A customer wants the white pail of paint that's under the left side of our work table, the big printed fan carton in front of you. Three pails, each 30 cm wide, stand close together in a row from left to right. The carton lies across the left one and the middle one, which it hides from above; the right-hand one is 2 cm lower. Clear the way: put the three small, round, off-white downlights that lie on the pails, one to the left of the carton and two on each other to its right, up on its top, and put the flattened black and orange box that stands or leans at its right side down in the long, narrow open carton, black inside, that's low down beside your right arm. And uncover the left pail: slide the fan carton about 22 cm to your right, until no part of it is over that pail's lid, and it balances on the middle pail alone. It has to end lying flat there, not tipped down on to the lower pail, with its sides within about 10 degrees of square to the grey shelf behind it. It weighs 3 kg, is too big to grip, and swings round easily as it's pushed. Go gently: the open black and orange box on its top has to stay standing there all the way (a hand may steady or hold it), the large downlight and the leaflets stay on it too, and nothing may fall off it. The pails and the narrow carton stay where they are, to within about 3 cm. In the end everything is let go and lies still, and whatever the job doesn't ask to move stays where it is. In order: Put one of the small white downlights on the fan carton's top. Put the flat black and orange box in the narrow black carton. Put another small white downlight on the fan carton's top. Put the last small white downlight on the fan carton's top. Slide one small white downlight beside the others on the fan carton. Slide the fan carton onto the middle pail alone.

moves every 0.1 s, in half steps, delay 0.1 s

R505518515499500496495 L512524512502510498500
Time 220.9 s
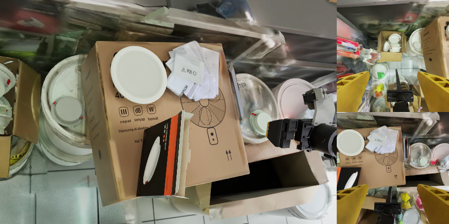C561 R632634303494589546599500514094 L457633280494587548599501511094

R510538530498500491495 L524550525505518497500
R516554544496500487490 L535564531507526495500
R518560546495500485492 L545562531507532495500
R516560546495500485500 L549556532509534494500
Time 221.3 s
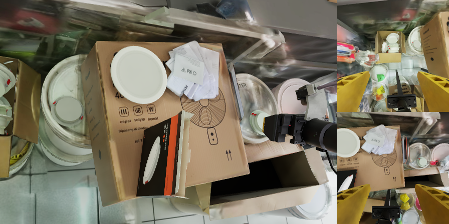C561 R633640308496589545599497513084 L459643284499588548600500503094

R512542533496500487500 L541536522509528496500
R512542533496498487491 L539538522509528494500
R515546539499498485491 L541542528511530494500
R516556546497498483500 L547554531509532494500
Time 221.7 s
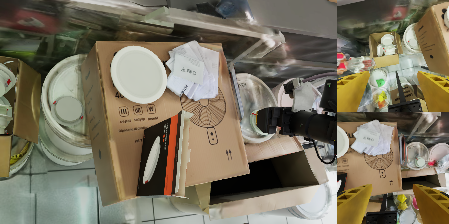C561 R636649315502590544599491513074 L464654290508586551599498488094

R512546531495498485500 L541540522507526493500
R512544533495498485492 L540544526507528493500
R515546539499498484492 L541552532507530493500
R516556546497498483500 L546566535505534493500
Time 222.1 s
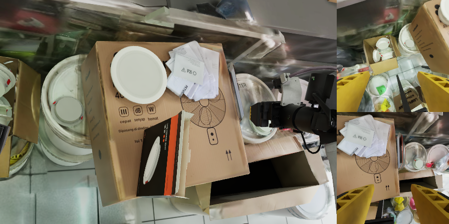C561 R638657322508590543598485513067 L469662294516583553597497475094

R512548531494498487500 L540552524503528493500
R512546533494500487491 L540548524505528493500
R515546539497500485491 L543550531507530493500
R516558546495498483500 L549564534506534491500
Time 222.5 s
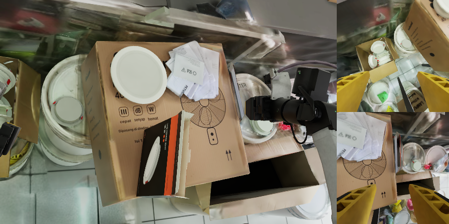C561 R640665328513590541597480513058 L474672299524582552593496463094

R512548531495498485500 L541552522503528493500
R512546531495498485492 L541550520505528493500
R513546539497498483492 L543548529510530492500
R515556548497498483500 L549564532506534491500
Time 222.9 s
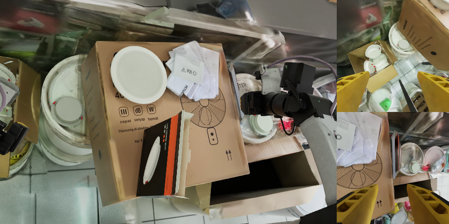C561 R642674334519590539596474513051 L479682304532580551587496451094

R512546535495498485500 L541552520501528492500
R511536527496498487495 L541550520503530493500
R509524528500500488494 L543548529510532492500
R508526532500500488500 L549562532508534491500
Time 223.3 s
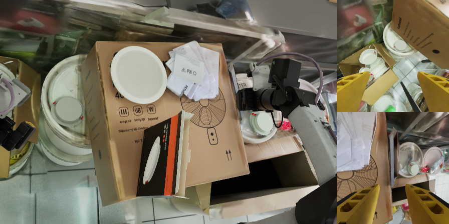C561 R644681338523590536594470514047 L482691308539579547581495441094

R507522526500498490500 L541550520506528491500
R504508521501498492500 L541546520506528491500
R501492516503498494500 L543546531510530492500
R501490515503498494500 L548560536508534491500
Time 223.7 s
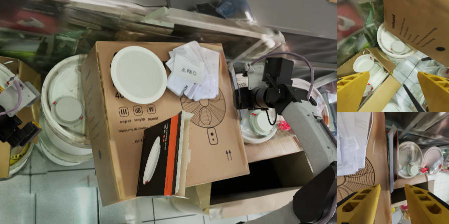C561 R645686340526590535593468515046 L488704312548577541571493430094

R499490516505498495500 L540538534510528492500
R499490516505498495500 L538526544516530491500
R499490514 L541526553518532491500
R500492512 L546542556516536491500
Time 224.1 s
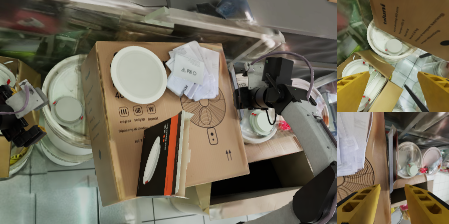C561 R645685341527590535593466515046 L492715316555576535561493421094

R500492512 L541532540514528490500
R500490510 L541532542516528491500
R501492506 L540530548516530489500
R499496504 L542534549514530488500
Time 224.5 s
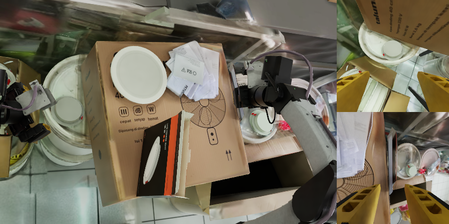C561 R645685342528589536592465515046 L496723319560574530552493415094

L539530540514528490500
L531514528512522492500
L529508528512518492500
L525506527510516492500
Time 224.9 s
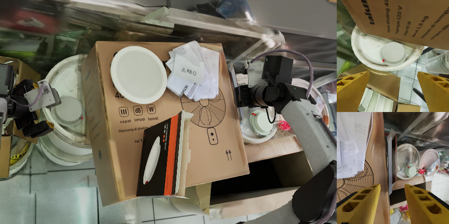C561 R645684342528589537592465515046 L500730324564573525542495409094

L526510525508514491500
L525508521508514491500
L523504521508512491500
L521502520506512491500
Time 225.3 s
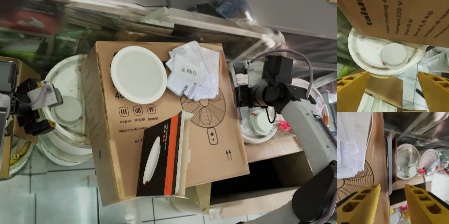C561 R645684342528589537592465515046 L502734326566571523537496407094

L521502520506512491500
L521504520508512491500
L519500516507510493500
L518496514505508493500
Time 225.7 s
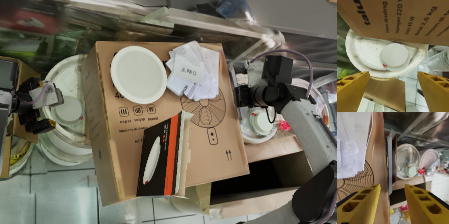C561 R645684342528589537592465515046 L503736327567571521533496406094

L516492513505506493500
L515490515505504493500
L514492513503504493500
L514492513503504493500
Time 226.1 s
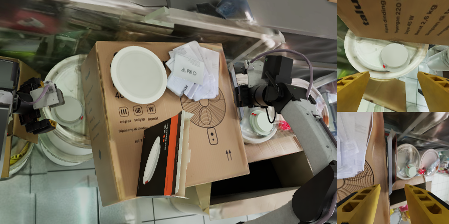C561 R645684342528589537592465515046 L503736327568570521532497405094

L512492510503504494500
L507494503
L504498501
hold
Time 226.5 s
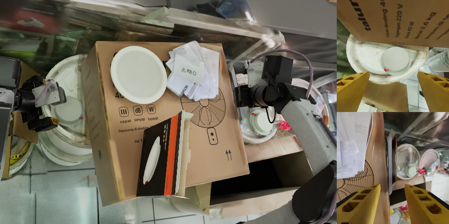C561 R645684342528589537592465515046 L505735329570568521531498405094

hold
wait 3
R506510501 L519512506
R510518500 L535522507
R511526496 L543526508
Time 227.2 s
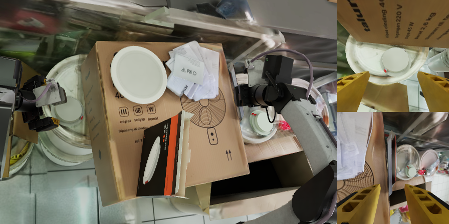C561 R645684343528588538592465515046 L506736329570568521530498405094

R510530488494498501500 L530520504
R509536483489498502500 L519516510496494501500
R510540480489498502500 L512514512498492502500
R512542480489500502500 L514514513500492502500
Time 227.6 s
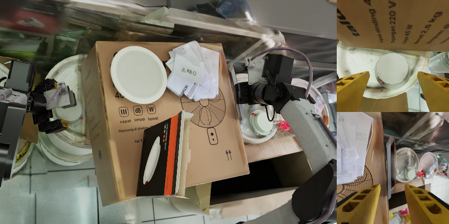C561 R645684345528587541592464515046 L513739329571567519528498404094

R512540478489500502500 L515514507497492504500
R513538476489500502500 L513514507497494504500
R513540476489500502500 L509512508497494504500
R515540476489502504500 L508512510498494502500
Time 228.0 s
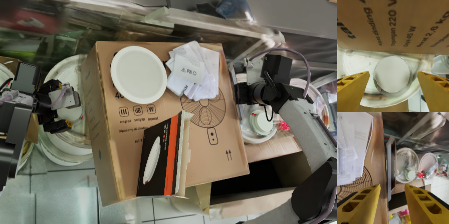C561 R645686346528587541592463516046 L516741330571568519528498404094

R515540476489502504500 L508512510500494502500
R513536476491502504500 L506508509500494502500
R511534476491500502500 L501506506497494504500
R509532475489500502500 L497502507497494504500
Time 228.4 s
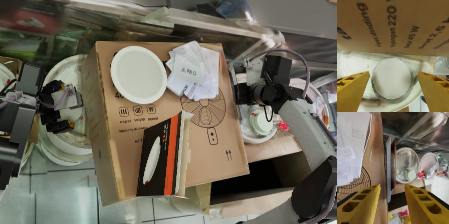C561 R646687346528587541592463516046 L518742330571567519528498404094

R509528475489500502500 L495502507500494502500
R509528475491502504500 L495504505498494502500
R508524479491502502500 L495504503498494502500
R505514487 L495504503498494502500
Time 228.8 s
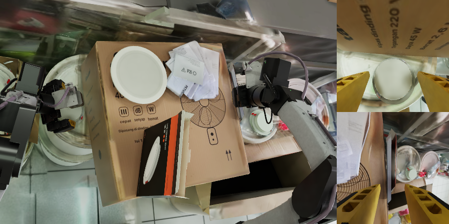C561 R647690343527588538592465516046 L518742331571568520529498404094

R499506494 L496504501
R499506496 L498504500
R499504496 L498502498
R500502498 L499502496
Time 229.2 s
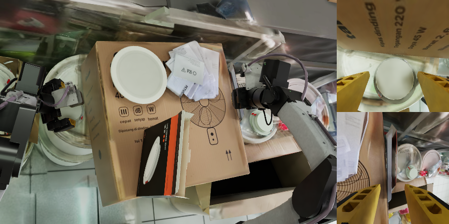C561 R647690343527589538592465517046 L517742331570568521531498405094

R500502498 L499502496
L499502496
L499502496
L499502496
L499502496
L499502496
L501502496
hold
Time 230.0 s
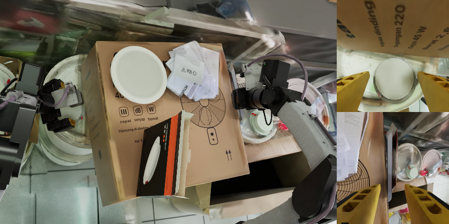C561 R647690343527589537592465517046 L517743331570568521531497405094

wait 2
R503508505 L500508500
R505516507 L500514500
R506518509 L498518498
R504510509 L498514498
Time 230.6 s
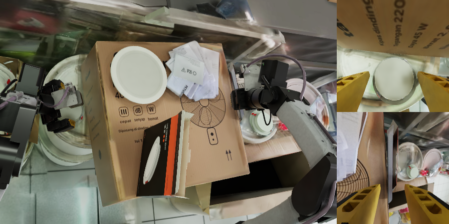C561 R647692343527589536592465517046 L517744331570568521531497405094

R504506511 L500510500
R506508511 L502510502
R506512513 L500512502
R506514511 L500514502
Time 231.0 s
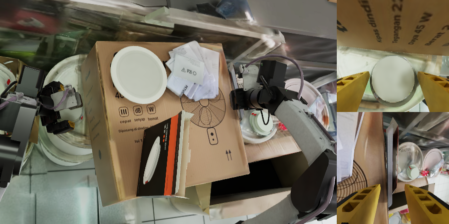C561 R648694344527589536592465517046 L517746330570568521531497405094

R504508511 L501508504
R502502509 L501500506
R500496508 L502496509
R500496508 L502496509
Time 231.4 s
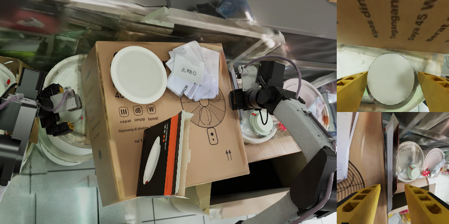C561 R649696344527590535592465517046 L517748330570569520531496405094

R500496508 L502496509
R500496508 L500496508
R501496504 L500496508
L500496508
L500496508
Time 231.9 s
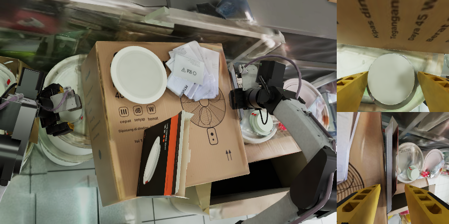C561 R649696345527589536592465517046 L517748330570569520531496405094

L502494509
L503494507
L502496502
hold
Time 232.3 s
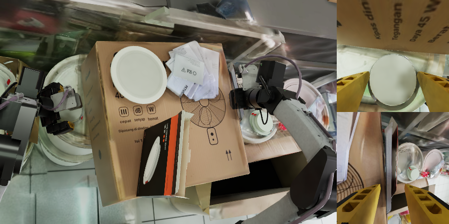C561 R649696345527589537592465517046 L517748330570568521531497405094

hold
R511502504
R523506506
R533508508
R535510509
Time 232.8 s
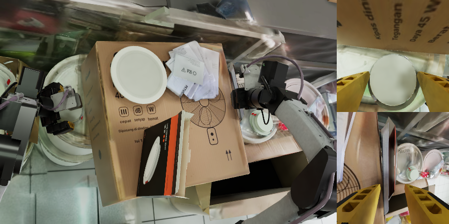C561 R651696345527589537592465516046 L517748330570568521531497405094

R534510513
R540512516
R534510515498500498494
R520500514500500498494
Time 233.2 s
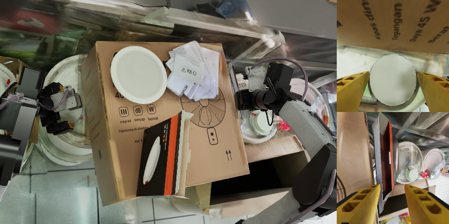C561 R657700345526590535593467517043 L517748330570568521531497405094

R504484521504498499495
R500480522506498499500
R500480522506498499500
R500480520506498499500
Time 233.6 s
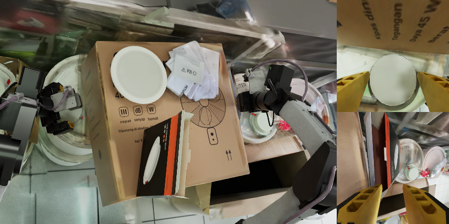C561 R658700345526590535593466517038 L517748330570568521531497405094

R501486516
R500494508
R499498504500500500494 L500500500500500500494
R498500502500500500494 L500500500500500500494
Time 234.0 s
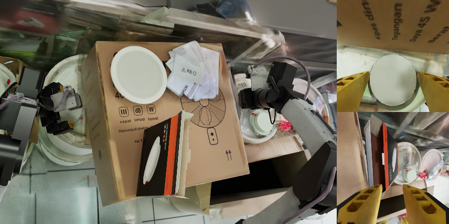C561 R658698347527589537592465517035 L517748330570568521531497405091

R498502500500500500488 L500500500500500500488
R498502500500500500488 L500500500500500500488
R498502500500500500488 L500500500500500500488
R498502500500500500488 L500500500500500500488
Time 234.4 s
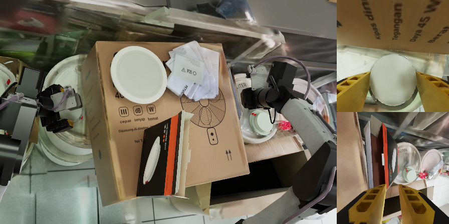C561 R658698347527589537592465517019 L517748330570568521531497405081

R498502500500500500489 L500500500500500500494
R498502498500500500492 L500500500500500500494
R500502498500500500494 L500500500500500500494
R500502498500500500495 L500500500500500500504
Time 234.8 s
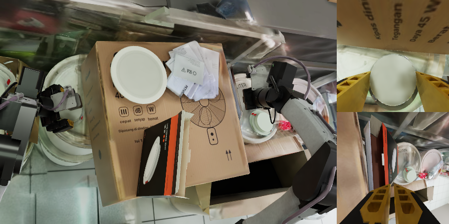C561 R658698347527589537592465517002 L517748330570568521531497405081

hold
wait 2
R512480488499504506504 L486472497
R526456479498508512500 L474446495502500500500
R547416468499514518500 L465402493504498501500
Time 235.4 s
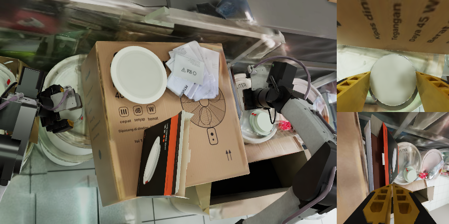C561 R658699346525590535593467517000 L517747329570569519531496405081

R565370478508520522500 L456362504510496500500
R575356478516524521500 L462334515515496499500
R578360476521528520500 L474330518516496499500
R564398474517530516500 L484356509513498498500
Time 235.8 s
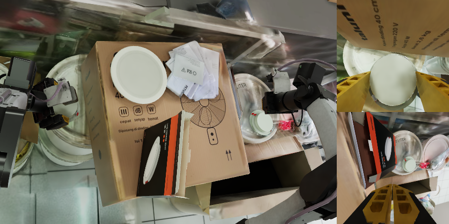C561 R671685338518595527598480506000 L511725330569569522533497406081

R549430479515532509500 L487382502508498500500
R537448478511532504500 L486400499
R525454484512524502500 L487424504506498499500
R534454482513528498500 L487412514510496500500
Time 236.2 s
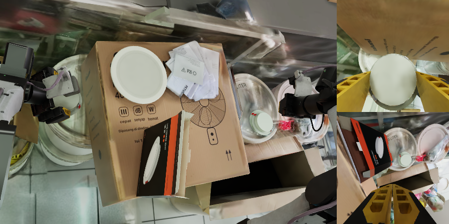C561 R678682334517595526598485492000 L510711328569569522534497406081

R543454476511532496500 L486398518512496500500
R551456469511536496500 L486380520514496501500
R542458473509530496500 L485394526516496499500
R542460471507530495500 L483394523516496499500
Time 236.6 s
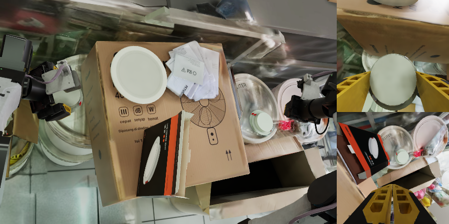C561 R684681331519595525597486478000 L510700328569569523534498406081

R545462468507532495500 L483398517510494500500
R554464463507536493500 L485386515510494500500
R545464468507530493500 L488398520514496501500
R545464468505530493500 L490394520516496501500
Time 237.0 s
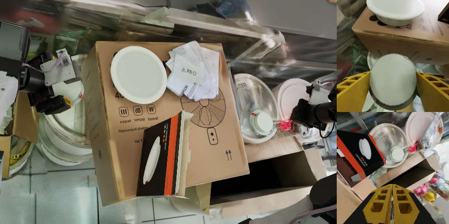C561 R690681327523595522593486465000 L509688329568569524535498406081

R547466466505532493500 L493394515512494500500
R554466461505538493500 L493386515512494500500
R545468468505532493500 L493400515514494501500
R544468470505532495500 L519412520514492501500
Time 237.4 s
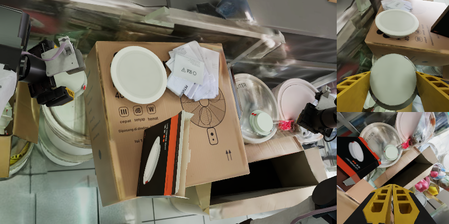C561 R696681323526595519587486453000 L509676331568568527536501407081

R549470469503534494500 L543426520510492502500
R560472465503538494500 L563428522506490501500
R562478463503540494500 L579444523506492501500
R560488461501540496500 L581466524504490501500
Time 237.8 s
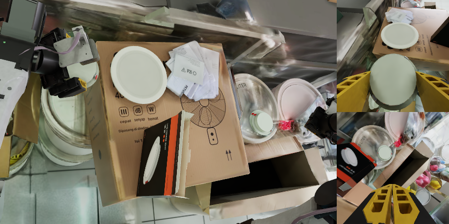C561 R702678319529594517580486442000 L516669333568567530537505407081

R558494460499540496500 L578488529502488500500
R544494470499530496500 L552500526498488502500
R544492470499530496500 L552512526496488501500
R547490468499532496500 L560512530498488502500
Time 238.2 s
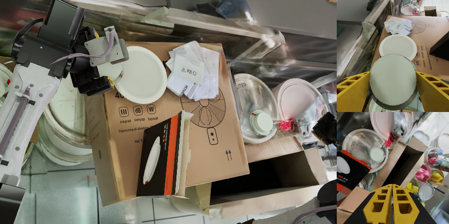C561 R709679314532594512569486429000 L530666336567566532537507408081

R556490464501538496500 L573508534500488502500
R547492468499532496500 L560504526498490502500
R544496470499532496500 L558506525500490502500
R542498471499532496500 L561508532502488500500
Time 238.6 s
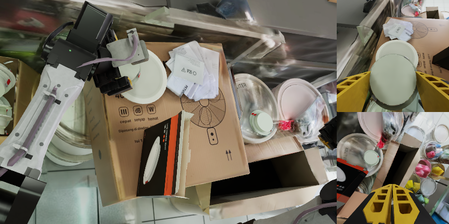C561 R715679310533594507558486420000 L542667338567567533538507408081

R549502467499536496500 L571512536502486500500
R540498471498530498500 L556512527500488502500
R540510471497528495500 L545534521498490502500
R542522473497528495500 L534552525500490502500
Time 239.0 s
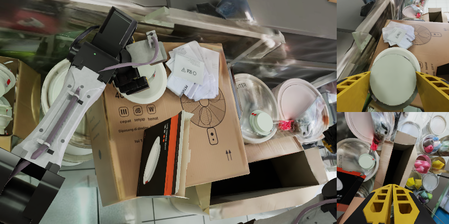C561 R720681307533594502548485414000 L551669341566566535539508408081

R548532471497528495500 L536572525500490502500
R539522475497524493500 L519562518497490504500
R532532480495518493500 L513564505493492503500
R527548487496514491500 L506566501493494503500
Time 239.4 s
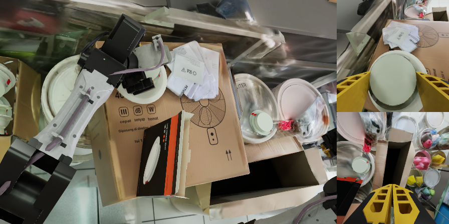C561 R725687304534594498538484409000 L557676345566565538541511409081

R524578482491512494500 L504578503493494505500
R510574471487512502500 L500574498491494506500
R506578471485512503500 L499558496491494506500
R513576476488512498500 L498538498493494503500
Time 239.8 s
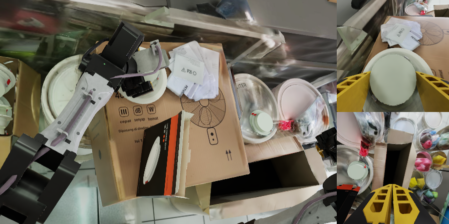C561 R728697305535593496536483408000 L557683345566566537541510409081

R515586476489512496500 L498524500498494502500
R506572471488512500500 L496526497495494503500
R504574470487512502500 L496524497495494503500
R511574476488512498500 L496518497495496503500
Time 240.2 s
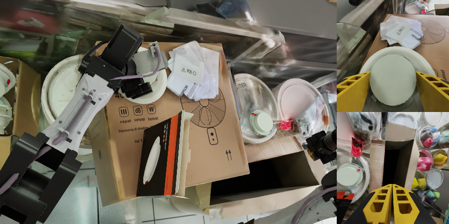C561 R729709304536593493533480408000 L557684345566565538543509410081

R513588474488512498500 L496518497497496504500
R504574470488512500500 L496518497
R504574468487512502500 L496516497
R511572474488512498500 L497516495
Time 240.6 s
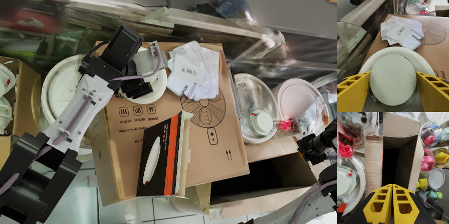C561 R730720304537593490531478407000 L558684345566565538543509410081

R515584476489512496500 L497516495
R513564476489512496500 L497516495
R514560478491512496500 L497516495
R523556486493512493500 L497516495
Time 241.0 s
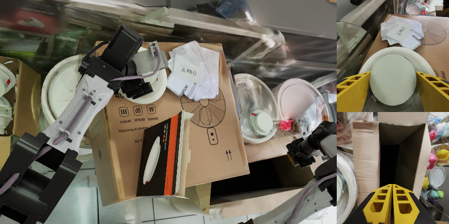C561 R730734302535592485529474408000 L558684345566565538544509410081

R527558489493512493500 L497516495
R523556486493510493500 L497516495
R523542486493508493500 L497516495
R525530488496506491500 L497516495
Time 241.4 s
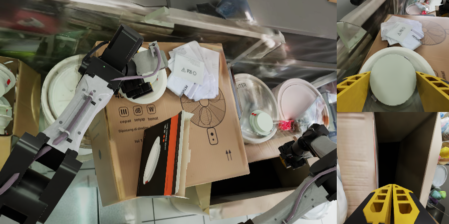C561 R731744302535592482527472408000 L558684345566565538544509410081

R524516490496506491500 L497516495
R522512490495506493500 L497516495
R522510490495506493500 L497514495
R522512490497506493500 L497516495
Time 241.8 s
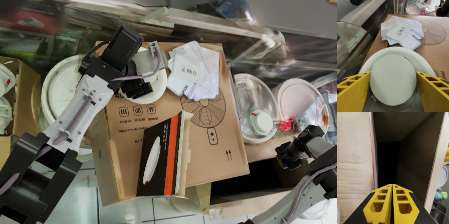C561 R732749302536592481526471408000 L558684345566565539544509410081

R520514490497506493500 L497516495
R520514490497506493500 L497514495
R520512490495506495500 L497516495
R518508489495506495500 L497516495
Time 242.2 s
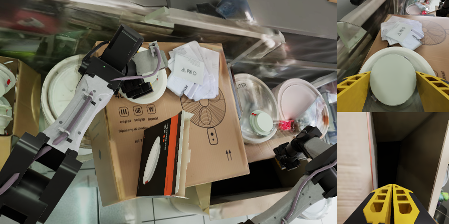C561 R732752302536591481526471408000 L558684345566565539544509410081

R518502489495506493500 L497516495
R515498487495506495500 L497516495
R514496488497506495500 L497516495
R514496488497504495500 L497516495
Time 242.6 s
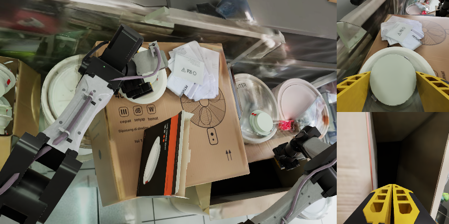C561 R733753302536591481526470408000 L558684345566565539544509410081

R514496488497504495500 L497516495
R512496488497504495500 L497516495
R512498490497504495500 L497516495
R509498494 L497516495
R505500497 L497514495
L497514495
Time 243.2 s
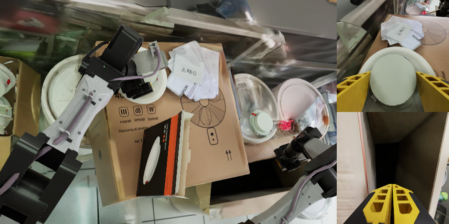C561 R735752300538590479524469408000 L558684345566565539544509410081

L497516495
L497514495
R497484506502492502500 L498506498
R494466509503482505500 L500498500
R489438516505466507500 L500498500497500506514
R486410522506454509500 L502496502499502504513
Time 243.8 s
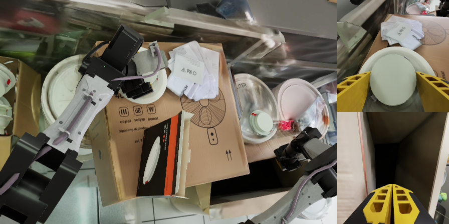C561 R733753299537591479528468410000 L557685345564567538544508411085

R491386539513446509500 L504486511502502500508
R494378552515444507500 L505478515
R479398557515442509500 L507466516
R463422556512440512500 L507454516506502499500
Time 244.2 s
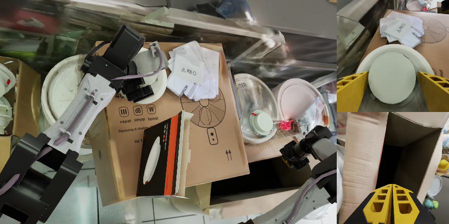C561 R733740304537592490546472416000 L557685344563569537545507411093

R443446564510438514500 L507434516509502498500
R434456571510436514500 L509416518511504496500
R425462583512436514500 L488410508510508492500
R419462595514434513500 L467410500510510492500
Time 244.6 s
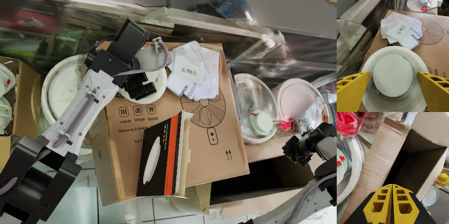C561 R729736310532595502567478429000 L557680344561570536545506411093

R426462588512442512500 L447428480506514489500
R434460577512448510500 L428420474511516486500
R442458570513452509500 L419416464513516484500
R461456558513464505500 L448418476515516485500
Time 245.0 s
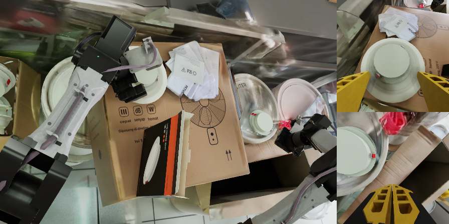C561 R719737320524596511585485449000 L546679339563572530542501409093

R460454560513464505500 L453432471513518486500
R457454565513462505500 L448448462511518486500
R453452575515458505500 L434456453509518485500
R461454568515464505500 L449446470513514486500
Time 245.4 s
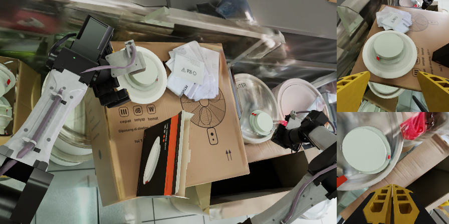C561 R714736326519597516591488460000 L537679332566571525538498407093

R459458566515464507500 L450440472515516485500
R455464563513464507500 L448446464515518485500
R448466570513460507500 L435452455513518486500
R450474558511464508500 L449450468513516486500
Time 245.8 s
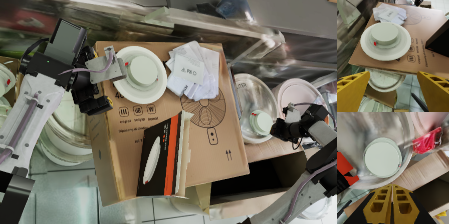C561 R711733333516596522596491472000 L527679326568570522534496406093

R446480557510464510500 L453456469515516487500
R447486555508462510500 L452466462513518484500
R440492560508458512500 L440476452511520486500
R444498550508464512500 L455468469513516486500
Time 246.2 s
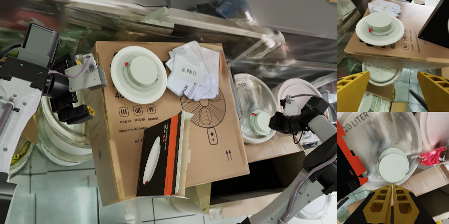C561 R708731338511596525598493483000 L520681321571569517530493405093

R442500550508464512500 L470482476518516481500
R442498550508462512500 L480498476521514477500
R438496557508458512500 L477518473519512473500
R444496548508464510500 L483500483516508479500
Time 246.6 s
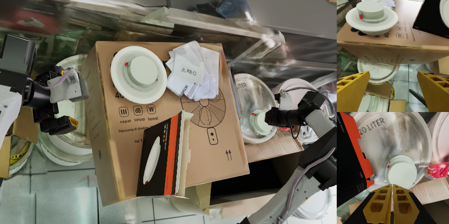C561 R702731345504596528600497498000 L513689314575564514524493403093

R444508550508470510500 L498502491517508477500
R443520552506474509500 L510516500517506475500
R440532558506474511500 L513538496513504472500
R443526544504476511500 L509532494504504476500
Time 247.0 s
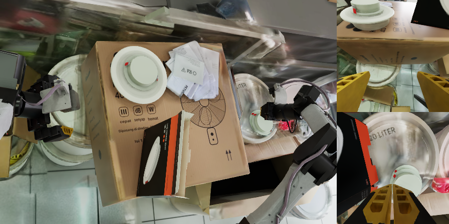C561 R698734352500595530600498507000 L513696313580557519522501402093

R450524539504482509500 L510540490496502477500
R458524537505486507500 L515542499501502476500
R460530541505488507500 L519556497499500473500
R459524533505490507500 L516542493494502478500
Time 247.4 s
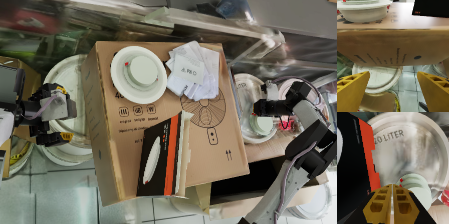C561 R696739356498595530599499511000 L515705313583552520521503402093

R463514523505490507500 L516542489492502478500
R470498519505492507500 L521542498501502476500
R476492520507492507500 L523558494499502473500
R476492518507492507500 L521546484490504478500
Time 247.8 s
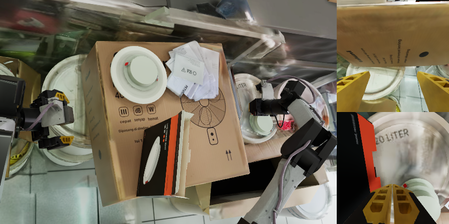C561 R694742357497596529599499513000 L516716313586545522523504403093

R473496515505492507500 L529542487490504480500
R475498512503494507500 L538532501497504481500
R480498508503494505500 L541538500495504483500
R489498506 L535538497488504486500
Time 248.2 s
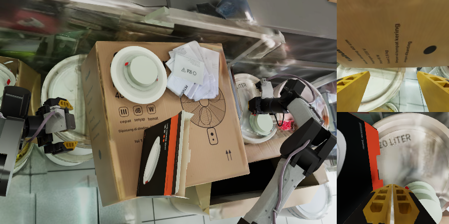C561 R692742359494595531599501515000 L521727312589540522523503403093

L522516502492504486500
L522502514498502489500
L524492523504504491500
L526494523504504491500
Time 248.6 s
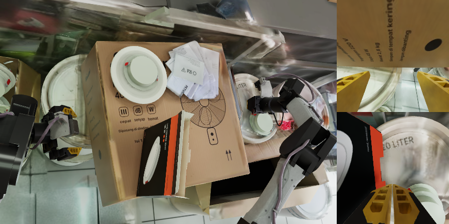C561 R691742360493594532599502516000 L525733310590538520523497403093

L522496523503502493500
L518496522501502494500
L518496524503502494500
L519494526505502495500
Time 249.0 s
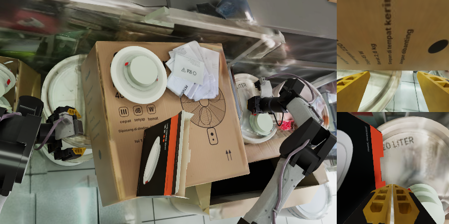C561 R691742360493594532599502516000 L528735310591538519522496403093

L518496524505502495500
L514492523505502495500
L508488522505502495500
L504486521505502495500
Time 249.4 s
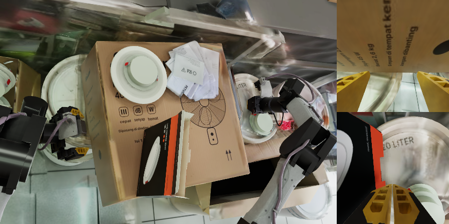C561 R691742360493594532599502516000 L530736310590538519522496403093

L504484521507502493500
L504484521507502493500
L504486521505502495500
L503488515503502494500
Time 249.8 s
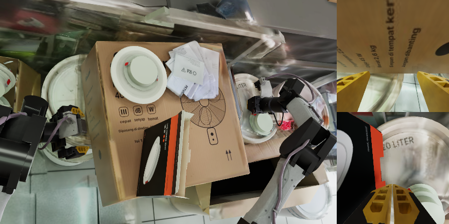C561 R691742360493594532599502516000 L530736312591537520523497403093

L503492507
L500496500
hold
hold
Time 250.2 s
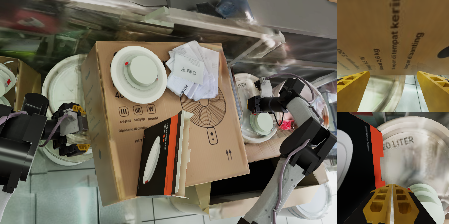C561 R691742360493594532599502516000 L531735313592535519522497402093

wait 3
R500506500
R502512502
R502518502
R501522504
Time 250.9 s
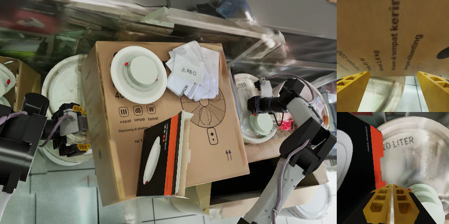C561 R691742360492595532599502516000 L531735313592535519521497402093

R502522509
R504512511
R505510515
R505510517
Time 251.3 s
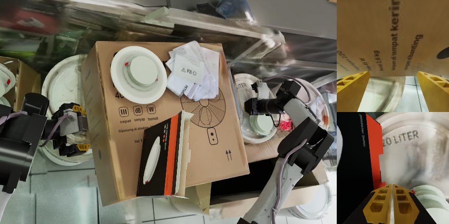C561 R690746359492595530599503516000 L531735313592535519521497402093

R503514517
R501518515
R501518515
R501512515
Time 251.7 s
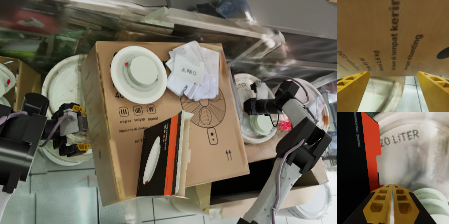C561 R691748359492595530599503516000 L531735313592535519521497402093

R495508515
R491508515
R487510514
R482514509
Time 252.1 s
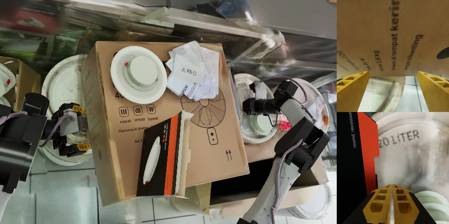C561 R691749361493594532599502517000 L531735313592535519521497402093

R477514502
R474516497
R471516490495504503500
R473508493
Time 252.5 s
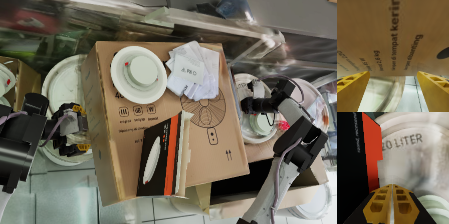C561 R689751362494594533599501517000 L531735313592535519521497402093

R469504494
R461502493
R455502491495500505500
R449502490495498505500
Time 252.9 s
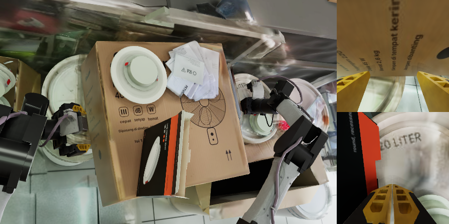C561 R689751361496594533599499515000 L531735313592535519521497402093

R500500500500500500500
R500500500
hold
hold
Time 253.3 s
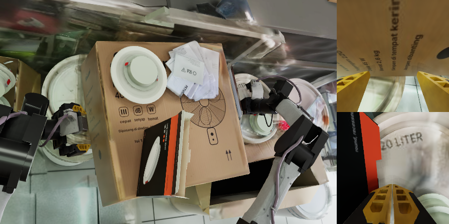C561 R688750361497594533599498515000 L531735313592535519521497402093

R503482496508496500500
R507466493518490499500
R505438483528482501500
R509412475536476503500
R512398470545474500514
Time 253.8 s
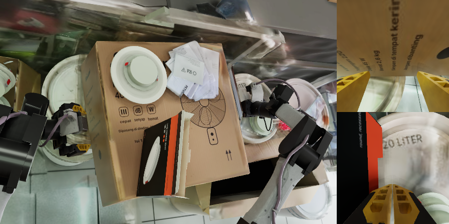C561 R688749358495590542598496521000 L531735313592535519521497402093

R514390470551472500507
R500402455551470500505
R488420443551468500500
R479436431549466501510
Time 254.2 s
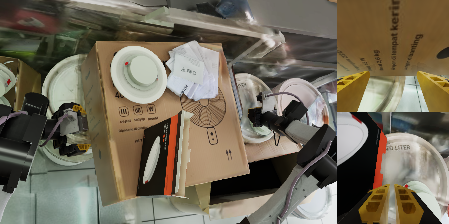C561 R691738350491577563595487529009 L531735313592535519521498402093

R474444424549466501508
R475440426551466500511
R475436428553466500508
R465438438553464498513
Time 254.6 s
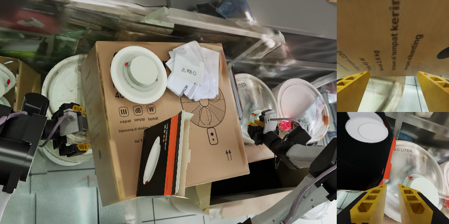C561 R689735336482561577591480537023 L531735313592535519521498402093

R453442446553464498510
R459450468541472500505
R451462480535476500514
R450476486533478500513
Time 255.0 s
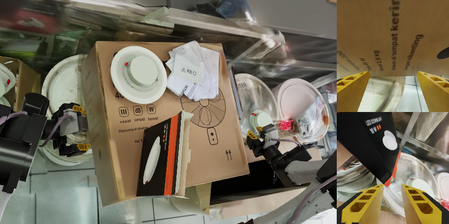C561 R685729330474543586585467542040 L531735313592535519521498402093

R445490481526480505506
R443506477518482512500
R457506480510488512500
R462504485508490512509
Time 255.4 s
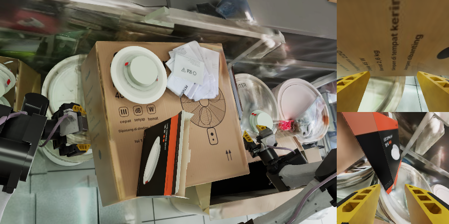C561 R680728329469533589581460543045 L531735313592535519521498402093

R466500487508492510509
R464504487506490509500
R462508485506490513500
R466506487506492511500
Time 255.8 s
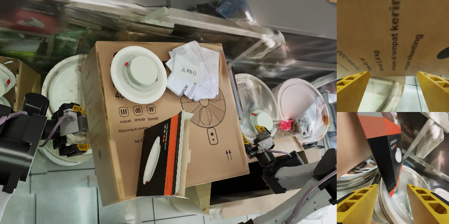C561 R677728329466528590579457543054 L531735313592535519521498402093

R464506485506492511500
R468504486502494513500
R474504489500494512500
R479502492498494512500
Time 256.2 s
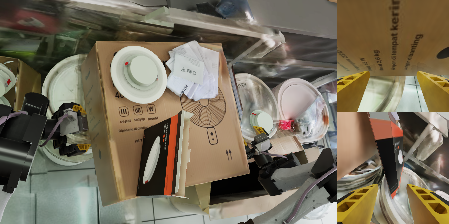C561 R675729327465524590579456543054 L531735313592535519521498402093

R481500494498496510500
R481500494499496508500
R483500495499496508500
R485500495499496506500
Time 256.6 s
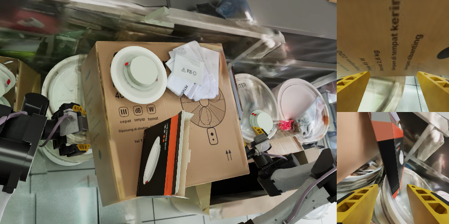C561 R675729327464524590579457543054 L531735313592535519521498402093

R488500498499496504500
R492500499
R496500499
hold
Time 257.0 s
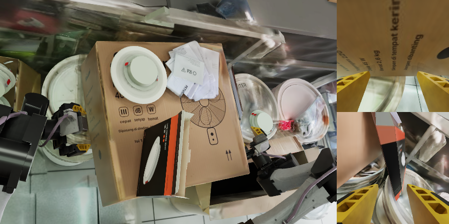C561 R673729327462523589579459545054 L531735313592535519521498402093

hold
hold
hold
hold
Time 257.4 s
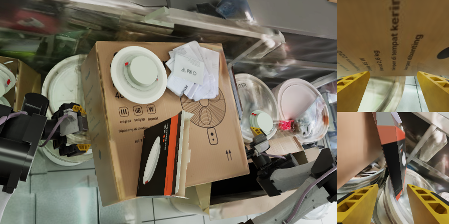C561 R673729327461524589580460545054 L531735313592535519521498402093

R494500521
R488502541
R486506554
R497510557
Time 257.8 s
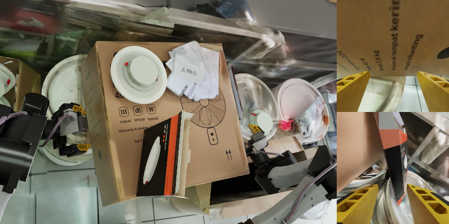C561 R669729331458523588578459548054 L531735313592535519521498402093

R507508550498508500500
R515504538500510500500
R514504533500510498500
R515504529500508498500
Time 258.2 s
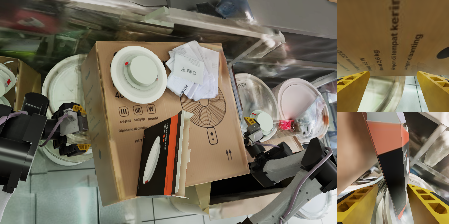C561 R667730336459523588579460547054 L531735313592535519521498402093

R512504531500508498500
R512500531501508496500
R513502529501508496500
R515502529501506496500
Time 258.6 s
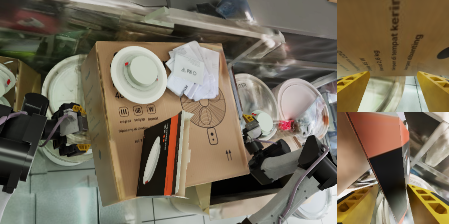C561 R666730339459524588579461547054 L531735313592535519521498402093

R513502527503506496500
R514502521503506496495
R515502515500506498495
R516502513500506498490
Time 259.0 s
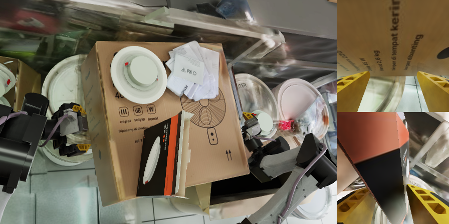C561 R666730341459523588579460547050 L531735313592535519521498402093

R514502511500506498490
R510504510500504498490
R507504505500504500490
R505506505500502500490
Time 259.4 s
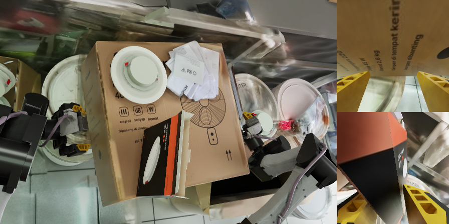C561 R668730342461523589579459545037 L531735313592535519521498402093

R502506502498502500490
R500508500498502502490
R495512495495502503490
R493512493495500505490
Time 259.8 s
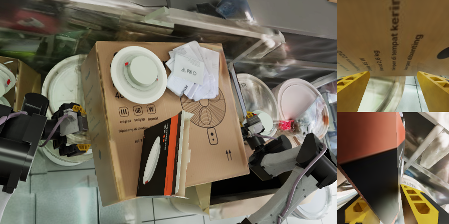C561 R669729343463522590578455543027 L531735313592535519521498402093

R489514492493498507490
R488516490492498509490
R484518487492498511490
R480520486490498512490
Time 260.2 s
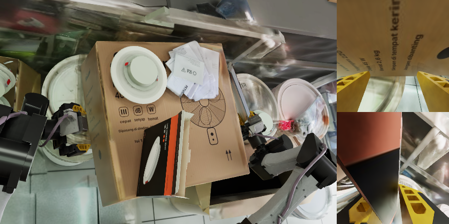C561 R671728344464521591577452541022 L531735313592535519521498402093

R478520486490498512490
R476522485490496512495
R475524483490496512495
R475524483490496512495
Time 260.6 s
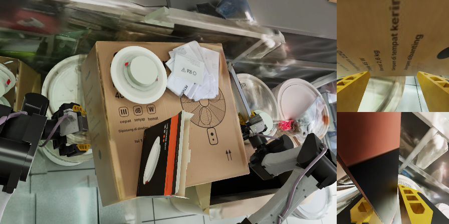C561 R671727345465521591578452541020 L531735313592535519521498402093

R475524483490496512505
R475524483490496512500
R475524483490496512500
R475524483490496512500
R475524483490496512500
R475524483490496512500
R475524483490496512500
R487500485491498513500
R501476486493502515500
R516444489495506515500
R532414492501510516500
R538404491499516516500
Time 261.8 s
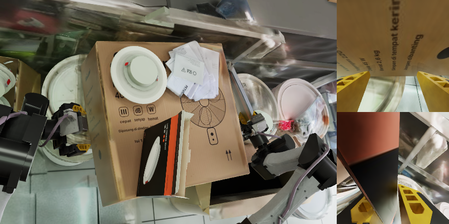C561 R671725344465522591581457541019 L531735313592535519521498402093

R549400491497522514505
R554396492494530511500
R558396493490538508500
R559402491486542508500
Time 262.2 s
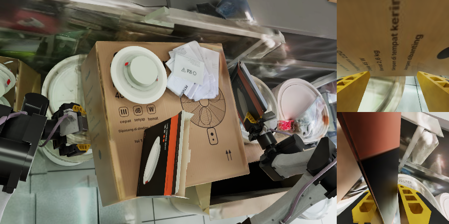C561 R674717342470526592589472536017 L531735313592535519521498402093

R561406487482544507500
R562408485482544507500
R562404485485544505500
R562406485485544503500
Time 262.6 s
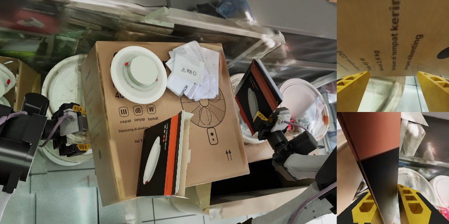C561 R679708340484539591597487522017 L531735313592535519521498402093

R560408483483544505500
R558406483483544505500
R563396490487544502500
R570386497491544496500
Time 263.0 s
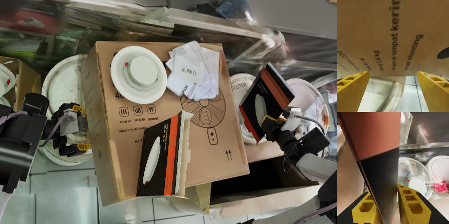C561 R684703334497558581600503501017 L531735313592535519521498402093

R570386497491544496500
R569392493490544498500
R565396490490542498500
R563400488488542498500
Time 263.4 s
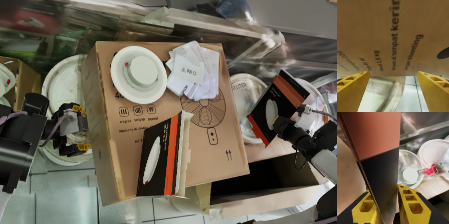C561 R689697331507570571598509482017 L531735313592535519521498402093

R562402485488542498500
R564406484490542498500
R565410480490542498500
R566416476490542498500
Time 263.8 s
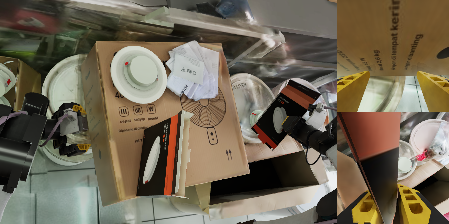C561 R694692326512583554591513460017 L531735313592535519521498402093

R564426474488542498500
R568442466486542499500
R571458460483544503500
R569474456481544504500
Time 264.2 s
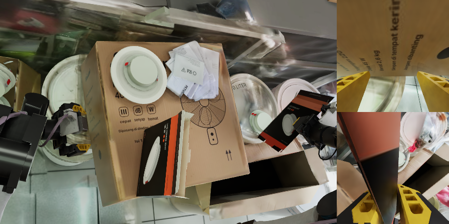C561 R699687320515591540581512442017 L531735313592535519521498402093

R568478454481542504500
R566478453481542504500
R566478452481542504500
R566480452481542503500
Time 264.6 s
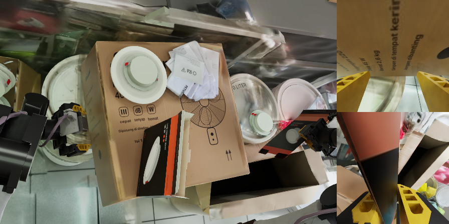C561 R703688313511597523568509427017 L531735313592535519521498402093

R566482452479540502500
R565484449479540504500
R566484452479540504500
R565486449479540504500
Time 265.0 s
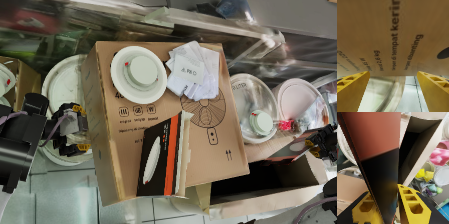C561 R709690305503600503550501413017 L531735313592535519521498402093

R565488449479540502500
R560498452479538502500
R555508458482534501500
R545506468486526497500
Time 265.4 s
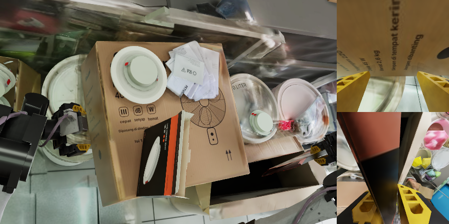C561 R714692298494599490535493406017 L531735313592535519521498402093

R535506478493518493500
R529502485498510489500
R527502487500508490500
R523506484500506492500
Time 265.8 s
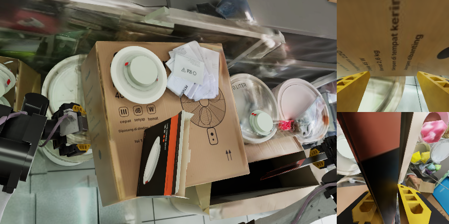C561 R717695296492599486526488404017 L531735313592535519521498402093

R520512481497504493500
R516514481497504495500
R516514481497504495500
R516514481497504495500
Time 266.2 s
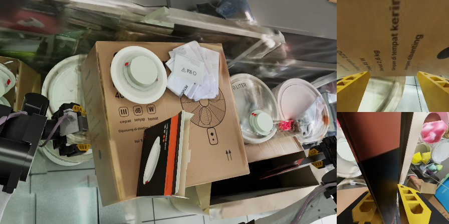C561 R717697296492599486525488404017 L531735313592535519521498402093

R518510481
R518504481
R518500481
R518498481
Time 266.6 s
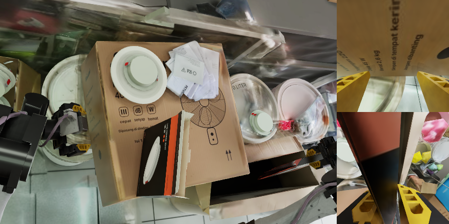C561 R717699296492599485524488404017 L531735313592535519521498402093

R518498481
R513494484
R510492492
R504492499
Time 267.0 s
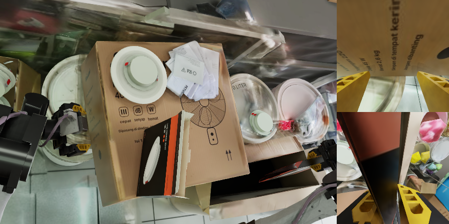C561 R719700294493598484522486403017 L531735313592535519521498402093

R502492500
R502492500
R502490502
R502490502
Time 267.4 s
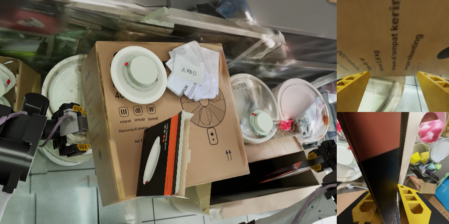C561 R719700294493598484522486404017 L531735313592535519521498402093

R502490502
R502490502
R502490502
R502490502
R502492502
R502492502
R502492502
R502492502
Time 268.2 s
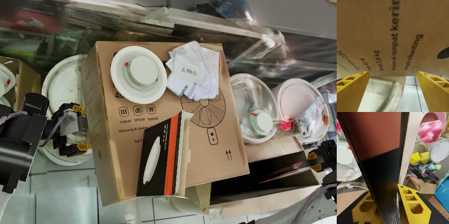C561 R719700294494598484523486404017 L531735313592535519521498402093

R502494502
hold
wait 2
R502526500
R502552500498500500500
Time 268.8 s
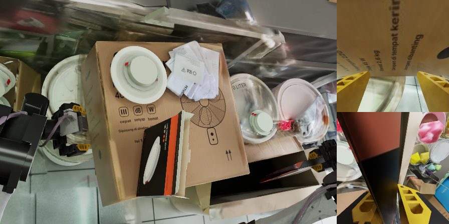C561 R719699294495599485523486404017 L531735313592535519521498402093

R497580495
R490598488491500506500
R487612485490500508500
R485624483488500510500
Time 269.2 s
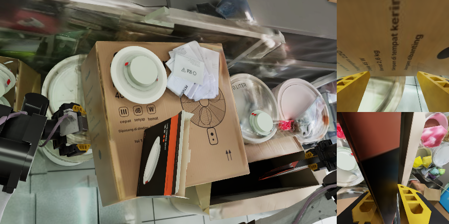C561 R722706296499599488522489403017 L531735313592535519521498402093

R479638480485500513500
R476646475483500515500
R472616474483500515500
R474612475485500513500
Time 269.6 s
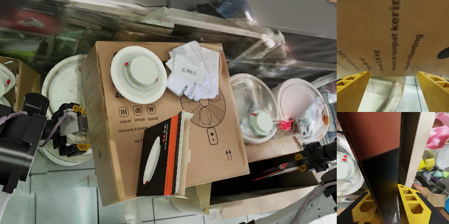C561 R722721296499599486522487403017 L531735313592535519521498402093

R479616480486500510500
R478632477486500512500
R467616471483500515500
R465616471485500515500
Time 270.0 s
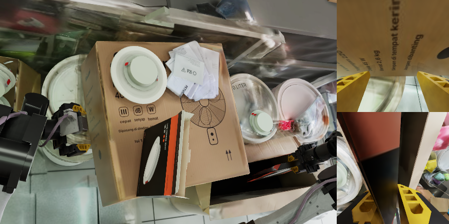C561 R723732296500599485522486404017 L531735313592535519521498402093

R472610476488500512500
R472614476488500510500
R468596474486500512500
R468586474486500512500
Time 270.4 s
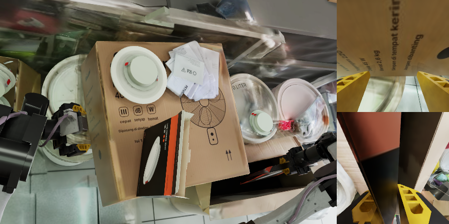C561 R724740296500599485522485404017 L531735313592535519521498402093

R472580476488500510500
R474580479488500510500
R475572481488500508500
R479566484490500508500
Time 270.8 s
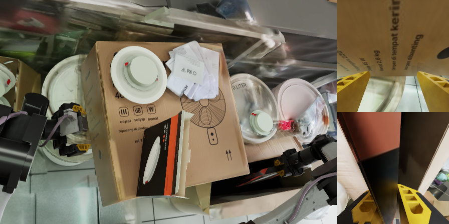C561 R722747294498598482523483404017 L531735313592535519521498402093

R482560488491500504500
R484560489493500505500
R482562488491500506500
R478564486491500506500
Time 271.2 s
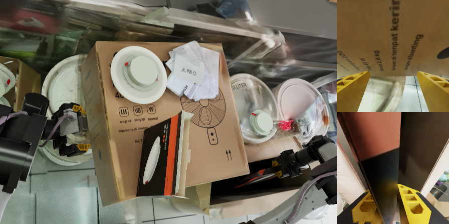C561 R723749294498598482523482404017 L531735313592535519521498402093

R478562486491500506500
R478556486491500506500
R476552485491500506500
R478548488493500507500
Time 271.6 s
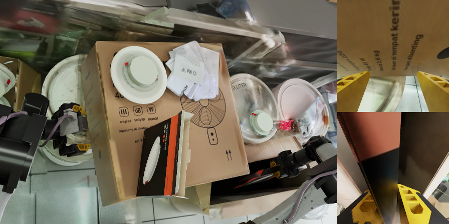C561 R722752294498598481523482404017 L531735313592535519521498402093

R480544488493500507500
R478544488493500507500
R478546488493500507500
R478540486493502507500
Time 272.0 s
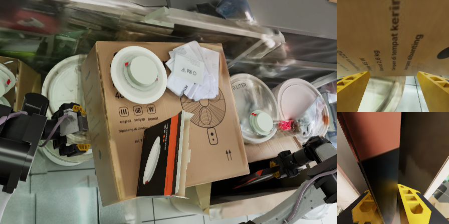C561 R722753293498598480523481404017 L531735313592535519521498402093

R485526491495502503500
R496508497
hold
hold
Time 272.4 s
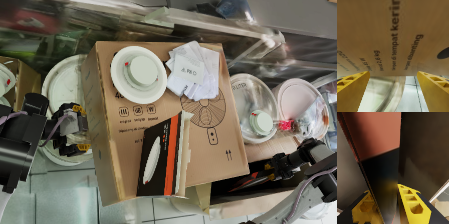C561 R720757292495597478522479405017 L531735313592535519521498402093

hold
R500504502
R500510502
R500514502
R498520500
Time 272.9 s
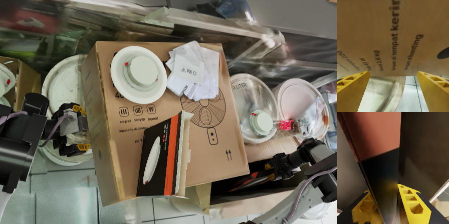C561 R720758292496597478522479405017 L531735313592535519521498402093

R498522500
R498522500
R500520502
R502520502
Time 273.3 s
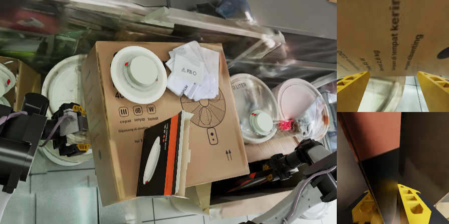C561 R720761291495597477522479405017 L531735313592535519521498402093

R502520502
R502514502500498500526
R500510502500498502526
R502506502500498500514
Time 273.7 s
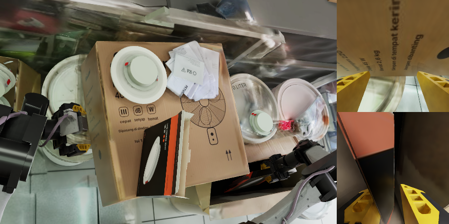C561 R720762291496597477522479405042 L531735313592535519521498402093

R499506504
R497506504
R497506504
R497506504
R497504504
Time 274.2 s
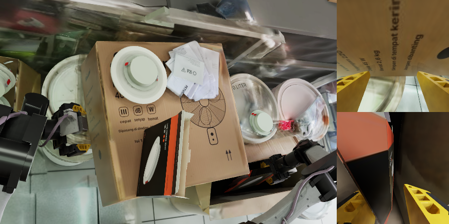C561 R721763291496597477522478405042 L531735313592535519521498402093

R495504503
R500500500500500500500
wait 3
R501472504505498497500
R501444506507496493500
R500400512512492488500
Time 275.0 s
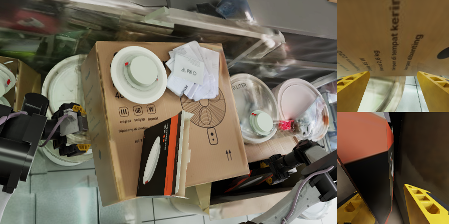C561 R720763291497597477522478405043 L531735313592535519521498402093

R508350522518488481500
R511336561525486474511
R502348588528484473511
R480402596522486480516
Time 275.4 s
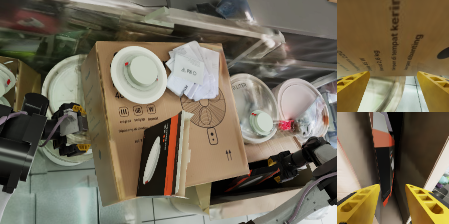C561 R721744298509599487525485404053 L531735313592535519521498402093

R461446586515488487512
R461468576512494490506
R475472546509500494500
R482468550512502492511
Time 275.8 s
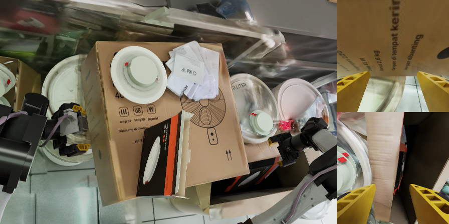C561 R715740312515599495533490406064 L531735313592535519521498402093

R484464562514500488511
R481462580515498485506
R484462564512500488500
R489460567513500486512
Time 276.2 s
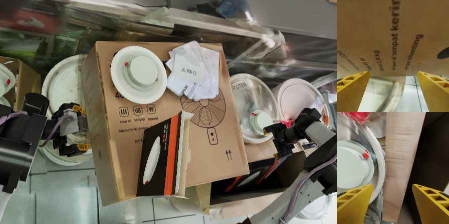C561 R710739322519598500536493407075 L531735313592535519521498402093

R496464564513502486511
R500464563513502484505
R495472556511502486500
R497482536506502491500
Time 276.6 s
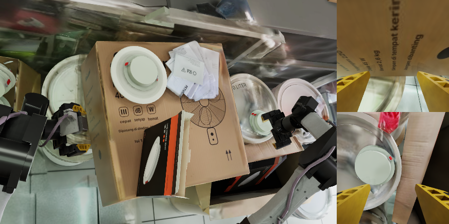C561 R708736331523597506538497407086 L531735313592535519521498402093

R501488527503504493507
R504490521503504493507
R501494518501504492500
R499494518501502492500
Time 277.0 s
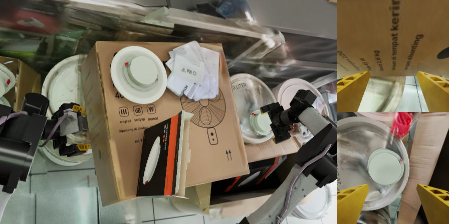C561 R707735337526596510538499408092 L531735313592535519521498402093

R501492518501502492500
R503492517501502492500
R503492515503504493500
R504492513503504494500
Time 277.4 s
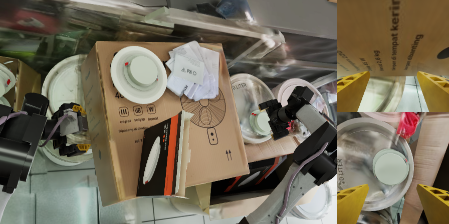C561 R706734340527596511539499408092 L531735313592535519521498402093

R504492509501504494500
R506494503499504496500
R506494499
R505496497
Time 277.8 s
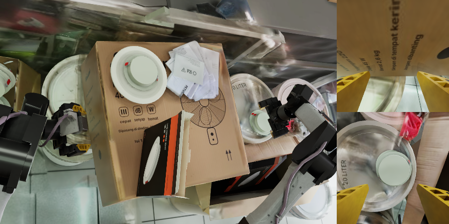C561 R706734341528595512539500408092 L531735313592535519521498402093

R505496495
R503496494
R503496496
R502496498
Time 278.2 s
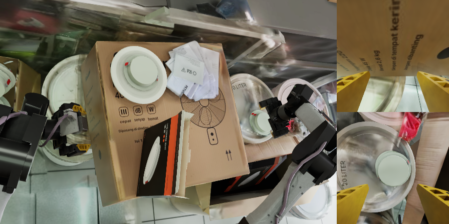C561 R706734341529595511538499408092 L531735313592535519521498402093

hold
hold
hold
R507510503
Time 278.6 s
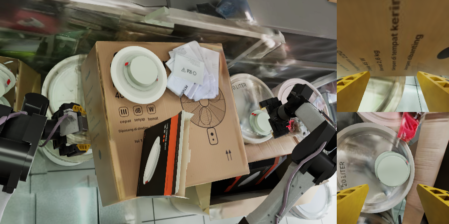C561 R707734341530595511538499407092 L531735313592535519521498402093

R513520507
R517528507
R512524500
R513520498
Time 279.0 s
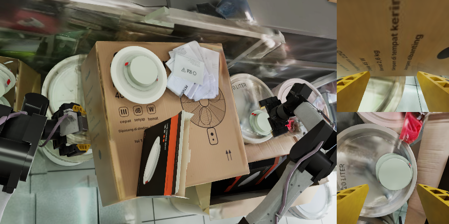C561 R708737343530595511538499407092 L531735313592535519521498402093

R515514499
R516514501
R516518499
R515520499
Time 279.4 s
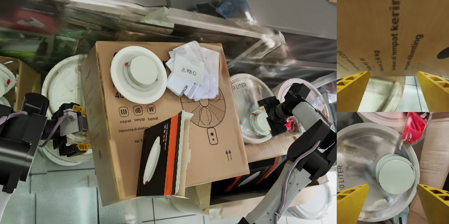C561 R708738344530595511538499407092 L531735313592535519521498402093

R515518495
R514512492
R512508492
R512504490
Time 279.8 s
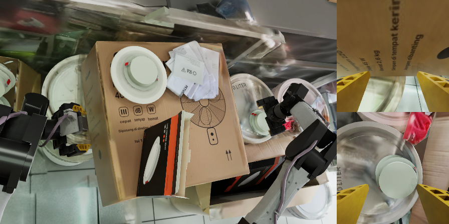C561 R709740345530595511538499407092 L531735313592535519521498402093

R512504490
R512506490
R512506490
R510504490
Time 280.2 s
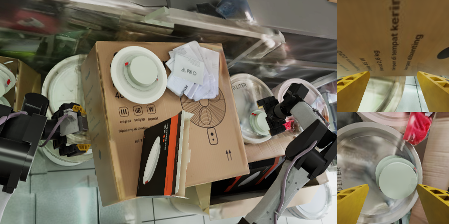C561 R710740345530595511538499407092 L531735313592535519521498402093

R505504493
hold
R496502501
R496502501
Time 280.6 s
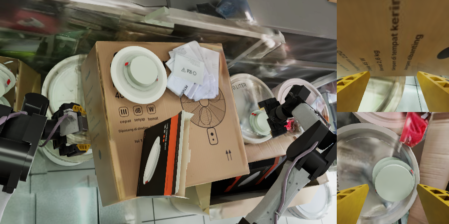C561 R711741344530595511538498407092 L531735313592535519521498402093

R496502501
R496502501
hold
hold
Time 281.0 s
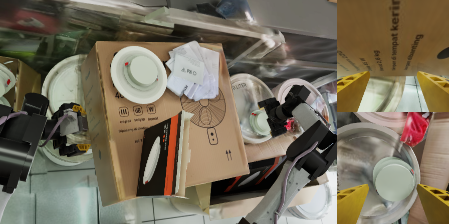C561 R711741344530595511538499408092 L531735313592535519521498402093

R500502498
R503504494
R503504494
R503504494
R503504494
R503504494
R503504494
R503504494
R501504494
R501504496
R499504496
R498504498
R497504495
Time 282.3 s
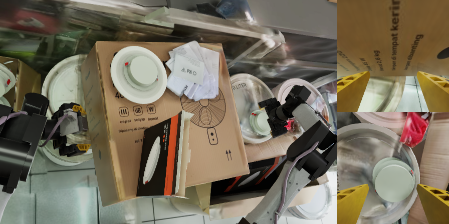C561 R711741344530595511538499408092 L531735313592535519521498402093

R498502498
hold
hold
hold
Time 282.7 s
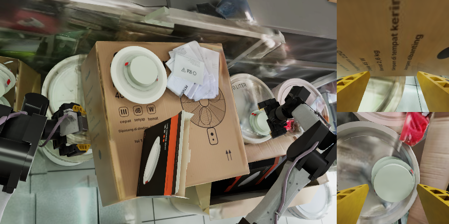C561 R711741343529595511538499408092 L531735313592535519521498402093

R500506500
R500512500
R500518500
R498524498
R498524498
R500520500
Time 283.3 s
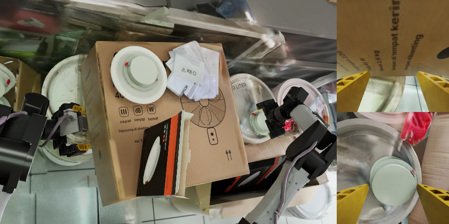C561 R711744343529595511538499408092 L531735313592535519521498402093

R500514500
R500508500
hold
hold
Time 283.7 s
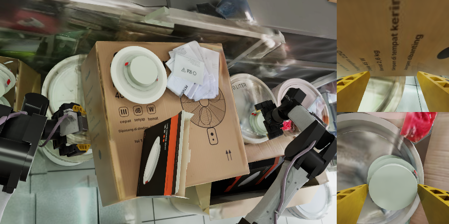C561 R711746343529595511538499408092 L531735313592535519521498402093

hold
R500500500500500498494
R500500500500500498494
R500500500500500500488
R502498502500500500488
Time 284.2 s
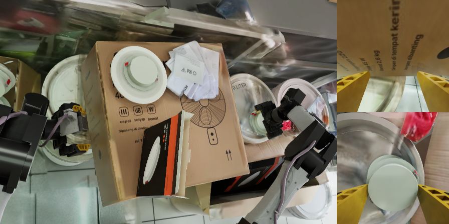C561 R711746343530595511538499408082 L531735313592535519521498402093

R502496502500500500488
R502496502500500500488
R502496502500500500494
R502496502500500500494
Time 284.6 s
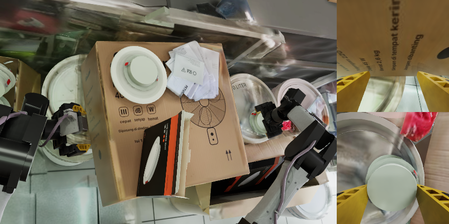C561 R711746343530595511538499408081 L531735313592535519521498402093

R494470499502494500494
R484444497502490500504
R471400490502482500500
R464358495506478499500
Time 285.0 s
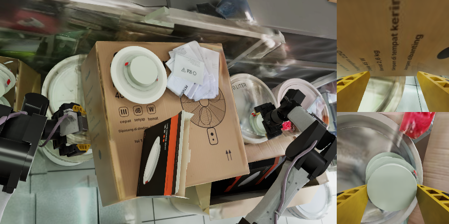C561 R709746340528596509540497409082 L531735313592535519521498402093

R470320509513474496500
R487346524518480493500
R484350519517478495500
R469360502511476498500
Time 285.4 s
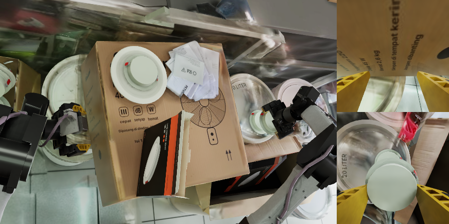C561 R706727339527595514549499413082 L531735313592535519521498402093

R458350494508474500500
R461328503513472496500
R473360513515478495500
R469362512515476497500
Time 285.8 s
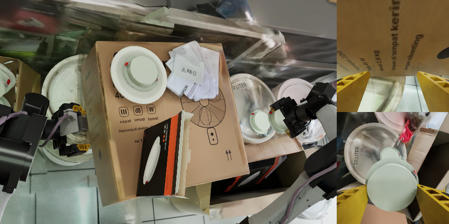C561 R702707335523596517558500419082 L531735313592535519521498402093

R456364504513474498500
R451340503515470499500
R468352520522476492500
R456348518526474491500
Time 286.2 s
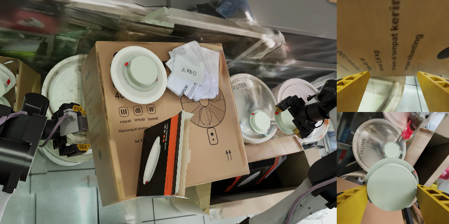C561 R696693332518597517566501425082 L531735313592535519521498402093

R437356500522470494500
R417374484517470497500
R414392482517470497500
R410418473513472498500
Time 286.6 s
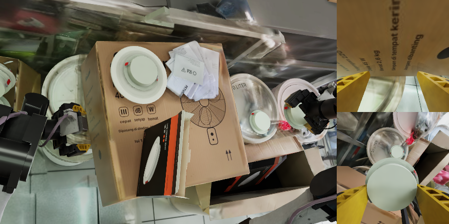C561 R689679330518596524574503433082 L531735313592535519521498402093

R433448479508480501500
R429462476508480501500
R422470471510480502500
R407468464510478500500
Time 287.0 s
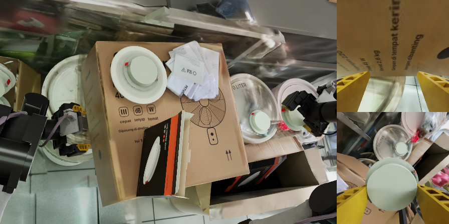C561 R678674324513596525581504441082 L531735313592535519521498402093

R428460480515482499500
R432466481515484499500
R426478474512484500500
R409486464510482502500
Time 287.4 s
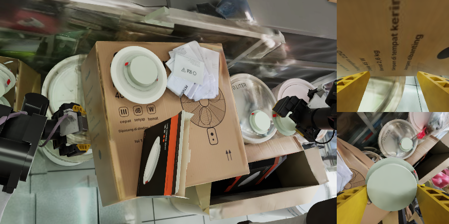C561 R667673319511596527585505448082 L531735313592535519521498402093

R431480479512486500500
R433480477514488501500
R428486472512486500500
R411490463510484502500
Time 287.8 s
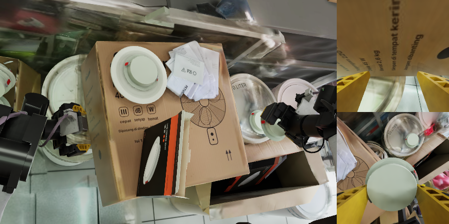C561 R656673314509595529590505456082 L531735313592535519521498402093

R435484476512490502500
R437486476512492502500
R432490471512492502500
R416494462510488502500
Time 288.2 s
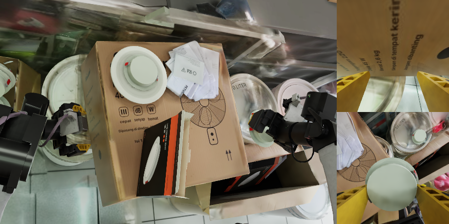C561 R647673310506595531592506462082 L531735313592535519521498402093

R440488474512494502500
R442490473510494502500
R437496468508494501500
R422498461510490502500
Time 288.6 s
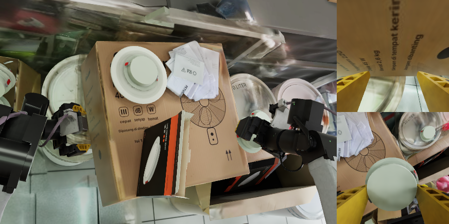C561 R635674305502595532595508471082 L531735313592535519521498402093

R445494469510496502500
R447494470510496502500
R441498466508496501500
R427500458508492501500
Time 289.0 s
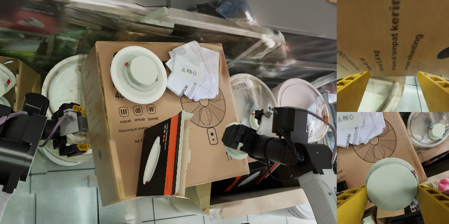C561 R626675300500594534597508477082 L531735313592535519521498402093

R449496470508498501500
R453506469508498501500
R450518464506496501500
R436526459506492501500
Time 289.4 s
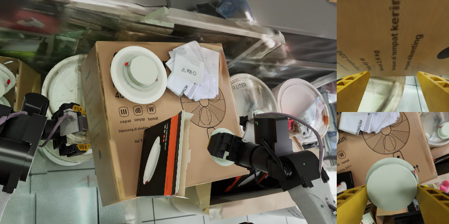C561 R614677294497594534599508486082 L531735313592535519521498402093

R452542473507498503500
R474554485509504504500
R492558488506508501500
R494548489506506501500
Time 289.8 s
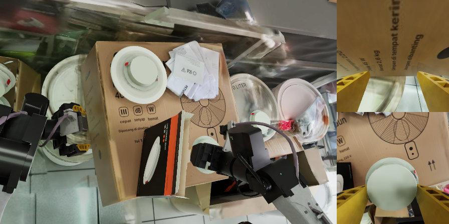C561 R607686291495594535599509489082 L531735313592535519521498402093

R495528493506504501500
R497524493
R498524498
R499524496
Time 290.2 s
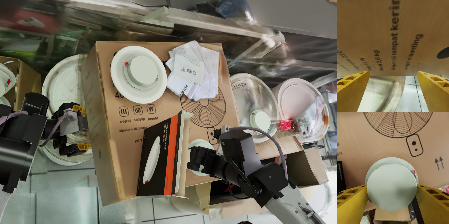C561 R607691290495593536599510489082 L531735313592535519521498402093

R501524494
R499520496
R498520498
R499520496
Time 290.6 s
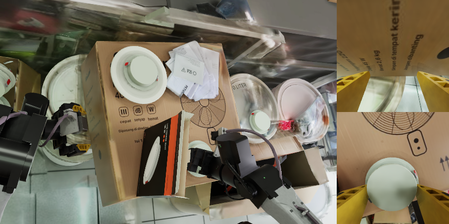C561 R607695290495593536599510488082 L531735313592535519521498402093

R499518496
R499512496
R498506498
hold
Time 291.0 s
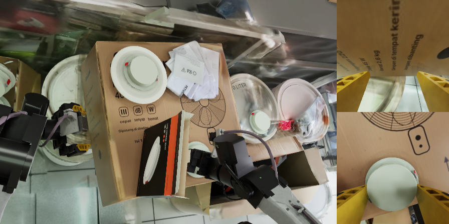C561 R607697290495593536599509488082 L531735313592535519521498402093

hold
hold
hold
hold
hold
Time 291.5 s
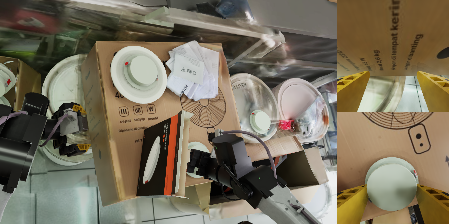C561 R607697290496593536599509488082 L531735313592535519521498402093

R500494500
R500494502
R500496502
hold
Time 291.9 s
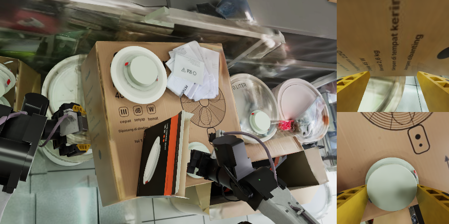C561 R607697290496593537599510488082 L531735313592535519521498402093

hold
R500504500
R500510500
R500508498498500500514
R500506498498500500512
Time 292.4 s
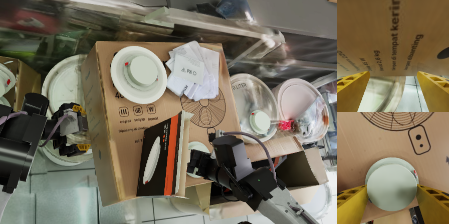C561 R607698290495592538599510488085 L531735313592535519521498402093

R500504498498500500508
R500504498
R500504498
R500504498
R500496502
R497488506
R497476506
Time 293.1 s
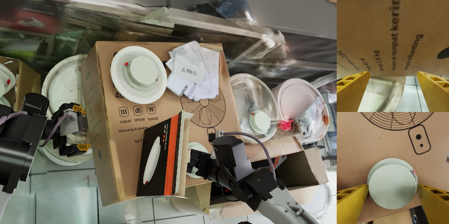C561 R607698290496593537599510488093 L531735313592535519521498402093

R495462507
R491442515
R491428517506500503500
R500414520507506503500
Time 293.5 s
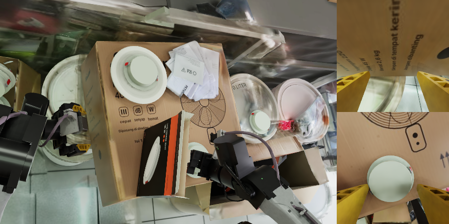C561 R608693289498594534599507487093 L531735313592535519521498402093

R510404522507512503500
R532414537507518503500
R550426548507520503500
R562440550506520501500
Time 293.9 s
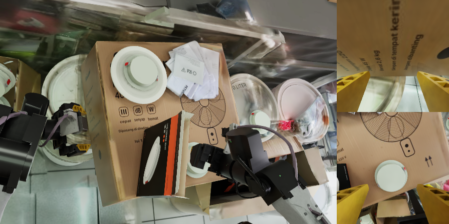C561 R611683291499594535598508481093 L531735313592535519521498402093

R562458550502514500500
R563474555500512500500
R565484555498510502500
R543484541
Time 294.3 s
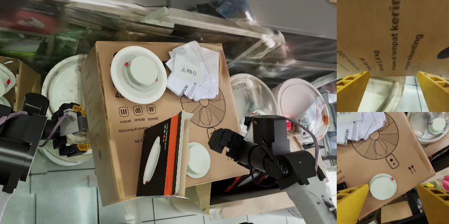C561 R622678298505593535594507467093 L531735313592535519521498402093

R540482546502502502500
R549480554504504503500
R563482563502508502500
R546482547
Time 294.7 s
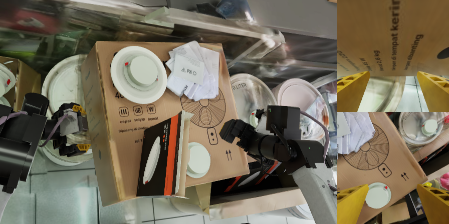C561 R631678304508594533592506461093 L531735313592535519521498402093

R544482549504504503500
R553480555504506503500
R567482564504510503500
R550484550504506503500
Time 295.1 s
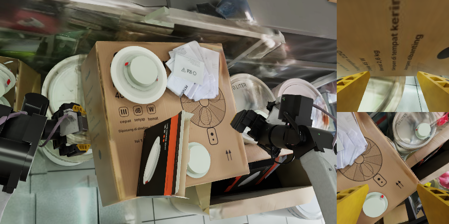C561 R640678311510594531589505454093 L531735313592535519521498402093

R550486550504506501500
R557484556504508501500
R572484562504512501500
R554486547504508501500
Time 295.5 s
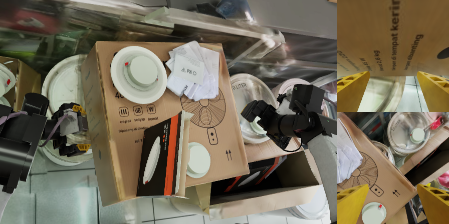C561 R649677318513595530585505448093 L531735313592535519521498402093

R555492545502508500500
R562496550502510500500
R577502555502514500500
R558502539500510500500
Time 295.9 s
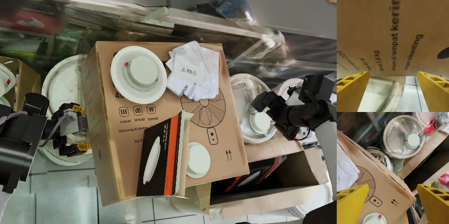C561 R660678325515595529581505441093 L531735313592535519521498402093

R558510537502510500500
R565516543502514500500
R579528546500518498500
R561520534500514498500
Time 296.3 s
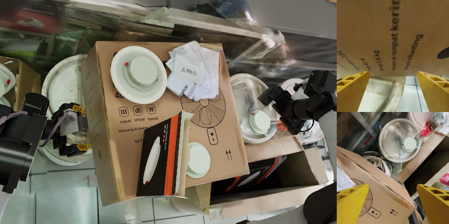C561 R668682331517595527577504436093 L531735313592535519521498402093

R558526529502516498500
R563532530504518499500
R575546533502522498500
R557540519498518500500
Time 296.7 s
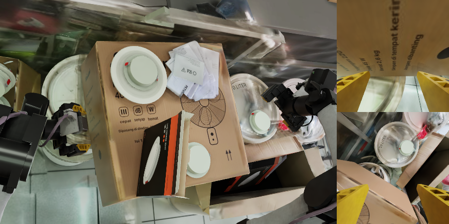C561 R676689335519595525572504430093 L531735313592535519521498402093

R552544518500516498500
R555546523503518496500
R563560520500520498500
R551550508498518500500
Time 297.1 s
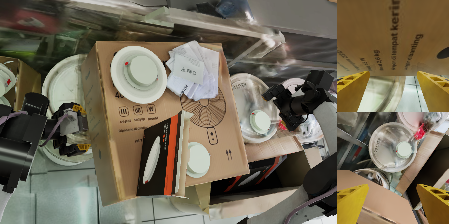C561 R681696337522595524567503426093 L531735313592535519521498402093

R549550509500518500500
R554550514502518498500
R561568514500520498500
R549556507498516500500
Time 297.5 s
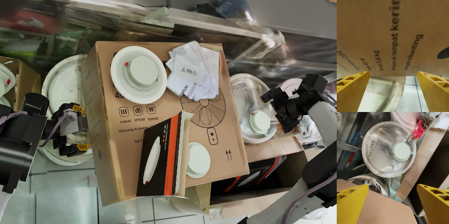C561 R687706338524595521561503421093 L531735313592535519521498402093

R549554507498518500500
R554552516501518496500
R564564518503520496500
R552554506500518498500
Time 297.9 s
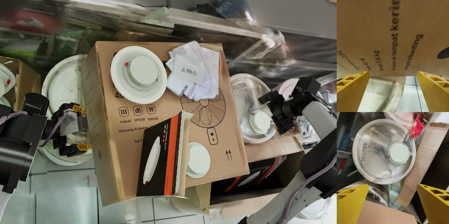C561 R692716340526595518555501417093 L531735313592535519521498402093

R550558503498518500500
R553552510500518498500
R554554514503518496500
R550552505500516498500
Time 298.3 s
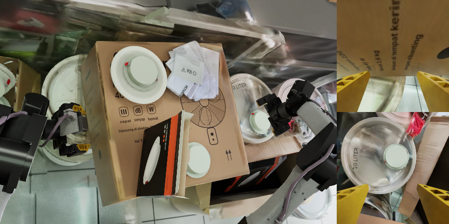C561 R698726341527595515548500412093 L531735313592535519521498402093

R540538504500512498500
R538528505500512498500
R535524507500510498500
R536524505500510498500
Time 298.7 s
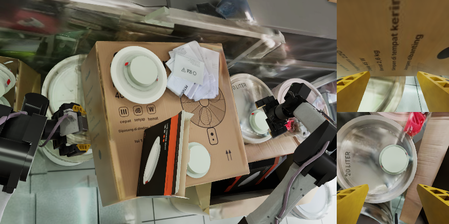C561 R701731341528595513544499410093 L531735313592535519521498402093

R533526498500510498500
R531526498500508500500
R531524500500508498500
R530522502500508498500
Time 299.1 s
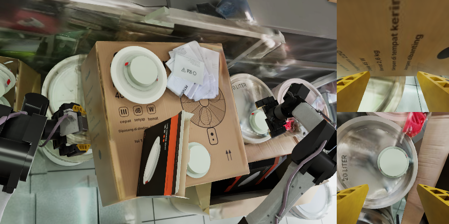C561 R703734341529595512542499409093 L531735313592535519521498402093

R528522501500508498500
R526518501500506498500
R525512499
R524508501
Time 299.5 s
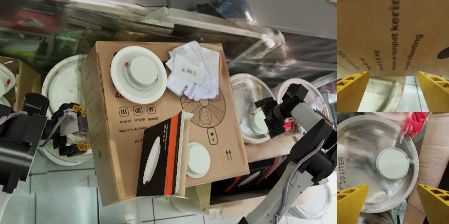C561 R704736342529595511541499409093 L531735313592535519521498402093

R524508501
R522508500
R521510498
R517508497
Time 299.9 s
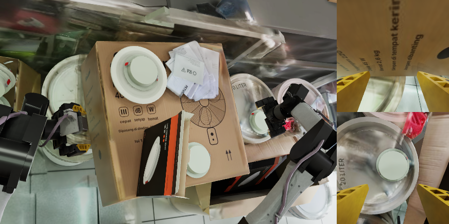C561 R705737342530595512540499408093 L531735313592535519521498402093

R511504498
R504500501
hold
hold
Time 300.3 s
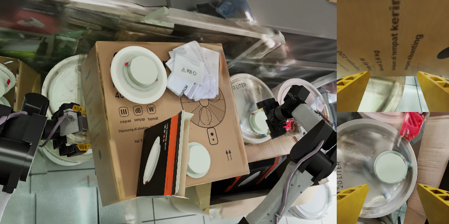C561 R707737341530595511539499408093 L531735313592535519521498402093

R509514508
R518526512
R519534510
R512526500
R508518500
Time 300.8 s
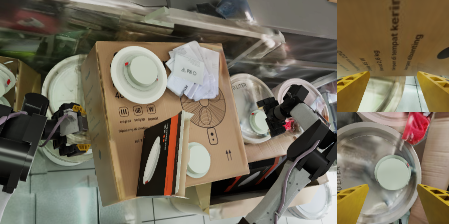C561 R710742344531594512538499407093 L531735313592535519521498402093

R509512504
R507512503
R506518499
R505520497495498503500
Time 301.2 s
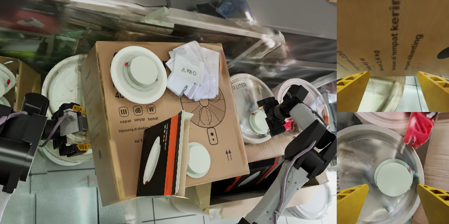C561 R712743346532594513537500407093 L531735313592535519521498402093

R505520497
R504516499
R501510496
R499506496
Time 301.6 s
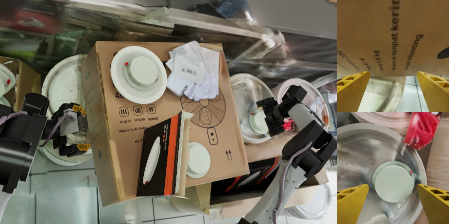C561 R713746346531594512537500407093 L531735313592535519521498402093

R497504495
R497502495
R495504493497496504500
R495504493497496504500
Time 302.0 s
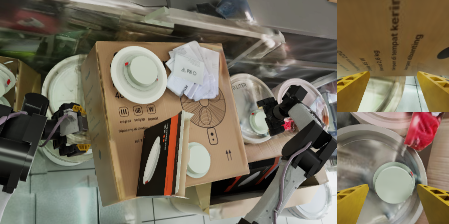C561 R713745346531594512537500407093 L531735313592535519521498402093

R495504493
R495504495
R494504497
R492504499
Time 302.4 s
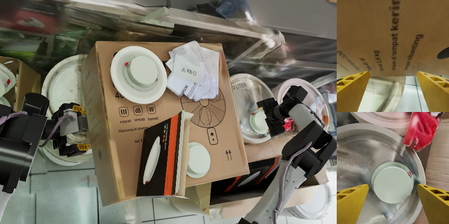C561 R714746346531594512538499407093 L531735313592535519521498402093

R494504497
R494504497
R496504497
R496502497
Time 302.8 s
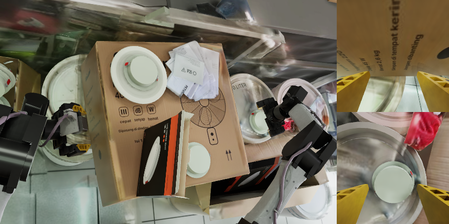C561 R713746346530595512538500408093 L531735313592535519521498402093

R496502497
R497502495
R498502498
hold
hold
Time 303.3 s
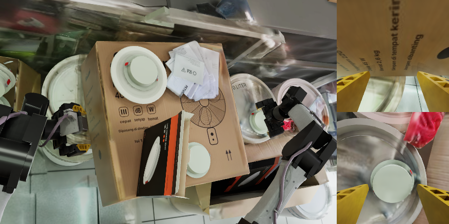C561 R713746345530595511538499408093 L531735313592535519521498402093

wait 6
R502504502
R502510502
R502516502
R501522504
R503526505
R505520507
R508508512
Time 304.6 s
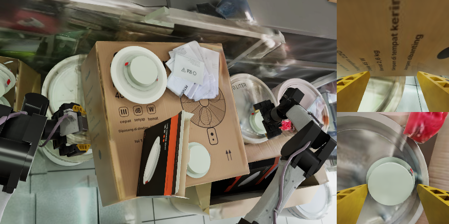C561 R712751344528596509538498408093 L531735313592535519521498402093

R511498516505500497500
R511496516505500497500
R510496514
R505500507
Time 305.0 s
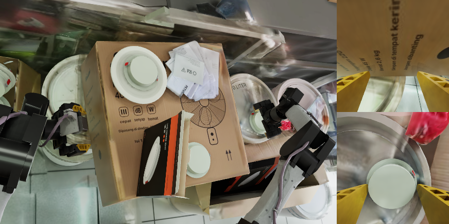C561 R713750345529595511538499408093 L531735313592535519521498402093

R502502502
hold
hold
hold
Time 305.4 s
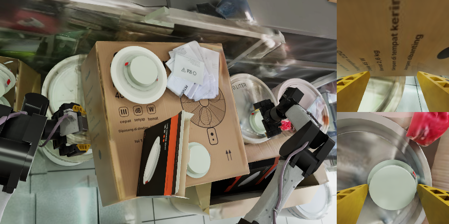C561 R713750345529595511538499408093 L531735313592535519521498402093

R500500502500500498494
R500500502500500498494
R500502500500500500488
R498502498500500500488
R498502498500500500488
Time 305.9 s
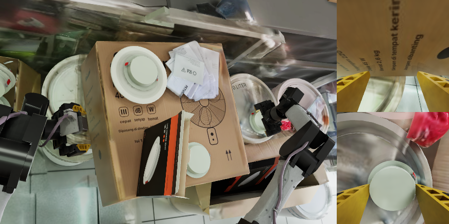C561 R713750346530595512538499408081 L531735313592535519521498402093

R498502498500500500488
R498502498500500500494
R498502498498500500494
R489476494500494502494
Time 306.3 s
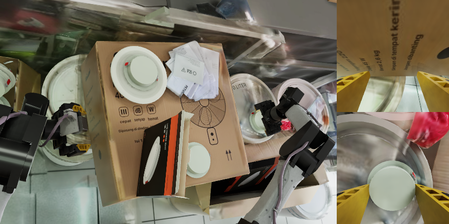C561 R713750346530595512538500408081 L531735313592535519521498402093

R480450488500490502504
R468408484500480502500
R465364491504474501500
R473324505511470498500
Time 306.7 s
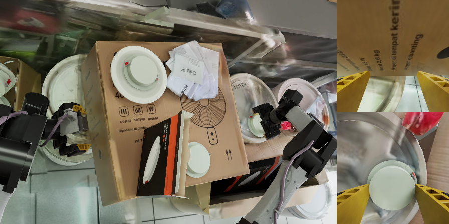C561 R709748341527596509542497409081 L531735313592535519521498402093

R488344520513476494500
R486344518513474496500
R472356499508472500500
R462348487506468501500
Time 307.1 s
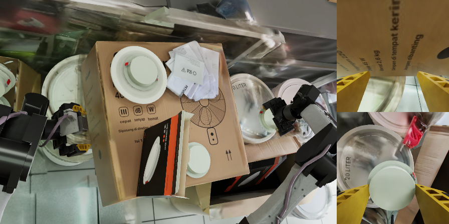C561 R706727340525596515553499415081 L531735313592535519521498402093

R464328495510466500500
R477360506513474496500
R475362505515474497500
R465364491510472500500
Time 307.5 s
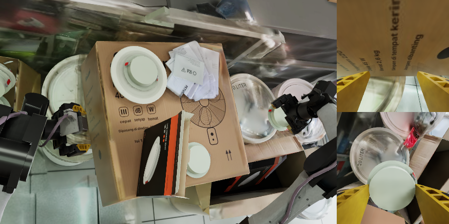C561 R703708339523595520563501423081 L531735313592535519521498402093

R456348484508468501500
R450330486513464498500
R465362500517472495500
R463358501519470496500
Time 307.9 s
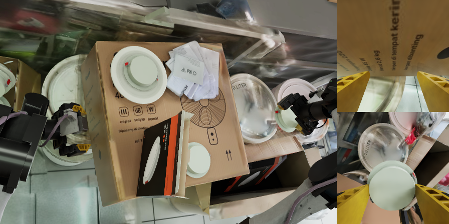C561 R697694334517597520572502430081 L531735313592535519521498402093

R436370486517466497500
R411366473517460497500
R400384469519460497500
R395418462514462501500
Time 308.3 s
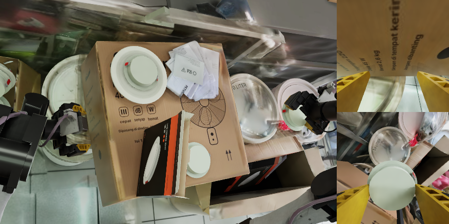C561 R689679330514595526581504441081 L531735313592535519521498402093

R400454459510466502500
R426474472506476503500
R428478474508478501500
R422480469510478502500
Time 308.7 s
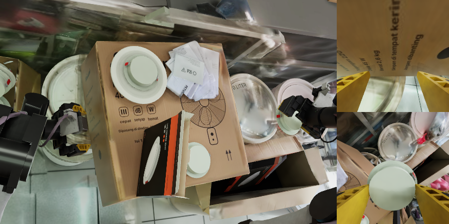C561 R677674324509595530588506453081 L531735313592535519521498402093

R410482460510476502500
R432474475510480500500
R432478475510480500500
R426488470510480502500
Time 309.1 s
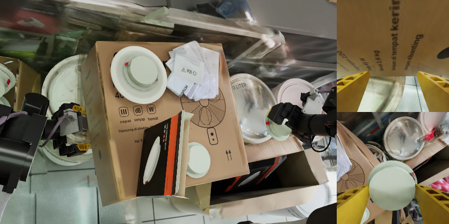C561 R667675319506595531592507461081 L531735313592535519521498402093

R412494461510478502500
R434486473510482502500
R434486473510482502500
R427492468510482502500
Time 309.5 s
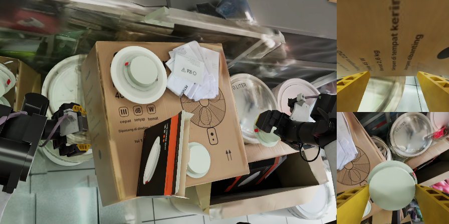C561 R657677314503594533595508468081 L531735313592535519521498402093

R412496459507478503500
R436490472508484501500
R440500474509486504500
R435516469507484503500
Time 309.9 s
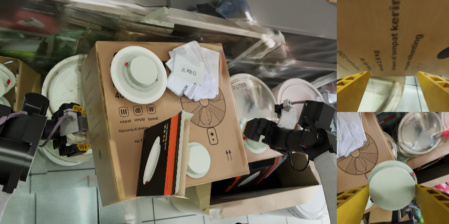C561 R647678309500594534597508478081 L531735313592535519521498402093

R422526459505482505500
R440540470507488505500
R463548481507496503500
R476552485
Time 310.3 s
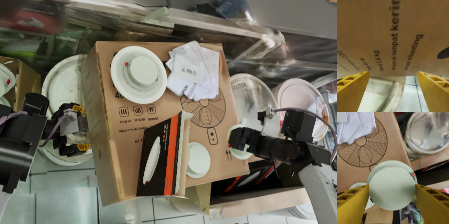C561 R638687305497593536599509486081 L531735313592535519521498402093

R478544486
R483524491
R487520491
R491520494
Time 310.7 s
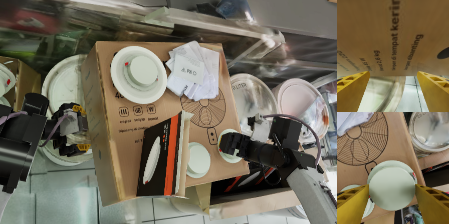C561 R636693303496593537599510486081 L531735313592535519521498402093

R491522494
R491522492
R491520492
R491518494
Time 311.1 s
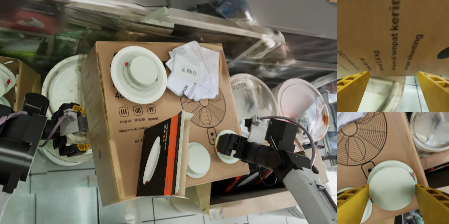C561 R636697303496593538599510486081 L531735313592535519521498402093

R491518494
R491518494
R491510494
R491506494
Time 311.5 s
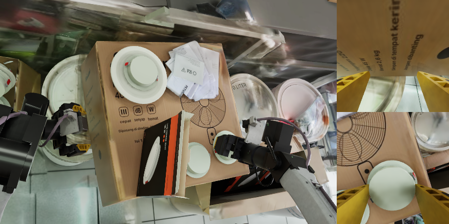C561 R636699303496593537599510486081 L531735313592535519521498402093

R491500494
R491500494
R491500494
R491500494
R493500497
R495500495
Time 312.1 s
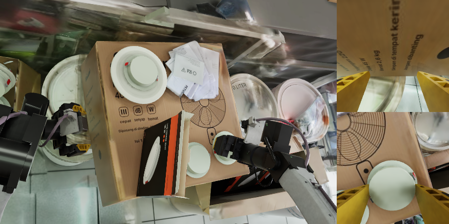C561 R636700303496593537599509486081 L531735313592535519521498402093

R495500495
R494500497
R496500497
hold
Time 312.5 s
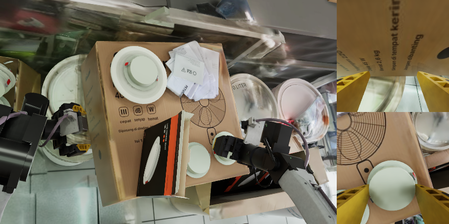C561 R635700303496593537599510486081 L531735313592535519521498402093

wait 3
R498500500500498502514
R498500500500498502513
R500498502500498500508
R504498503
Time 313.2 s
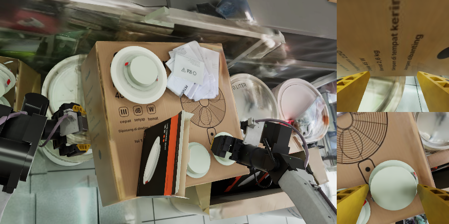C561 R634700302494593537598511487093 L531735313592535519521498402093

R504498501
R504498503
R505490507
R504482511
R506468513
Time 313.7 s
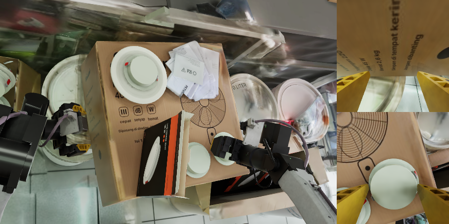C561 R634700301494594535598511486093 L531735313592535519521498402093

R506454522507500497500
R507436526509500498500
R507424526511500498500
R505416538513492496500
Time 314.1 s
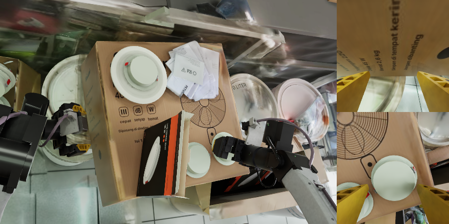C561 R634695300494595532598511486093 L531735313592535519521498402093

R501414547515482497500
R483416566515468497500
R465424577513458496500
R450444582511454498500
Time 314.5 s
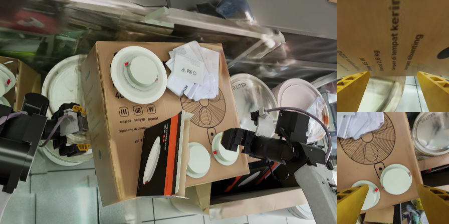C561 R632683308491593536599510498093 L531735313592535519521498402093

R442462579509454498500
R448472570509462498500
R447474567509464498500
R444472571508464500500
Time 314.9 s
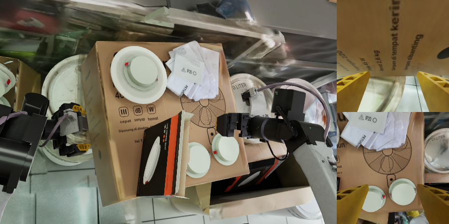C561 R624679317485592536598509517093 L531735313592535519521498402093

R447472567506466499500
R446472569506464499500
R444472571508462500500
R446474569508464500500
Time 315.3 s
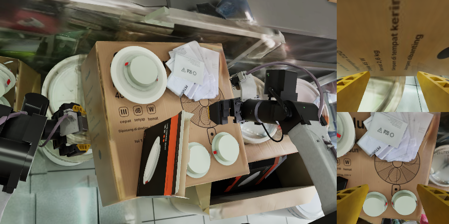C561 R615675329478592534593509536093 L531735313592535519521498402093

R443476566508464500500
R438476568508462500500
R441478562508464500500
R436482557508462500500
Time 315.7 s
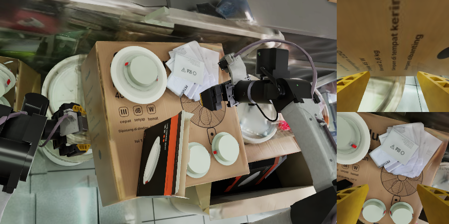C561 R606672338473591531585507553093 L531735313592535519521498402093

R429484554508460500500
R436488545508464500500
R428492535508462501500
R423494530508462501500
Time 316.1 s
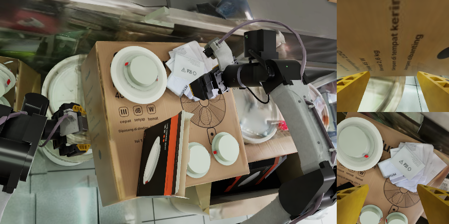C561 R596671344469591527574506567093 L531735313592535519521498402093

R430494527508466501500
R423498518506464501500
R420502511506464499500
R423502510508466501500
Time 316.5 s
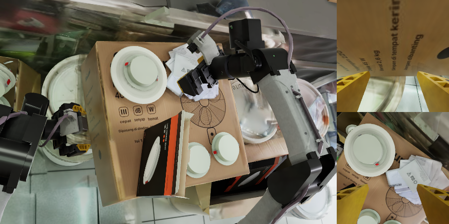C561 R584670346464590523561504579093 L531735313592535519521498402093

R422506505506466501500
R430506505504470501500
R436506506506472501500
R444506504506476501500
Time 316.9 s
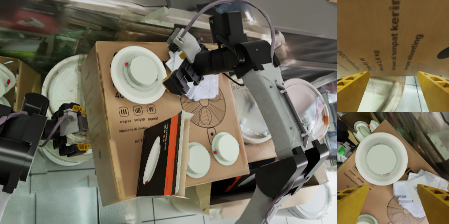C561 R572671345461590519547502588093 L531735313592535519521498402093

R460504507504482501500
R466504508504484501500
R470506509502486502500
R470508507502488502500
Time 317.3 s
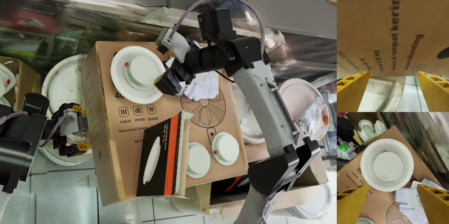C561 R567671345460590517540501591093 L531735313592535519521498402093

R470506507502488502500
R470506507502488502500
R470504507502488502500
R471506505502490502500
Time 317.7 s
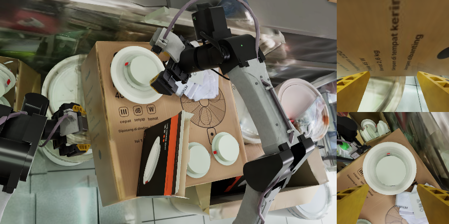C561 R564671344460590515537501593093 L531735313592535519521498402093

R477506506502492502500
R482506507502494502500
R488506508
R490506508
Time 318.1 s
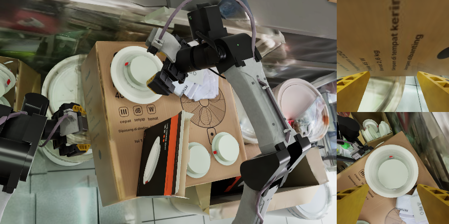C561 R562671344459590515534500594093 L531735313592535519521498402093

R490506508
R490506508
R493506507
R495504505
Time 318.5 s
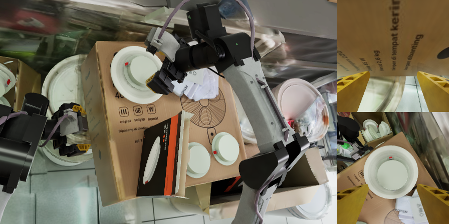C561 R561672345459590514533500594093 L531735313592535519521498402093

R495500503
R498498502
hold
hold
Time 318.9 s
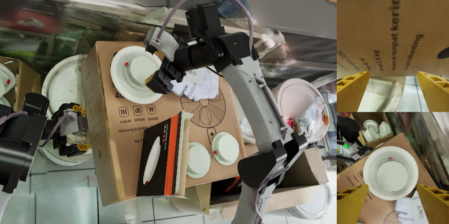C561 R561672345458590514533500595093 L531735313592535519521498402093

hold
R494508501
R489516502
R490522500
R494526497
R499534494494502497500
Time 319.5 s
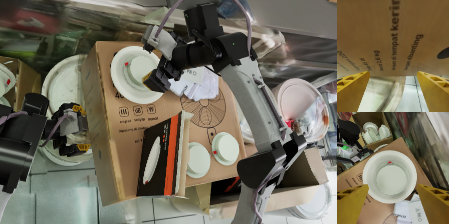C561 R559672346457589517532498595093 L531735313592535519521498402093

R499538494493502497500
R500540492493502497500
R498538491493504497500
R500538492493504495500
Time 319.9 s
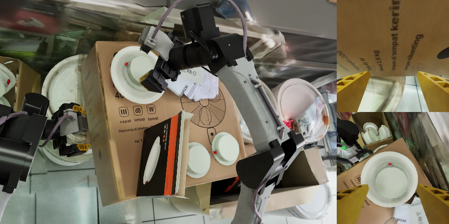C561 R558674346456588517531497595093 L531735313592535519521498402093

R503532493493504495500
R505528493493504497500
R509526494493506495500
R509526494493506495500
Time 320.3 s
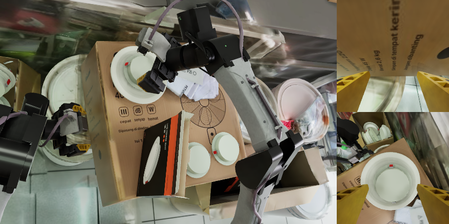C561 R556675346456588516530498595093 L531735313592535519521498402093

R509526494493506495500
R509526494493506495500
R509520496494504497500
R506512499
R504506501
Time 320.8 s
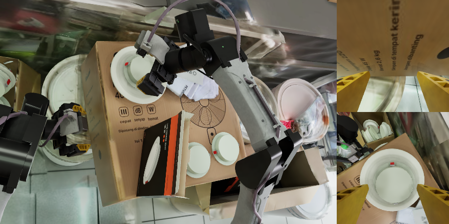C561 R557678345458589514532500595093 L531735313592535519521498402093

R504500503
hold
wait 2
R504508503
R504514503
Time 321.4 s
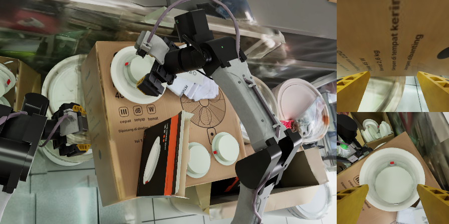C561 R557678345458590514532500595093 L531735313592535519521498402093

R502520502
R502518500
R502516502
R504518501
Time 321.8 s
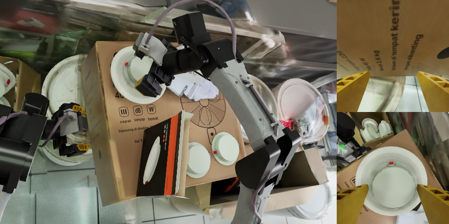C561 R557681345458590514532500595093 L531735313592535519521498402093

R504512503
R502508500
hold
hold
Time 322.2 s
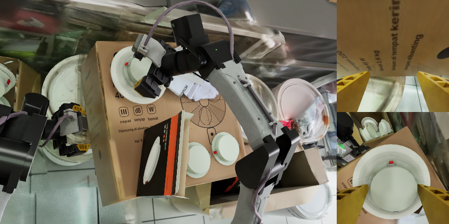C561 R557683345458590514532500595093 L531735313592535519521498402093

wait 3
R500502500500500500494
R500502500500500500494
R500502498500500500488
R500500498500500500488
R500500498500500500488
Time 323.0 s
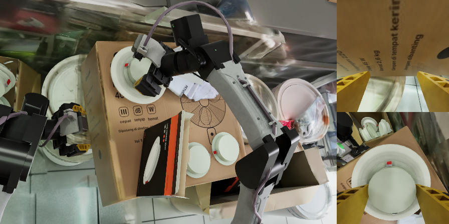C561 R557683345458590514532500595083 L531735313592535519521498402093

R500500498500500500488
R500498498500500500494
R500498498500500500494
R510476502498506500494
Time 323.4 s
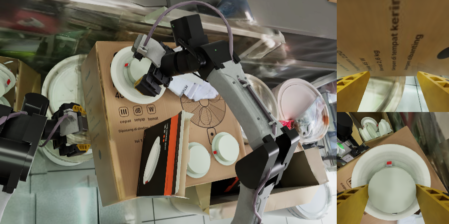C561 R557683345458590514532500595082 L531735313592535519521498402093

R518452503498514500504
R544438506500522502500
R564432516503530505500
R578426517505532505500
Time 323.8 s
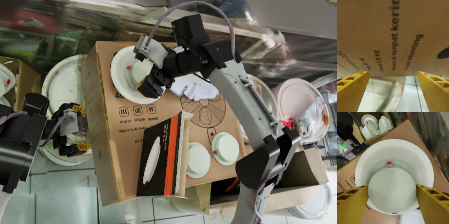C561 R561683344461591512538505592082 L531735313592535519521498402093

R588424511507532505500
R587426502509530506500
R586432500511528506500
R585442494511530506500
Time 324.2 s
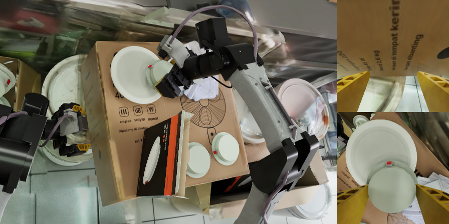C561 R576680344463591516552506585082 L531735313592535519521498402093

R584450485509532504500
R579454478507532503500
R571462469509532504500
R563470457509532504500
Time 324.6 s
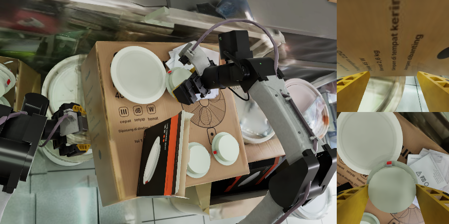C561 R589680340466592521564507576082 L531735313592535519521498402093

R558476450509532504500
R549482448509532504500
R545488445507532503500
R541492443506532503500
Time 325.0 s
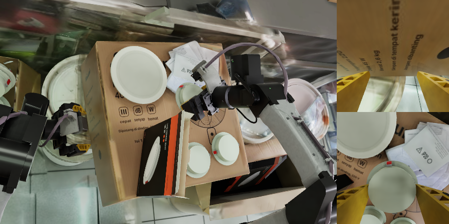C561 R596683330468591525573507568082 L531735313592535519521498402093

R535504456507528503500
R528510471509524504500
R522514482507520503500
R519508487506516501500
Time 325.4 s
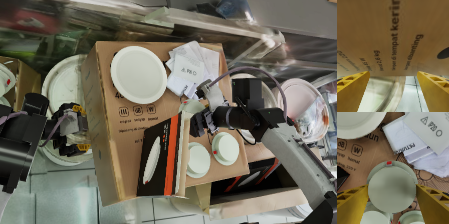C561 R601690321471591528580508559082 L531735313592535519521498402093

R515492497508512501500
R511486508510510502500
R508484514512508502500
R507488516512506502500
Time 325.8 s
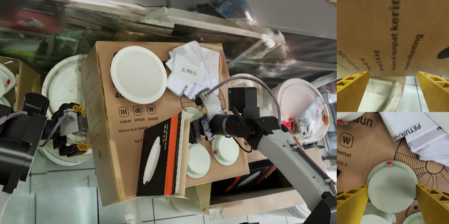C561 R602695318472592528583508555082 L531735313592535519521498402093

R508488514510506502500
R508490514510506502500
R506492513508504501500
R506494513506504501500
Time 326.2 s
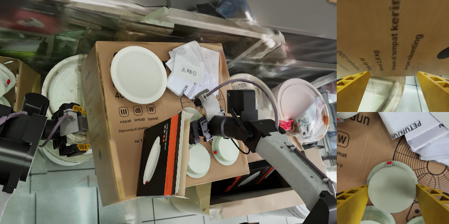C561 R602697318472591530583507555082 L531735313592535519521498402093

R506496509506504501500
R506496509504504501500
R507494507
R507494505
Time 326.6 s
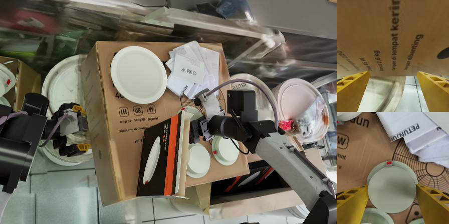C561 R602697319472590532583507555082 L531735313592535519521498402093

R507494505
R507494505
R507494505
R505494505
R501494504
R499494504
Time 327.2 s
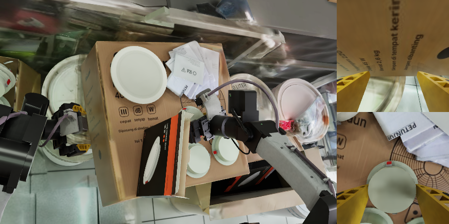C561 R603697319472590532584507554082 L531735313592535519521498402093

R499494504
R499494504
R499494504
R499494504
R499494504
R499494504
R499494504
R499494504
R499494504
R499496504
R499496504
R497494504
R497494504
R497494504
R497494504
R497496504
R497498504
R497502504
R497502504502500500514
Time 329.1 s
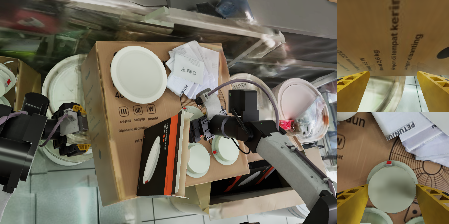C561 R603697319472590532584507553082 L531735313592535519521498402093

R498502502502500500512
R498502500500500500508
R498504498
R498504498
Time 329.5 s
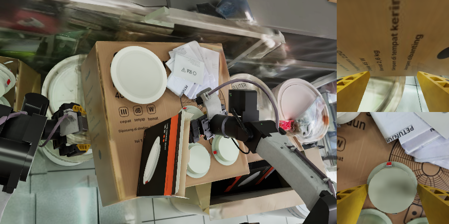C561 R603697320472590533584506553093 L531735313592535519521498402093

R498504498
R498496502
R499488506
R499476506
R500470502
R500458498
R500446500
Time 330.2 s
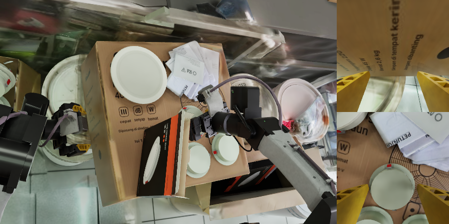C561 R603693320472591532584507553093 L531735313592535519521498402093

R500448490506508499500
R501460476508516500500
R505468450508530500500
R506482428504540499500
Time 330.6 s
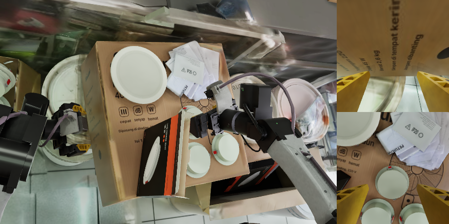C561 R603683320473588539587504549093 L531735313592535519521498402093

R511488419504548499500
R515488421504552499500
R521490423505554497500
R525494423505556497500
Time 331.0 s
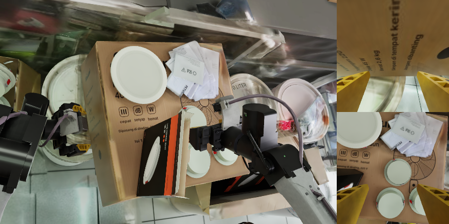C561 R602674307482583552595503530093 L531735313592535519521498402093

R526494426505558495500
R528492430507560495500
R527502456505548495500
R521496465505542495500
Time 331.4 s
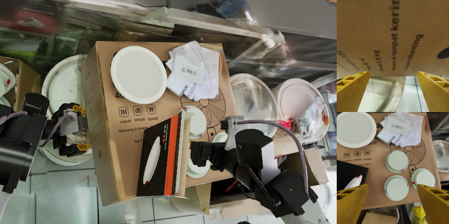C561 R603669296493581559600502508093 L531735313592535519521498402093

R512492459503534493500
R493472460503524494500
R481448474508520500500
R487458491510516502500
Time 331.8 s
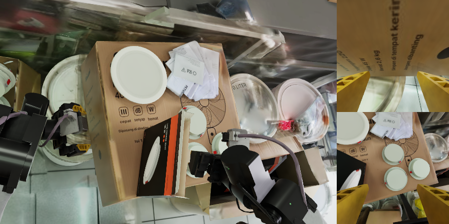C561 R601666288502582558600499499093 L531735313592535519521498402093

R498484502506514499500
R507504503503510494500
R507506503501506492500
R506506501500502492500
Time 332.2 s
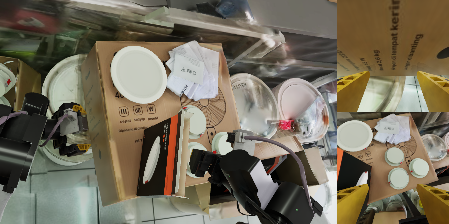C561 R600663288502580560600502493093 L531735313592535519521498402093

R504506501500502492500
R504506501499500494500
hold
hold
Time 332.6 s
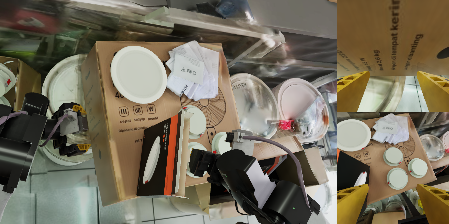C561 R601664288505580560600500493093 L531735313592535519521498402093

hold
hold
L510500502
R502502500 L518500503
L523500506
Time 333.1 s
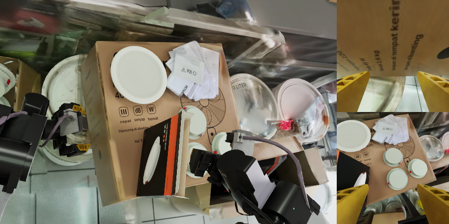C561 R601664288505580560600499493093 L531734313592535519521498402093

R502500500 L527502507
R502500500 L531500506500502500500
R502500500 L532498504500506498500
R502500500 L535496500503508496500
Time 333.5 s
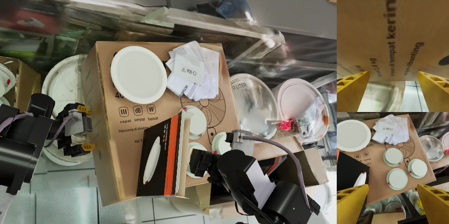C561 R601664288505580560600499493093 L534734313592534519520498402093

R502500500 L545492496505512495500
R502500498 L552490496505514495500
R504500501 L558488493507518493500
R504500501 L565486490507520493500
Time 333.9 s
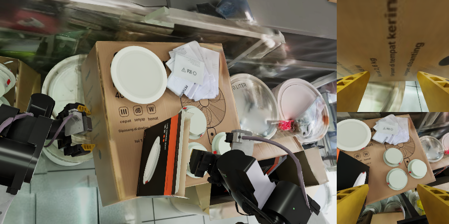C561 R601664288505580560600498494093 L534734313592534519521498402093

L568484486510522492500
R506500499 L570484483508522491500
R510500500 L574484484508522491500
R514502501 L577482482507524493500
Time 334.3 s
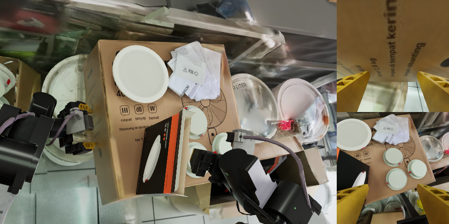C561 R602663289505580560600499493093 L535734315592534520521499402093

R514506501 L579482478507524493500
R514508501 L579482478507524493500
R512510500498500498500 L582482477506524491500
R513512498 L582482477506524491500
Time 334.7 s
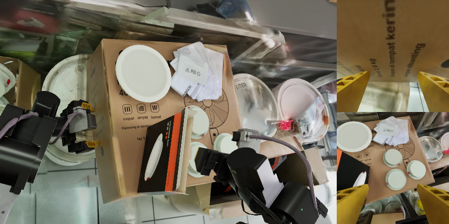C561 R604662289504579561600500493093 L537734316592534519521499402093

R515514499 L584482477506524491500
R516514499 L584482477505524493500
R514514501 L584482477505524493500
R512514500 L582482477505522493500
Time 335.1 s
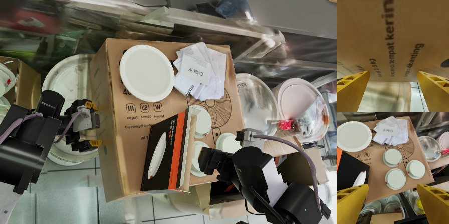C561 R607662289505579561600500492093 L540734317592534519520500402093

R512514500 L582482475506522491500
R512514500496500497500 L582482475506522491500
R512514500 L584482477505524493500
R512514500 L584482477503524493500
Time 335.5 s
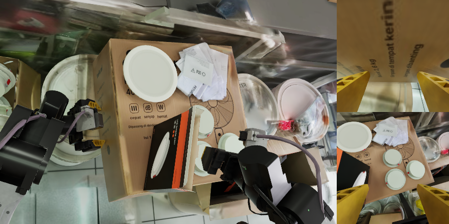C561 R609662290506579561600499491093 L542734317592534519520500402093

R514514501 L584482477505522493500
R514514501 L584482475505522493500
R512514500 L584482473505522493500
R512514500 L584482475505522493500
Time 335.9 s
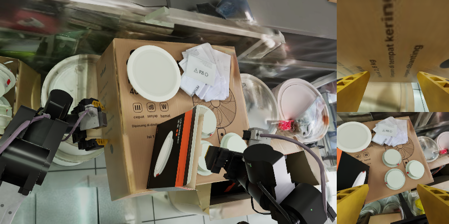C561 R612662290506579560600499491093 L545734318592534518519500402093

R510514500 L584482475505522493500
R510514500498500500500 L584482475505522493500
R510514500 L586482474505522493500
R512514500 L586482474505522493500
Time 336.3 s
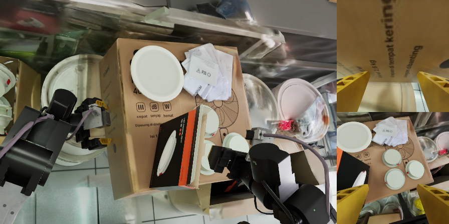C561 R614662291507579561600499490093 L547734319592534518519500402093

R512514500 L586482474505522493500
R512514500 L586482474505522493500
R510514500 L586482474505522493500
R510514500 L586482474505522493500
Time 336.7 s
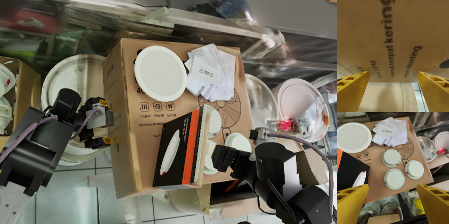C561 R616662291507579561599499489093 L550734320592534517518501402093

R510514500 L586482474505522493500
R506516499 L581482471505520493500
R500516498 L575482469503520493500
R498516498 L571482469503520493500
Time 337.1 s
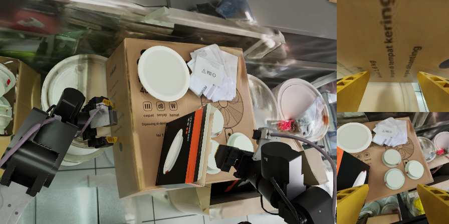C561 R618662291507579561599499490093 L551734320592534517518501402093

R498514500 L571482469503520493500
R498514500 L571482469503520493500
R498514500 L571482469503520493500
R498510498 L571482469503520493500
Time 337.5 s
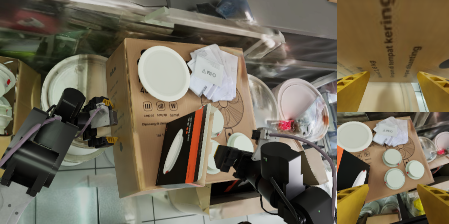C561 R617663291506579560600499491093 L551734320592534517518501402093

R500506500 L571482469503520493500
L571482469503520493500
L571482469503520493500
L571482469503520493500
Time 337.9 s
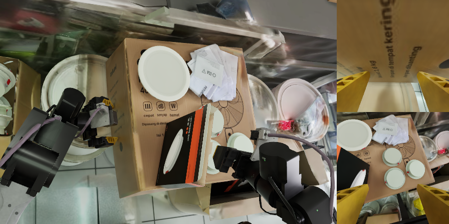C561 R617664291506580560600499491093 L551734320592534517518501402093

L571482469503520493500
R504500501 L577482470503520493500
R510500502 L583482471503520493500
R514500503 L589482470503522493500
R514500503 L591482471503522493500
R514500501500500500500 L591480471505520493500
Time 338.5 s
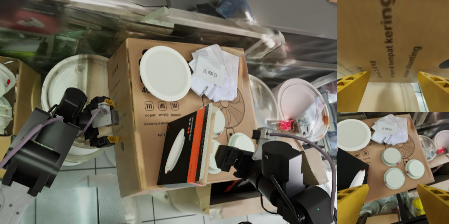C561 R620664292507580559599499489093 L553734321593534516517501402093

R512498500 L590480468505520493500
R512498500 L590480468505520493500
R512498502 L591480471505522493500
R512498502 L591480469505522493500
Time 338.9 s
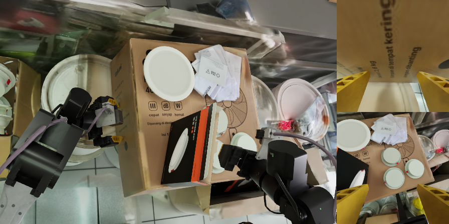C561 R622664292508580559599499488093 L556734322593534516517501402093

R512498502 L591480469505522493500
R512500500 L592480467505520493500
R512500500 L592480467505520493500
R510498500 L592480467505520493500
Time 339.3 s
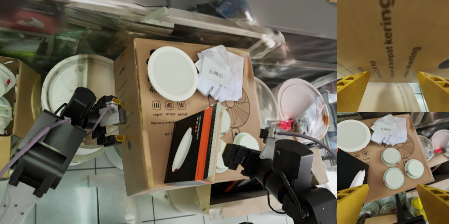C561 R625664292508580559599499488093 L558734322593534516517501401093

R510498502 L592480467505522493500
R510498502502498500500 L592480467505522493500
R512498502 L592478465505522493500
R512498502 L592480465505520493500
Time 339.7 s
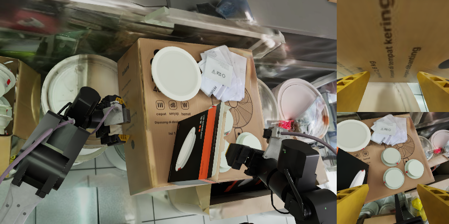C561 R627664293508580559599499488093 L561734323593534515516501401093

R512498502 L593478463505520493500
R510500502 L595480463505520493500
R510500502 L595478463505520493500
R510498502 L595478463505520493500
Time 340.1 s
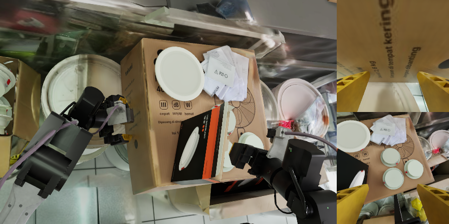C561 R630664293508580559599499487093 L564734324593534515516501401093

R510498502500498502500 L595478463503520493500
R510498502 L595478463506520491500
R509498504 L595478461506520491500
R509498504 L593478461505520493500
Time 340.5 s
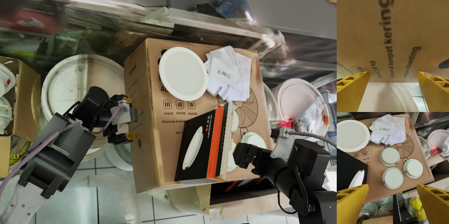C561 R633664294509580559599499486093 L567734324593534515515501401093

R509498504 L595478461505520493500
R509498506 L595478461505520493500
R509500506 L595478459505520493500
R507500505 L595476459505520493500
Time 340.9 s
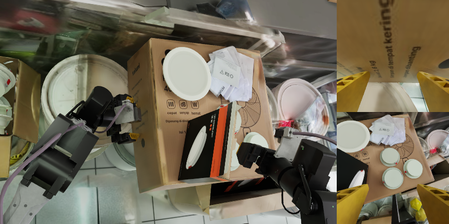C561 R636664294509580559599500485093 L570734325593534514515501401093

R507500505 L595476459505520493500
R509498506 L596476457505520493500
R509498506500498500500 L596476457505520493500
R509498506 L596476457505520493500
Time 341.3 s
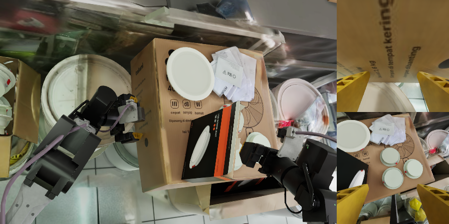C561 R638665294509580559599500485093 L572734326593534514515501401093

R509496506 L596476455505520493500
R511498506 L596476455505520493500
R511498506 L596476455505520493500
R509496506 L596476455505520493500
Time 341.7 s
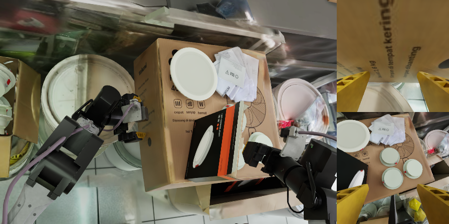C561 R641665295510580559599499484093 L575734327593534514514501401093

R509496506 L596476453505520493500
R509496508 L596476453505520493500
R509494508 L596476453505520493500
R509494508502498502500 L599474452506520491500
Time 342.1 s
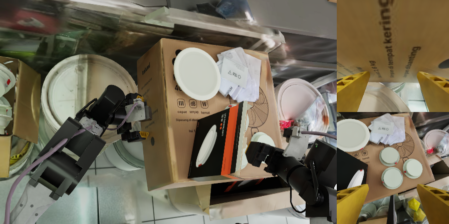C561 R644665295510580559599499484093 L578734327593534513513501401093

R510492510 L597474451506520491500
R510490510 L597476449505520493500
R510490510 L597476449505520493500
R510486510 L599476450505520493500
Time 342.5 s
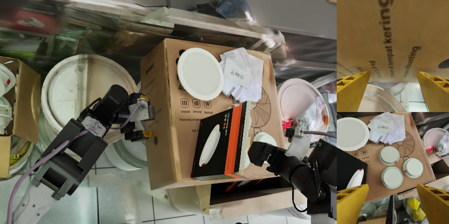C561 R646666295510581558599500483093 L581734328593534513513501401093

R510484512 L599476450505520493500
R510484512 L598474447505520493500
R512482512 L598476447505520493500
R508480514 L592476444505520493500
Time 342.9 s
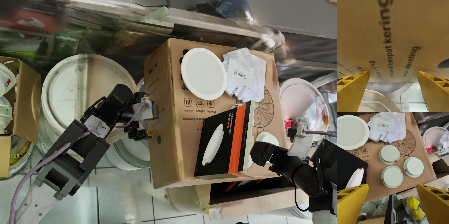C561 R648667295509582557599500483093 L584734329593534512512501401093

R502478513506496499500 L586476445505518493500
R498478512506496499500 L582476442505518493500
R498476512506498499500 L580476444505518493500
R498476512506498499500 L580476444505518493500
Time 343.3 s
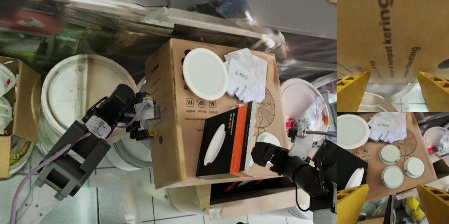C561 R649667295509582557599500484093 L585734329593534512512501401093

R498476512506498499500 L580476442505518493500
R498480510 L580476442505518493500
R499486508 L580476442505518493500
R497494504 L580476442505518493500
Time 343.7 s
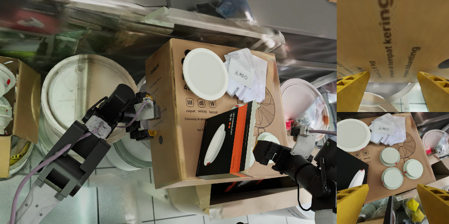C561 R649665296509580559599500484093 L585734329593534512512501401093

R498496502 L580476442505518493500
L580476442505518493500
L580476442505518493500
L580476442505518493500
L580476444505518493500
L568480452503516494500
L558484460503514494500
L547486466503510496500
L535490474503508496500
L526494482502506498500
L514498490500502498500
R509482504498498500500 L496498491500502502500
R517464507498494502500 L475500491499502508500
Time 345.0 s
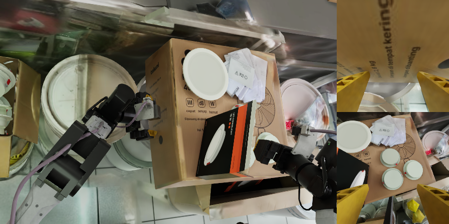C561 R649664297509580559599500485093 L585734329593534512512501401093

R524448513498490500500 L449488488497502514500
R530442514498486500500 L436460492501502518500
R526444513498484500500 L433426512510502514500
R532434516498482500500 L428388523515502515500
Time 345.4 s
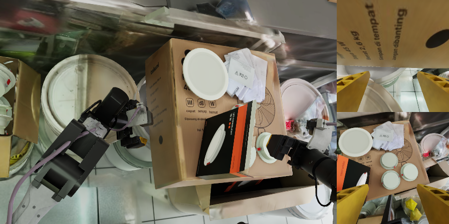C561 R654653299506581558599501488093 L575738323588547507512492401093

R535426517498480500500 L424376516515502519500
R531436518500482498500 L431382511515504519500
R520458514500484498500 L442396515517504516500
R509476506498486500500 L453422513515502515500
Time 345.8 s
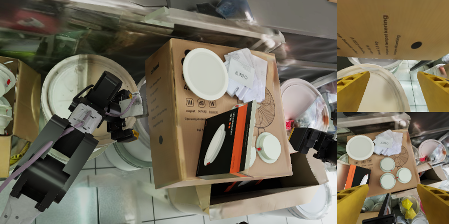C561 R659643302503581558600501494093 L565723323583555505512491401093

R509484504498490500500 L458446508514502513500
R508492501498492500500 L468462508512500510500
R504500499 L472464509511500508500
R502504498 L474462507509500508500
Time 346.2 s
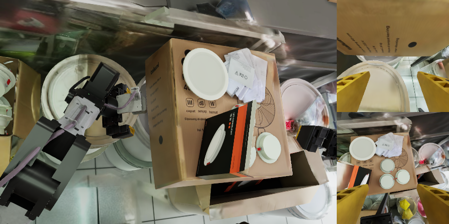C561 R660639303501581558600500498093 L559716323579561505511494401093

R502508498 L474460509509500506500
R502508498 L477456512509500504500
R503508496 L479458512509500504500
R501508496 L481458513509500504500
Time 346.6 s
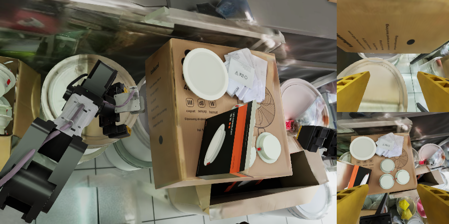C561 R660639303500582558600500499093 L556714322577564504511493401093

R500504498 L483456513509500504500
R500504500 L485456515510498502500
L490456520512498500500
L492460519512498500500
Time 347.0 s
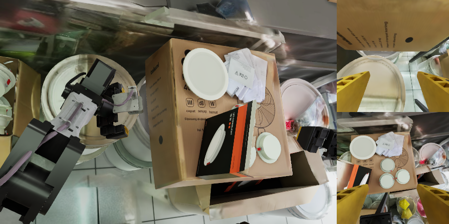C561 R660639303500582557600501500093 L554713322575566503511493401093

L495464517510500500500
L495466515510500500500
L495464517511500498500
L497466518511498498500
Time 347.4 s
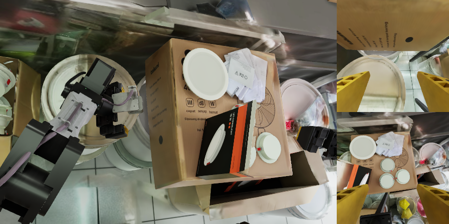C561 R660639303500582557600501500093 L554712322575566504510494401093

L499474514507498497500
L500488508
L501498504
hold
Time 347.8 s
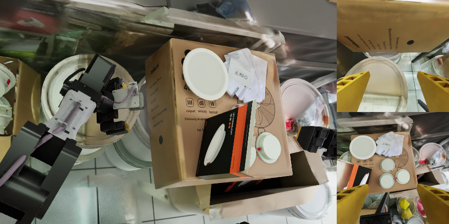C561 R660639303500582557600501500093 L553709323575565506511497401093

hold
hold
hold
hold
hold
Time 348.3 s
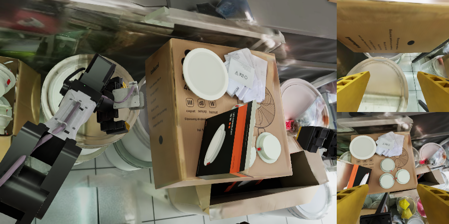C561 R660639303500582557600501500093 L554708324575565507511498401093

L500504498
L500504498
L500504498
L500504498
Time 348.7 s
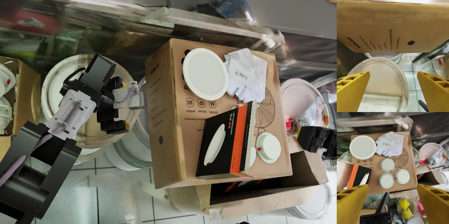C561 R660639303500582557600501500093 L554708324576565507511498401093

L500504498
L500504498
L500504498
L500504498
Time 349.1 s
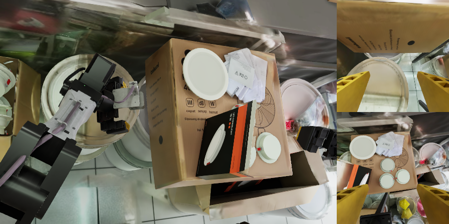C561 R660639303500582557600501500093 L554708324576565507511498401093

L500504498
L500504498
L500504498
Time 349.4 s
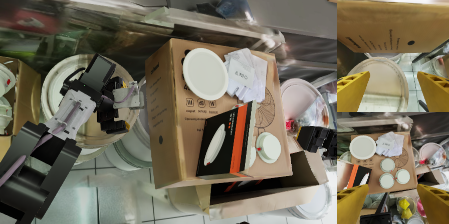C561 R660639303500582557600501500093 L554708324576565507511498401093

hold
L500504498
done
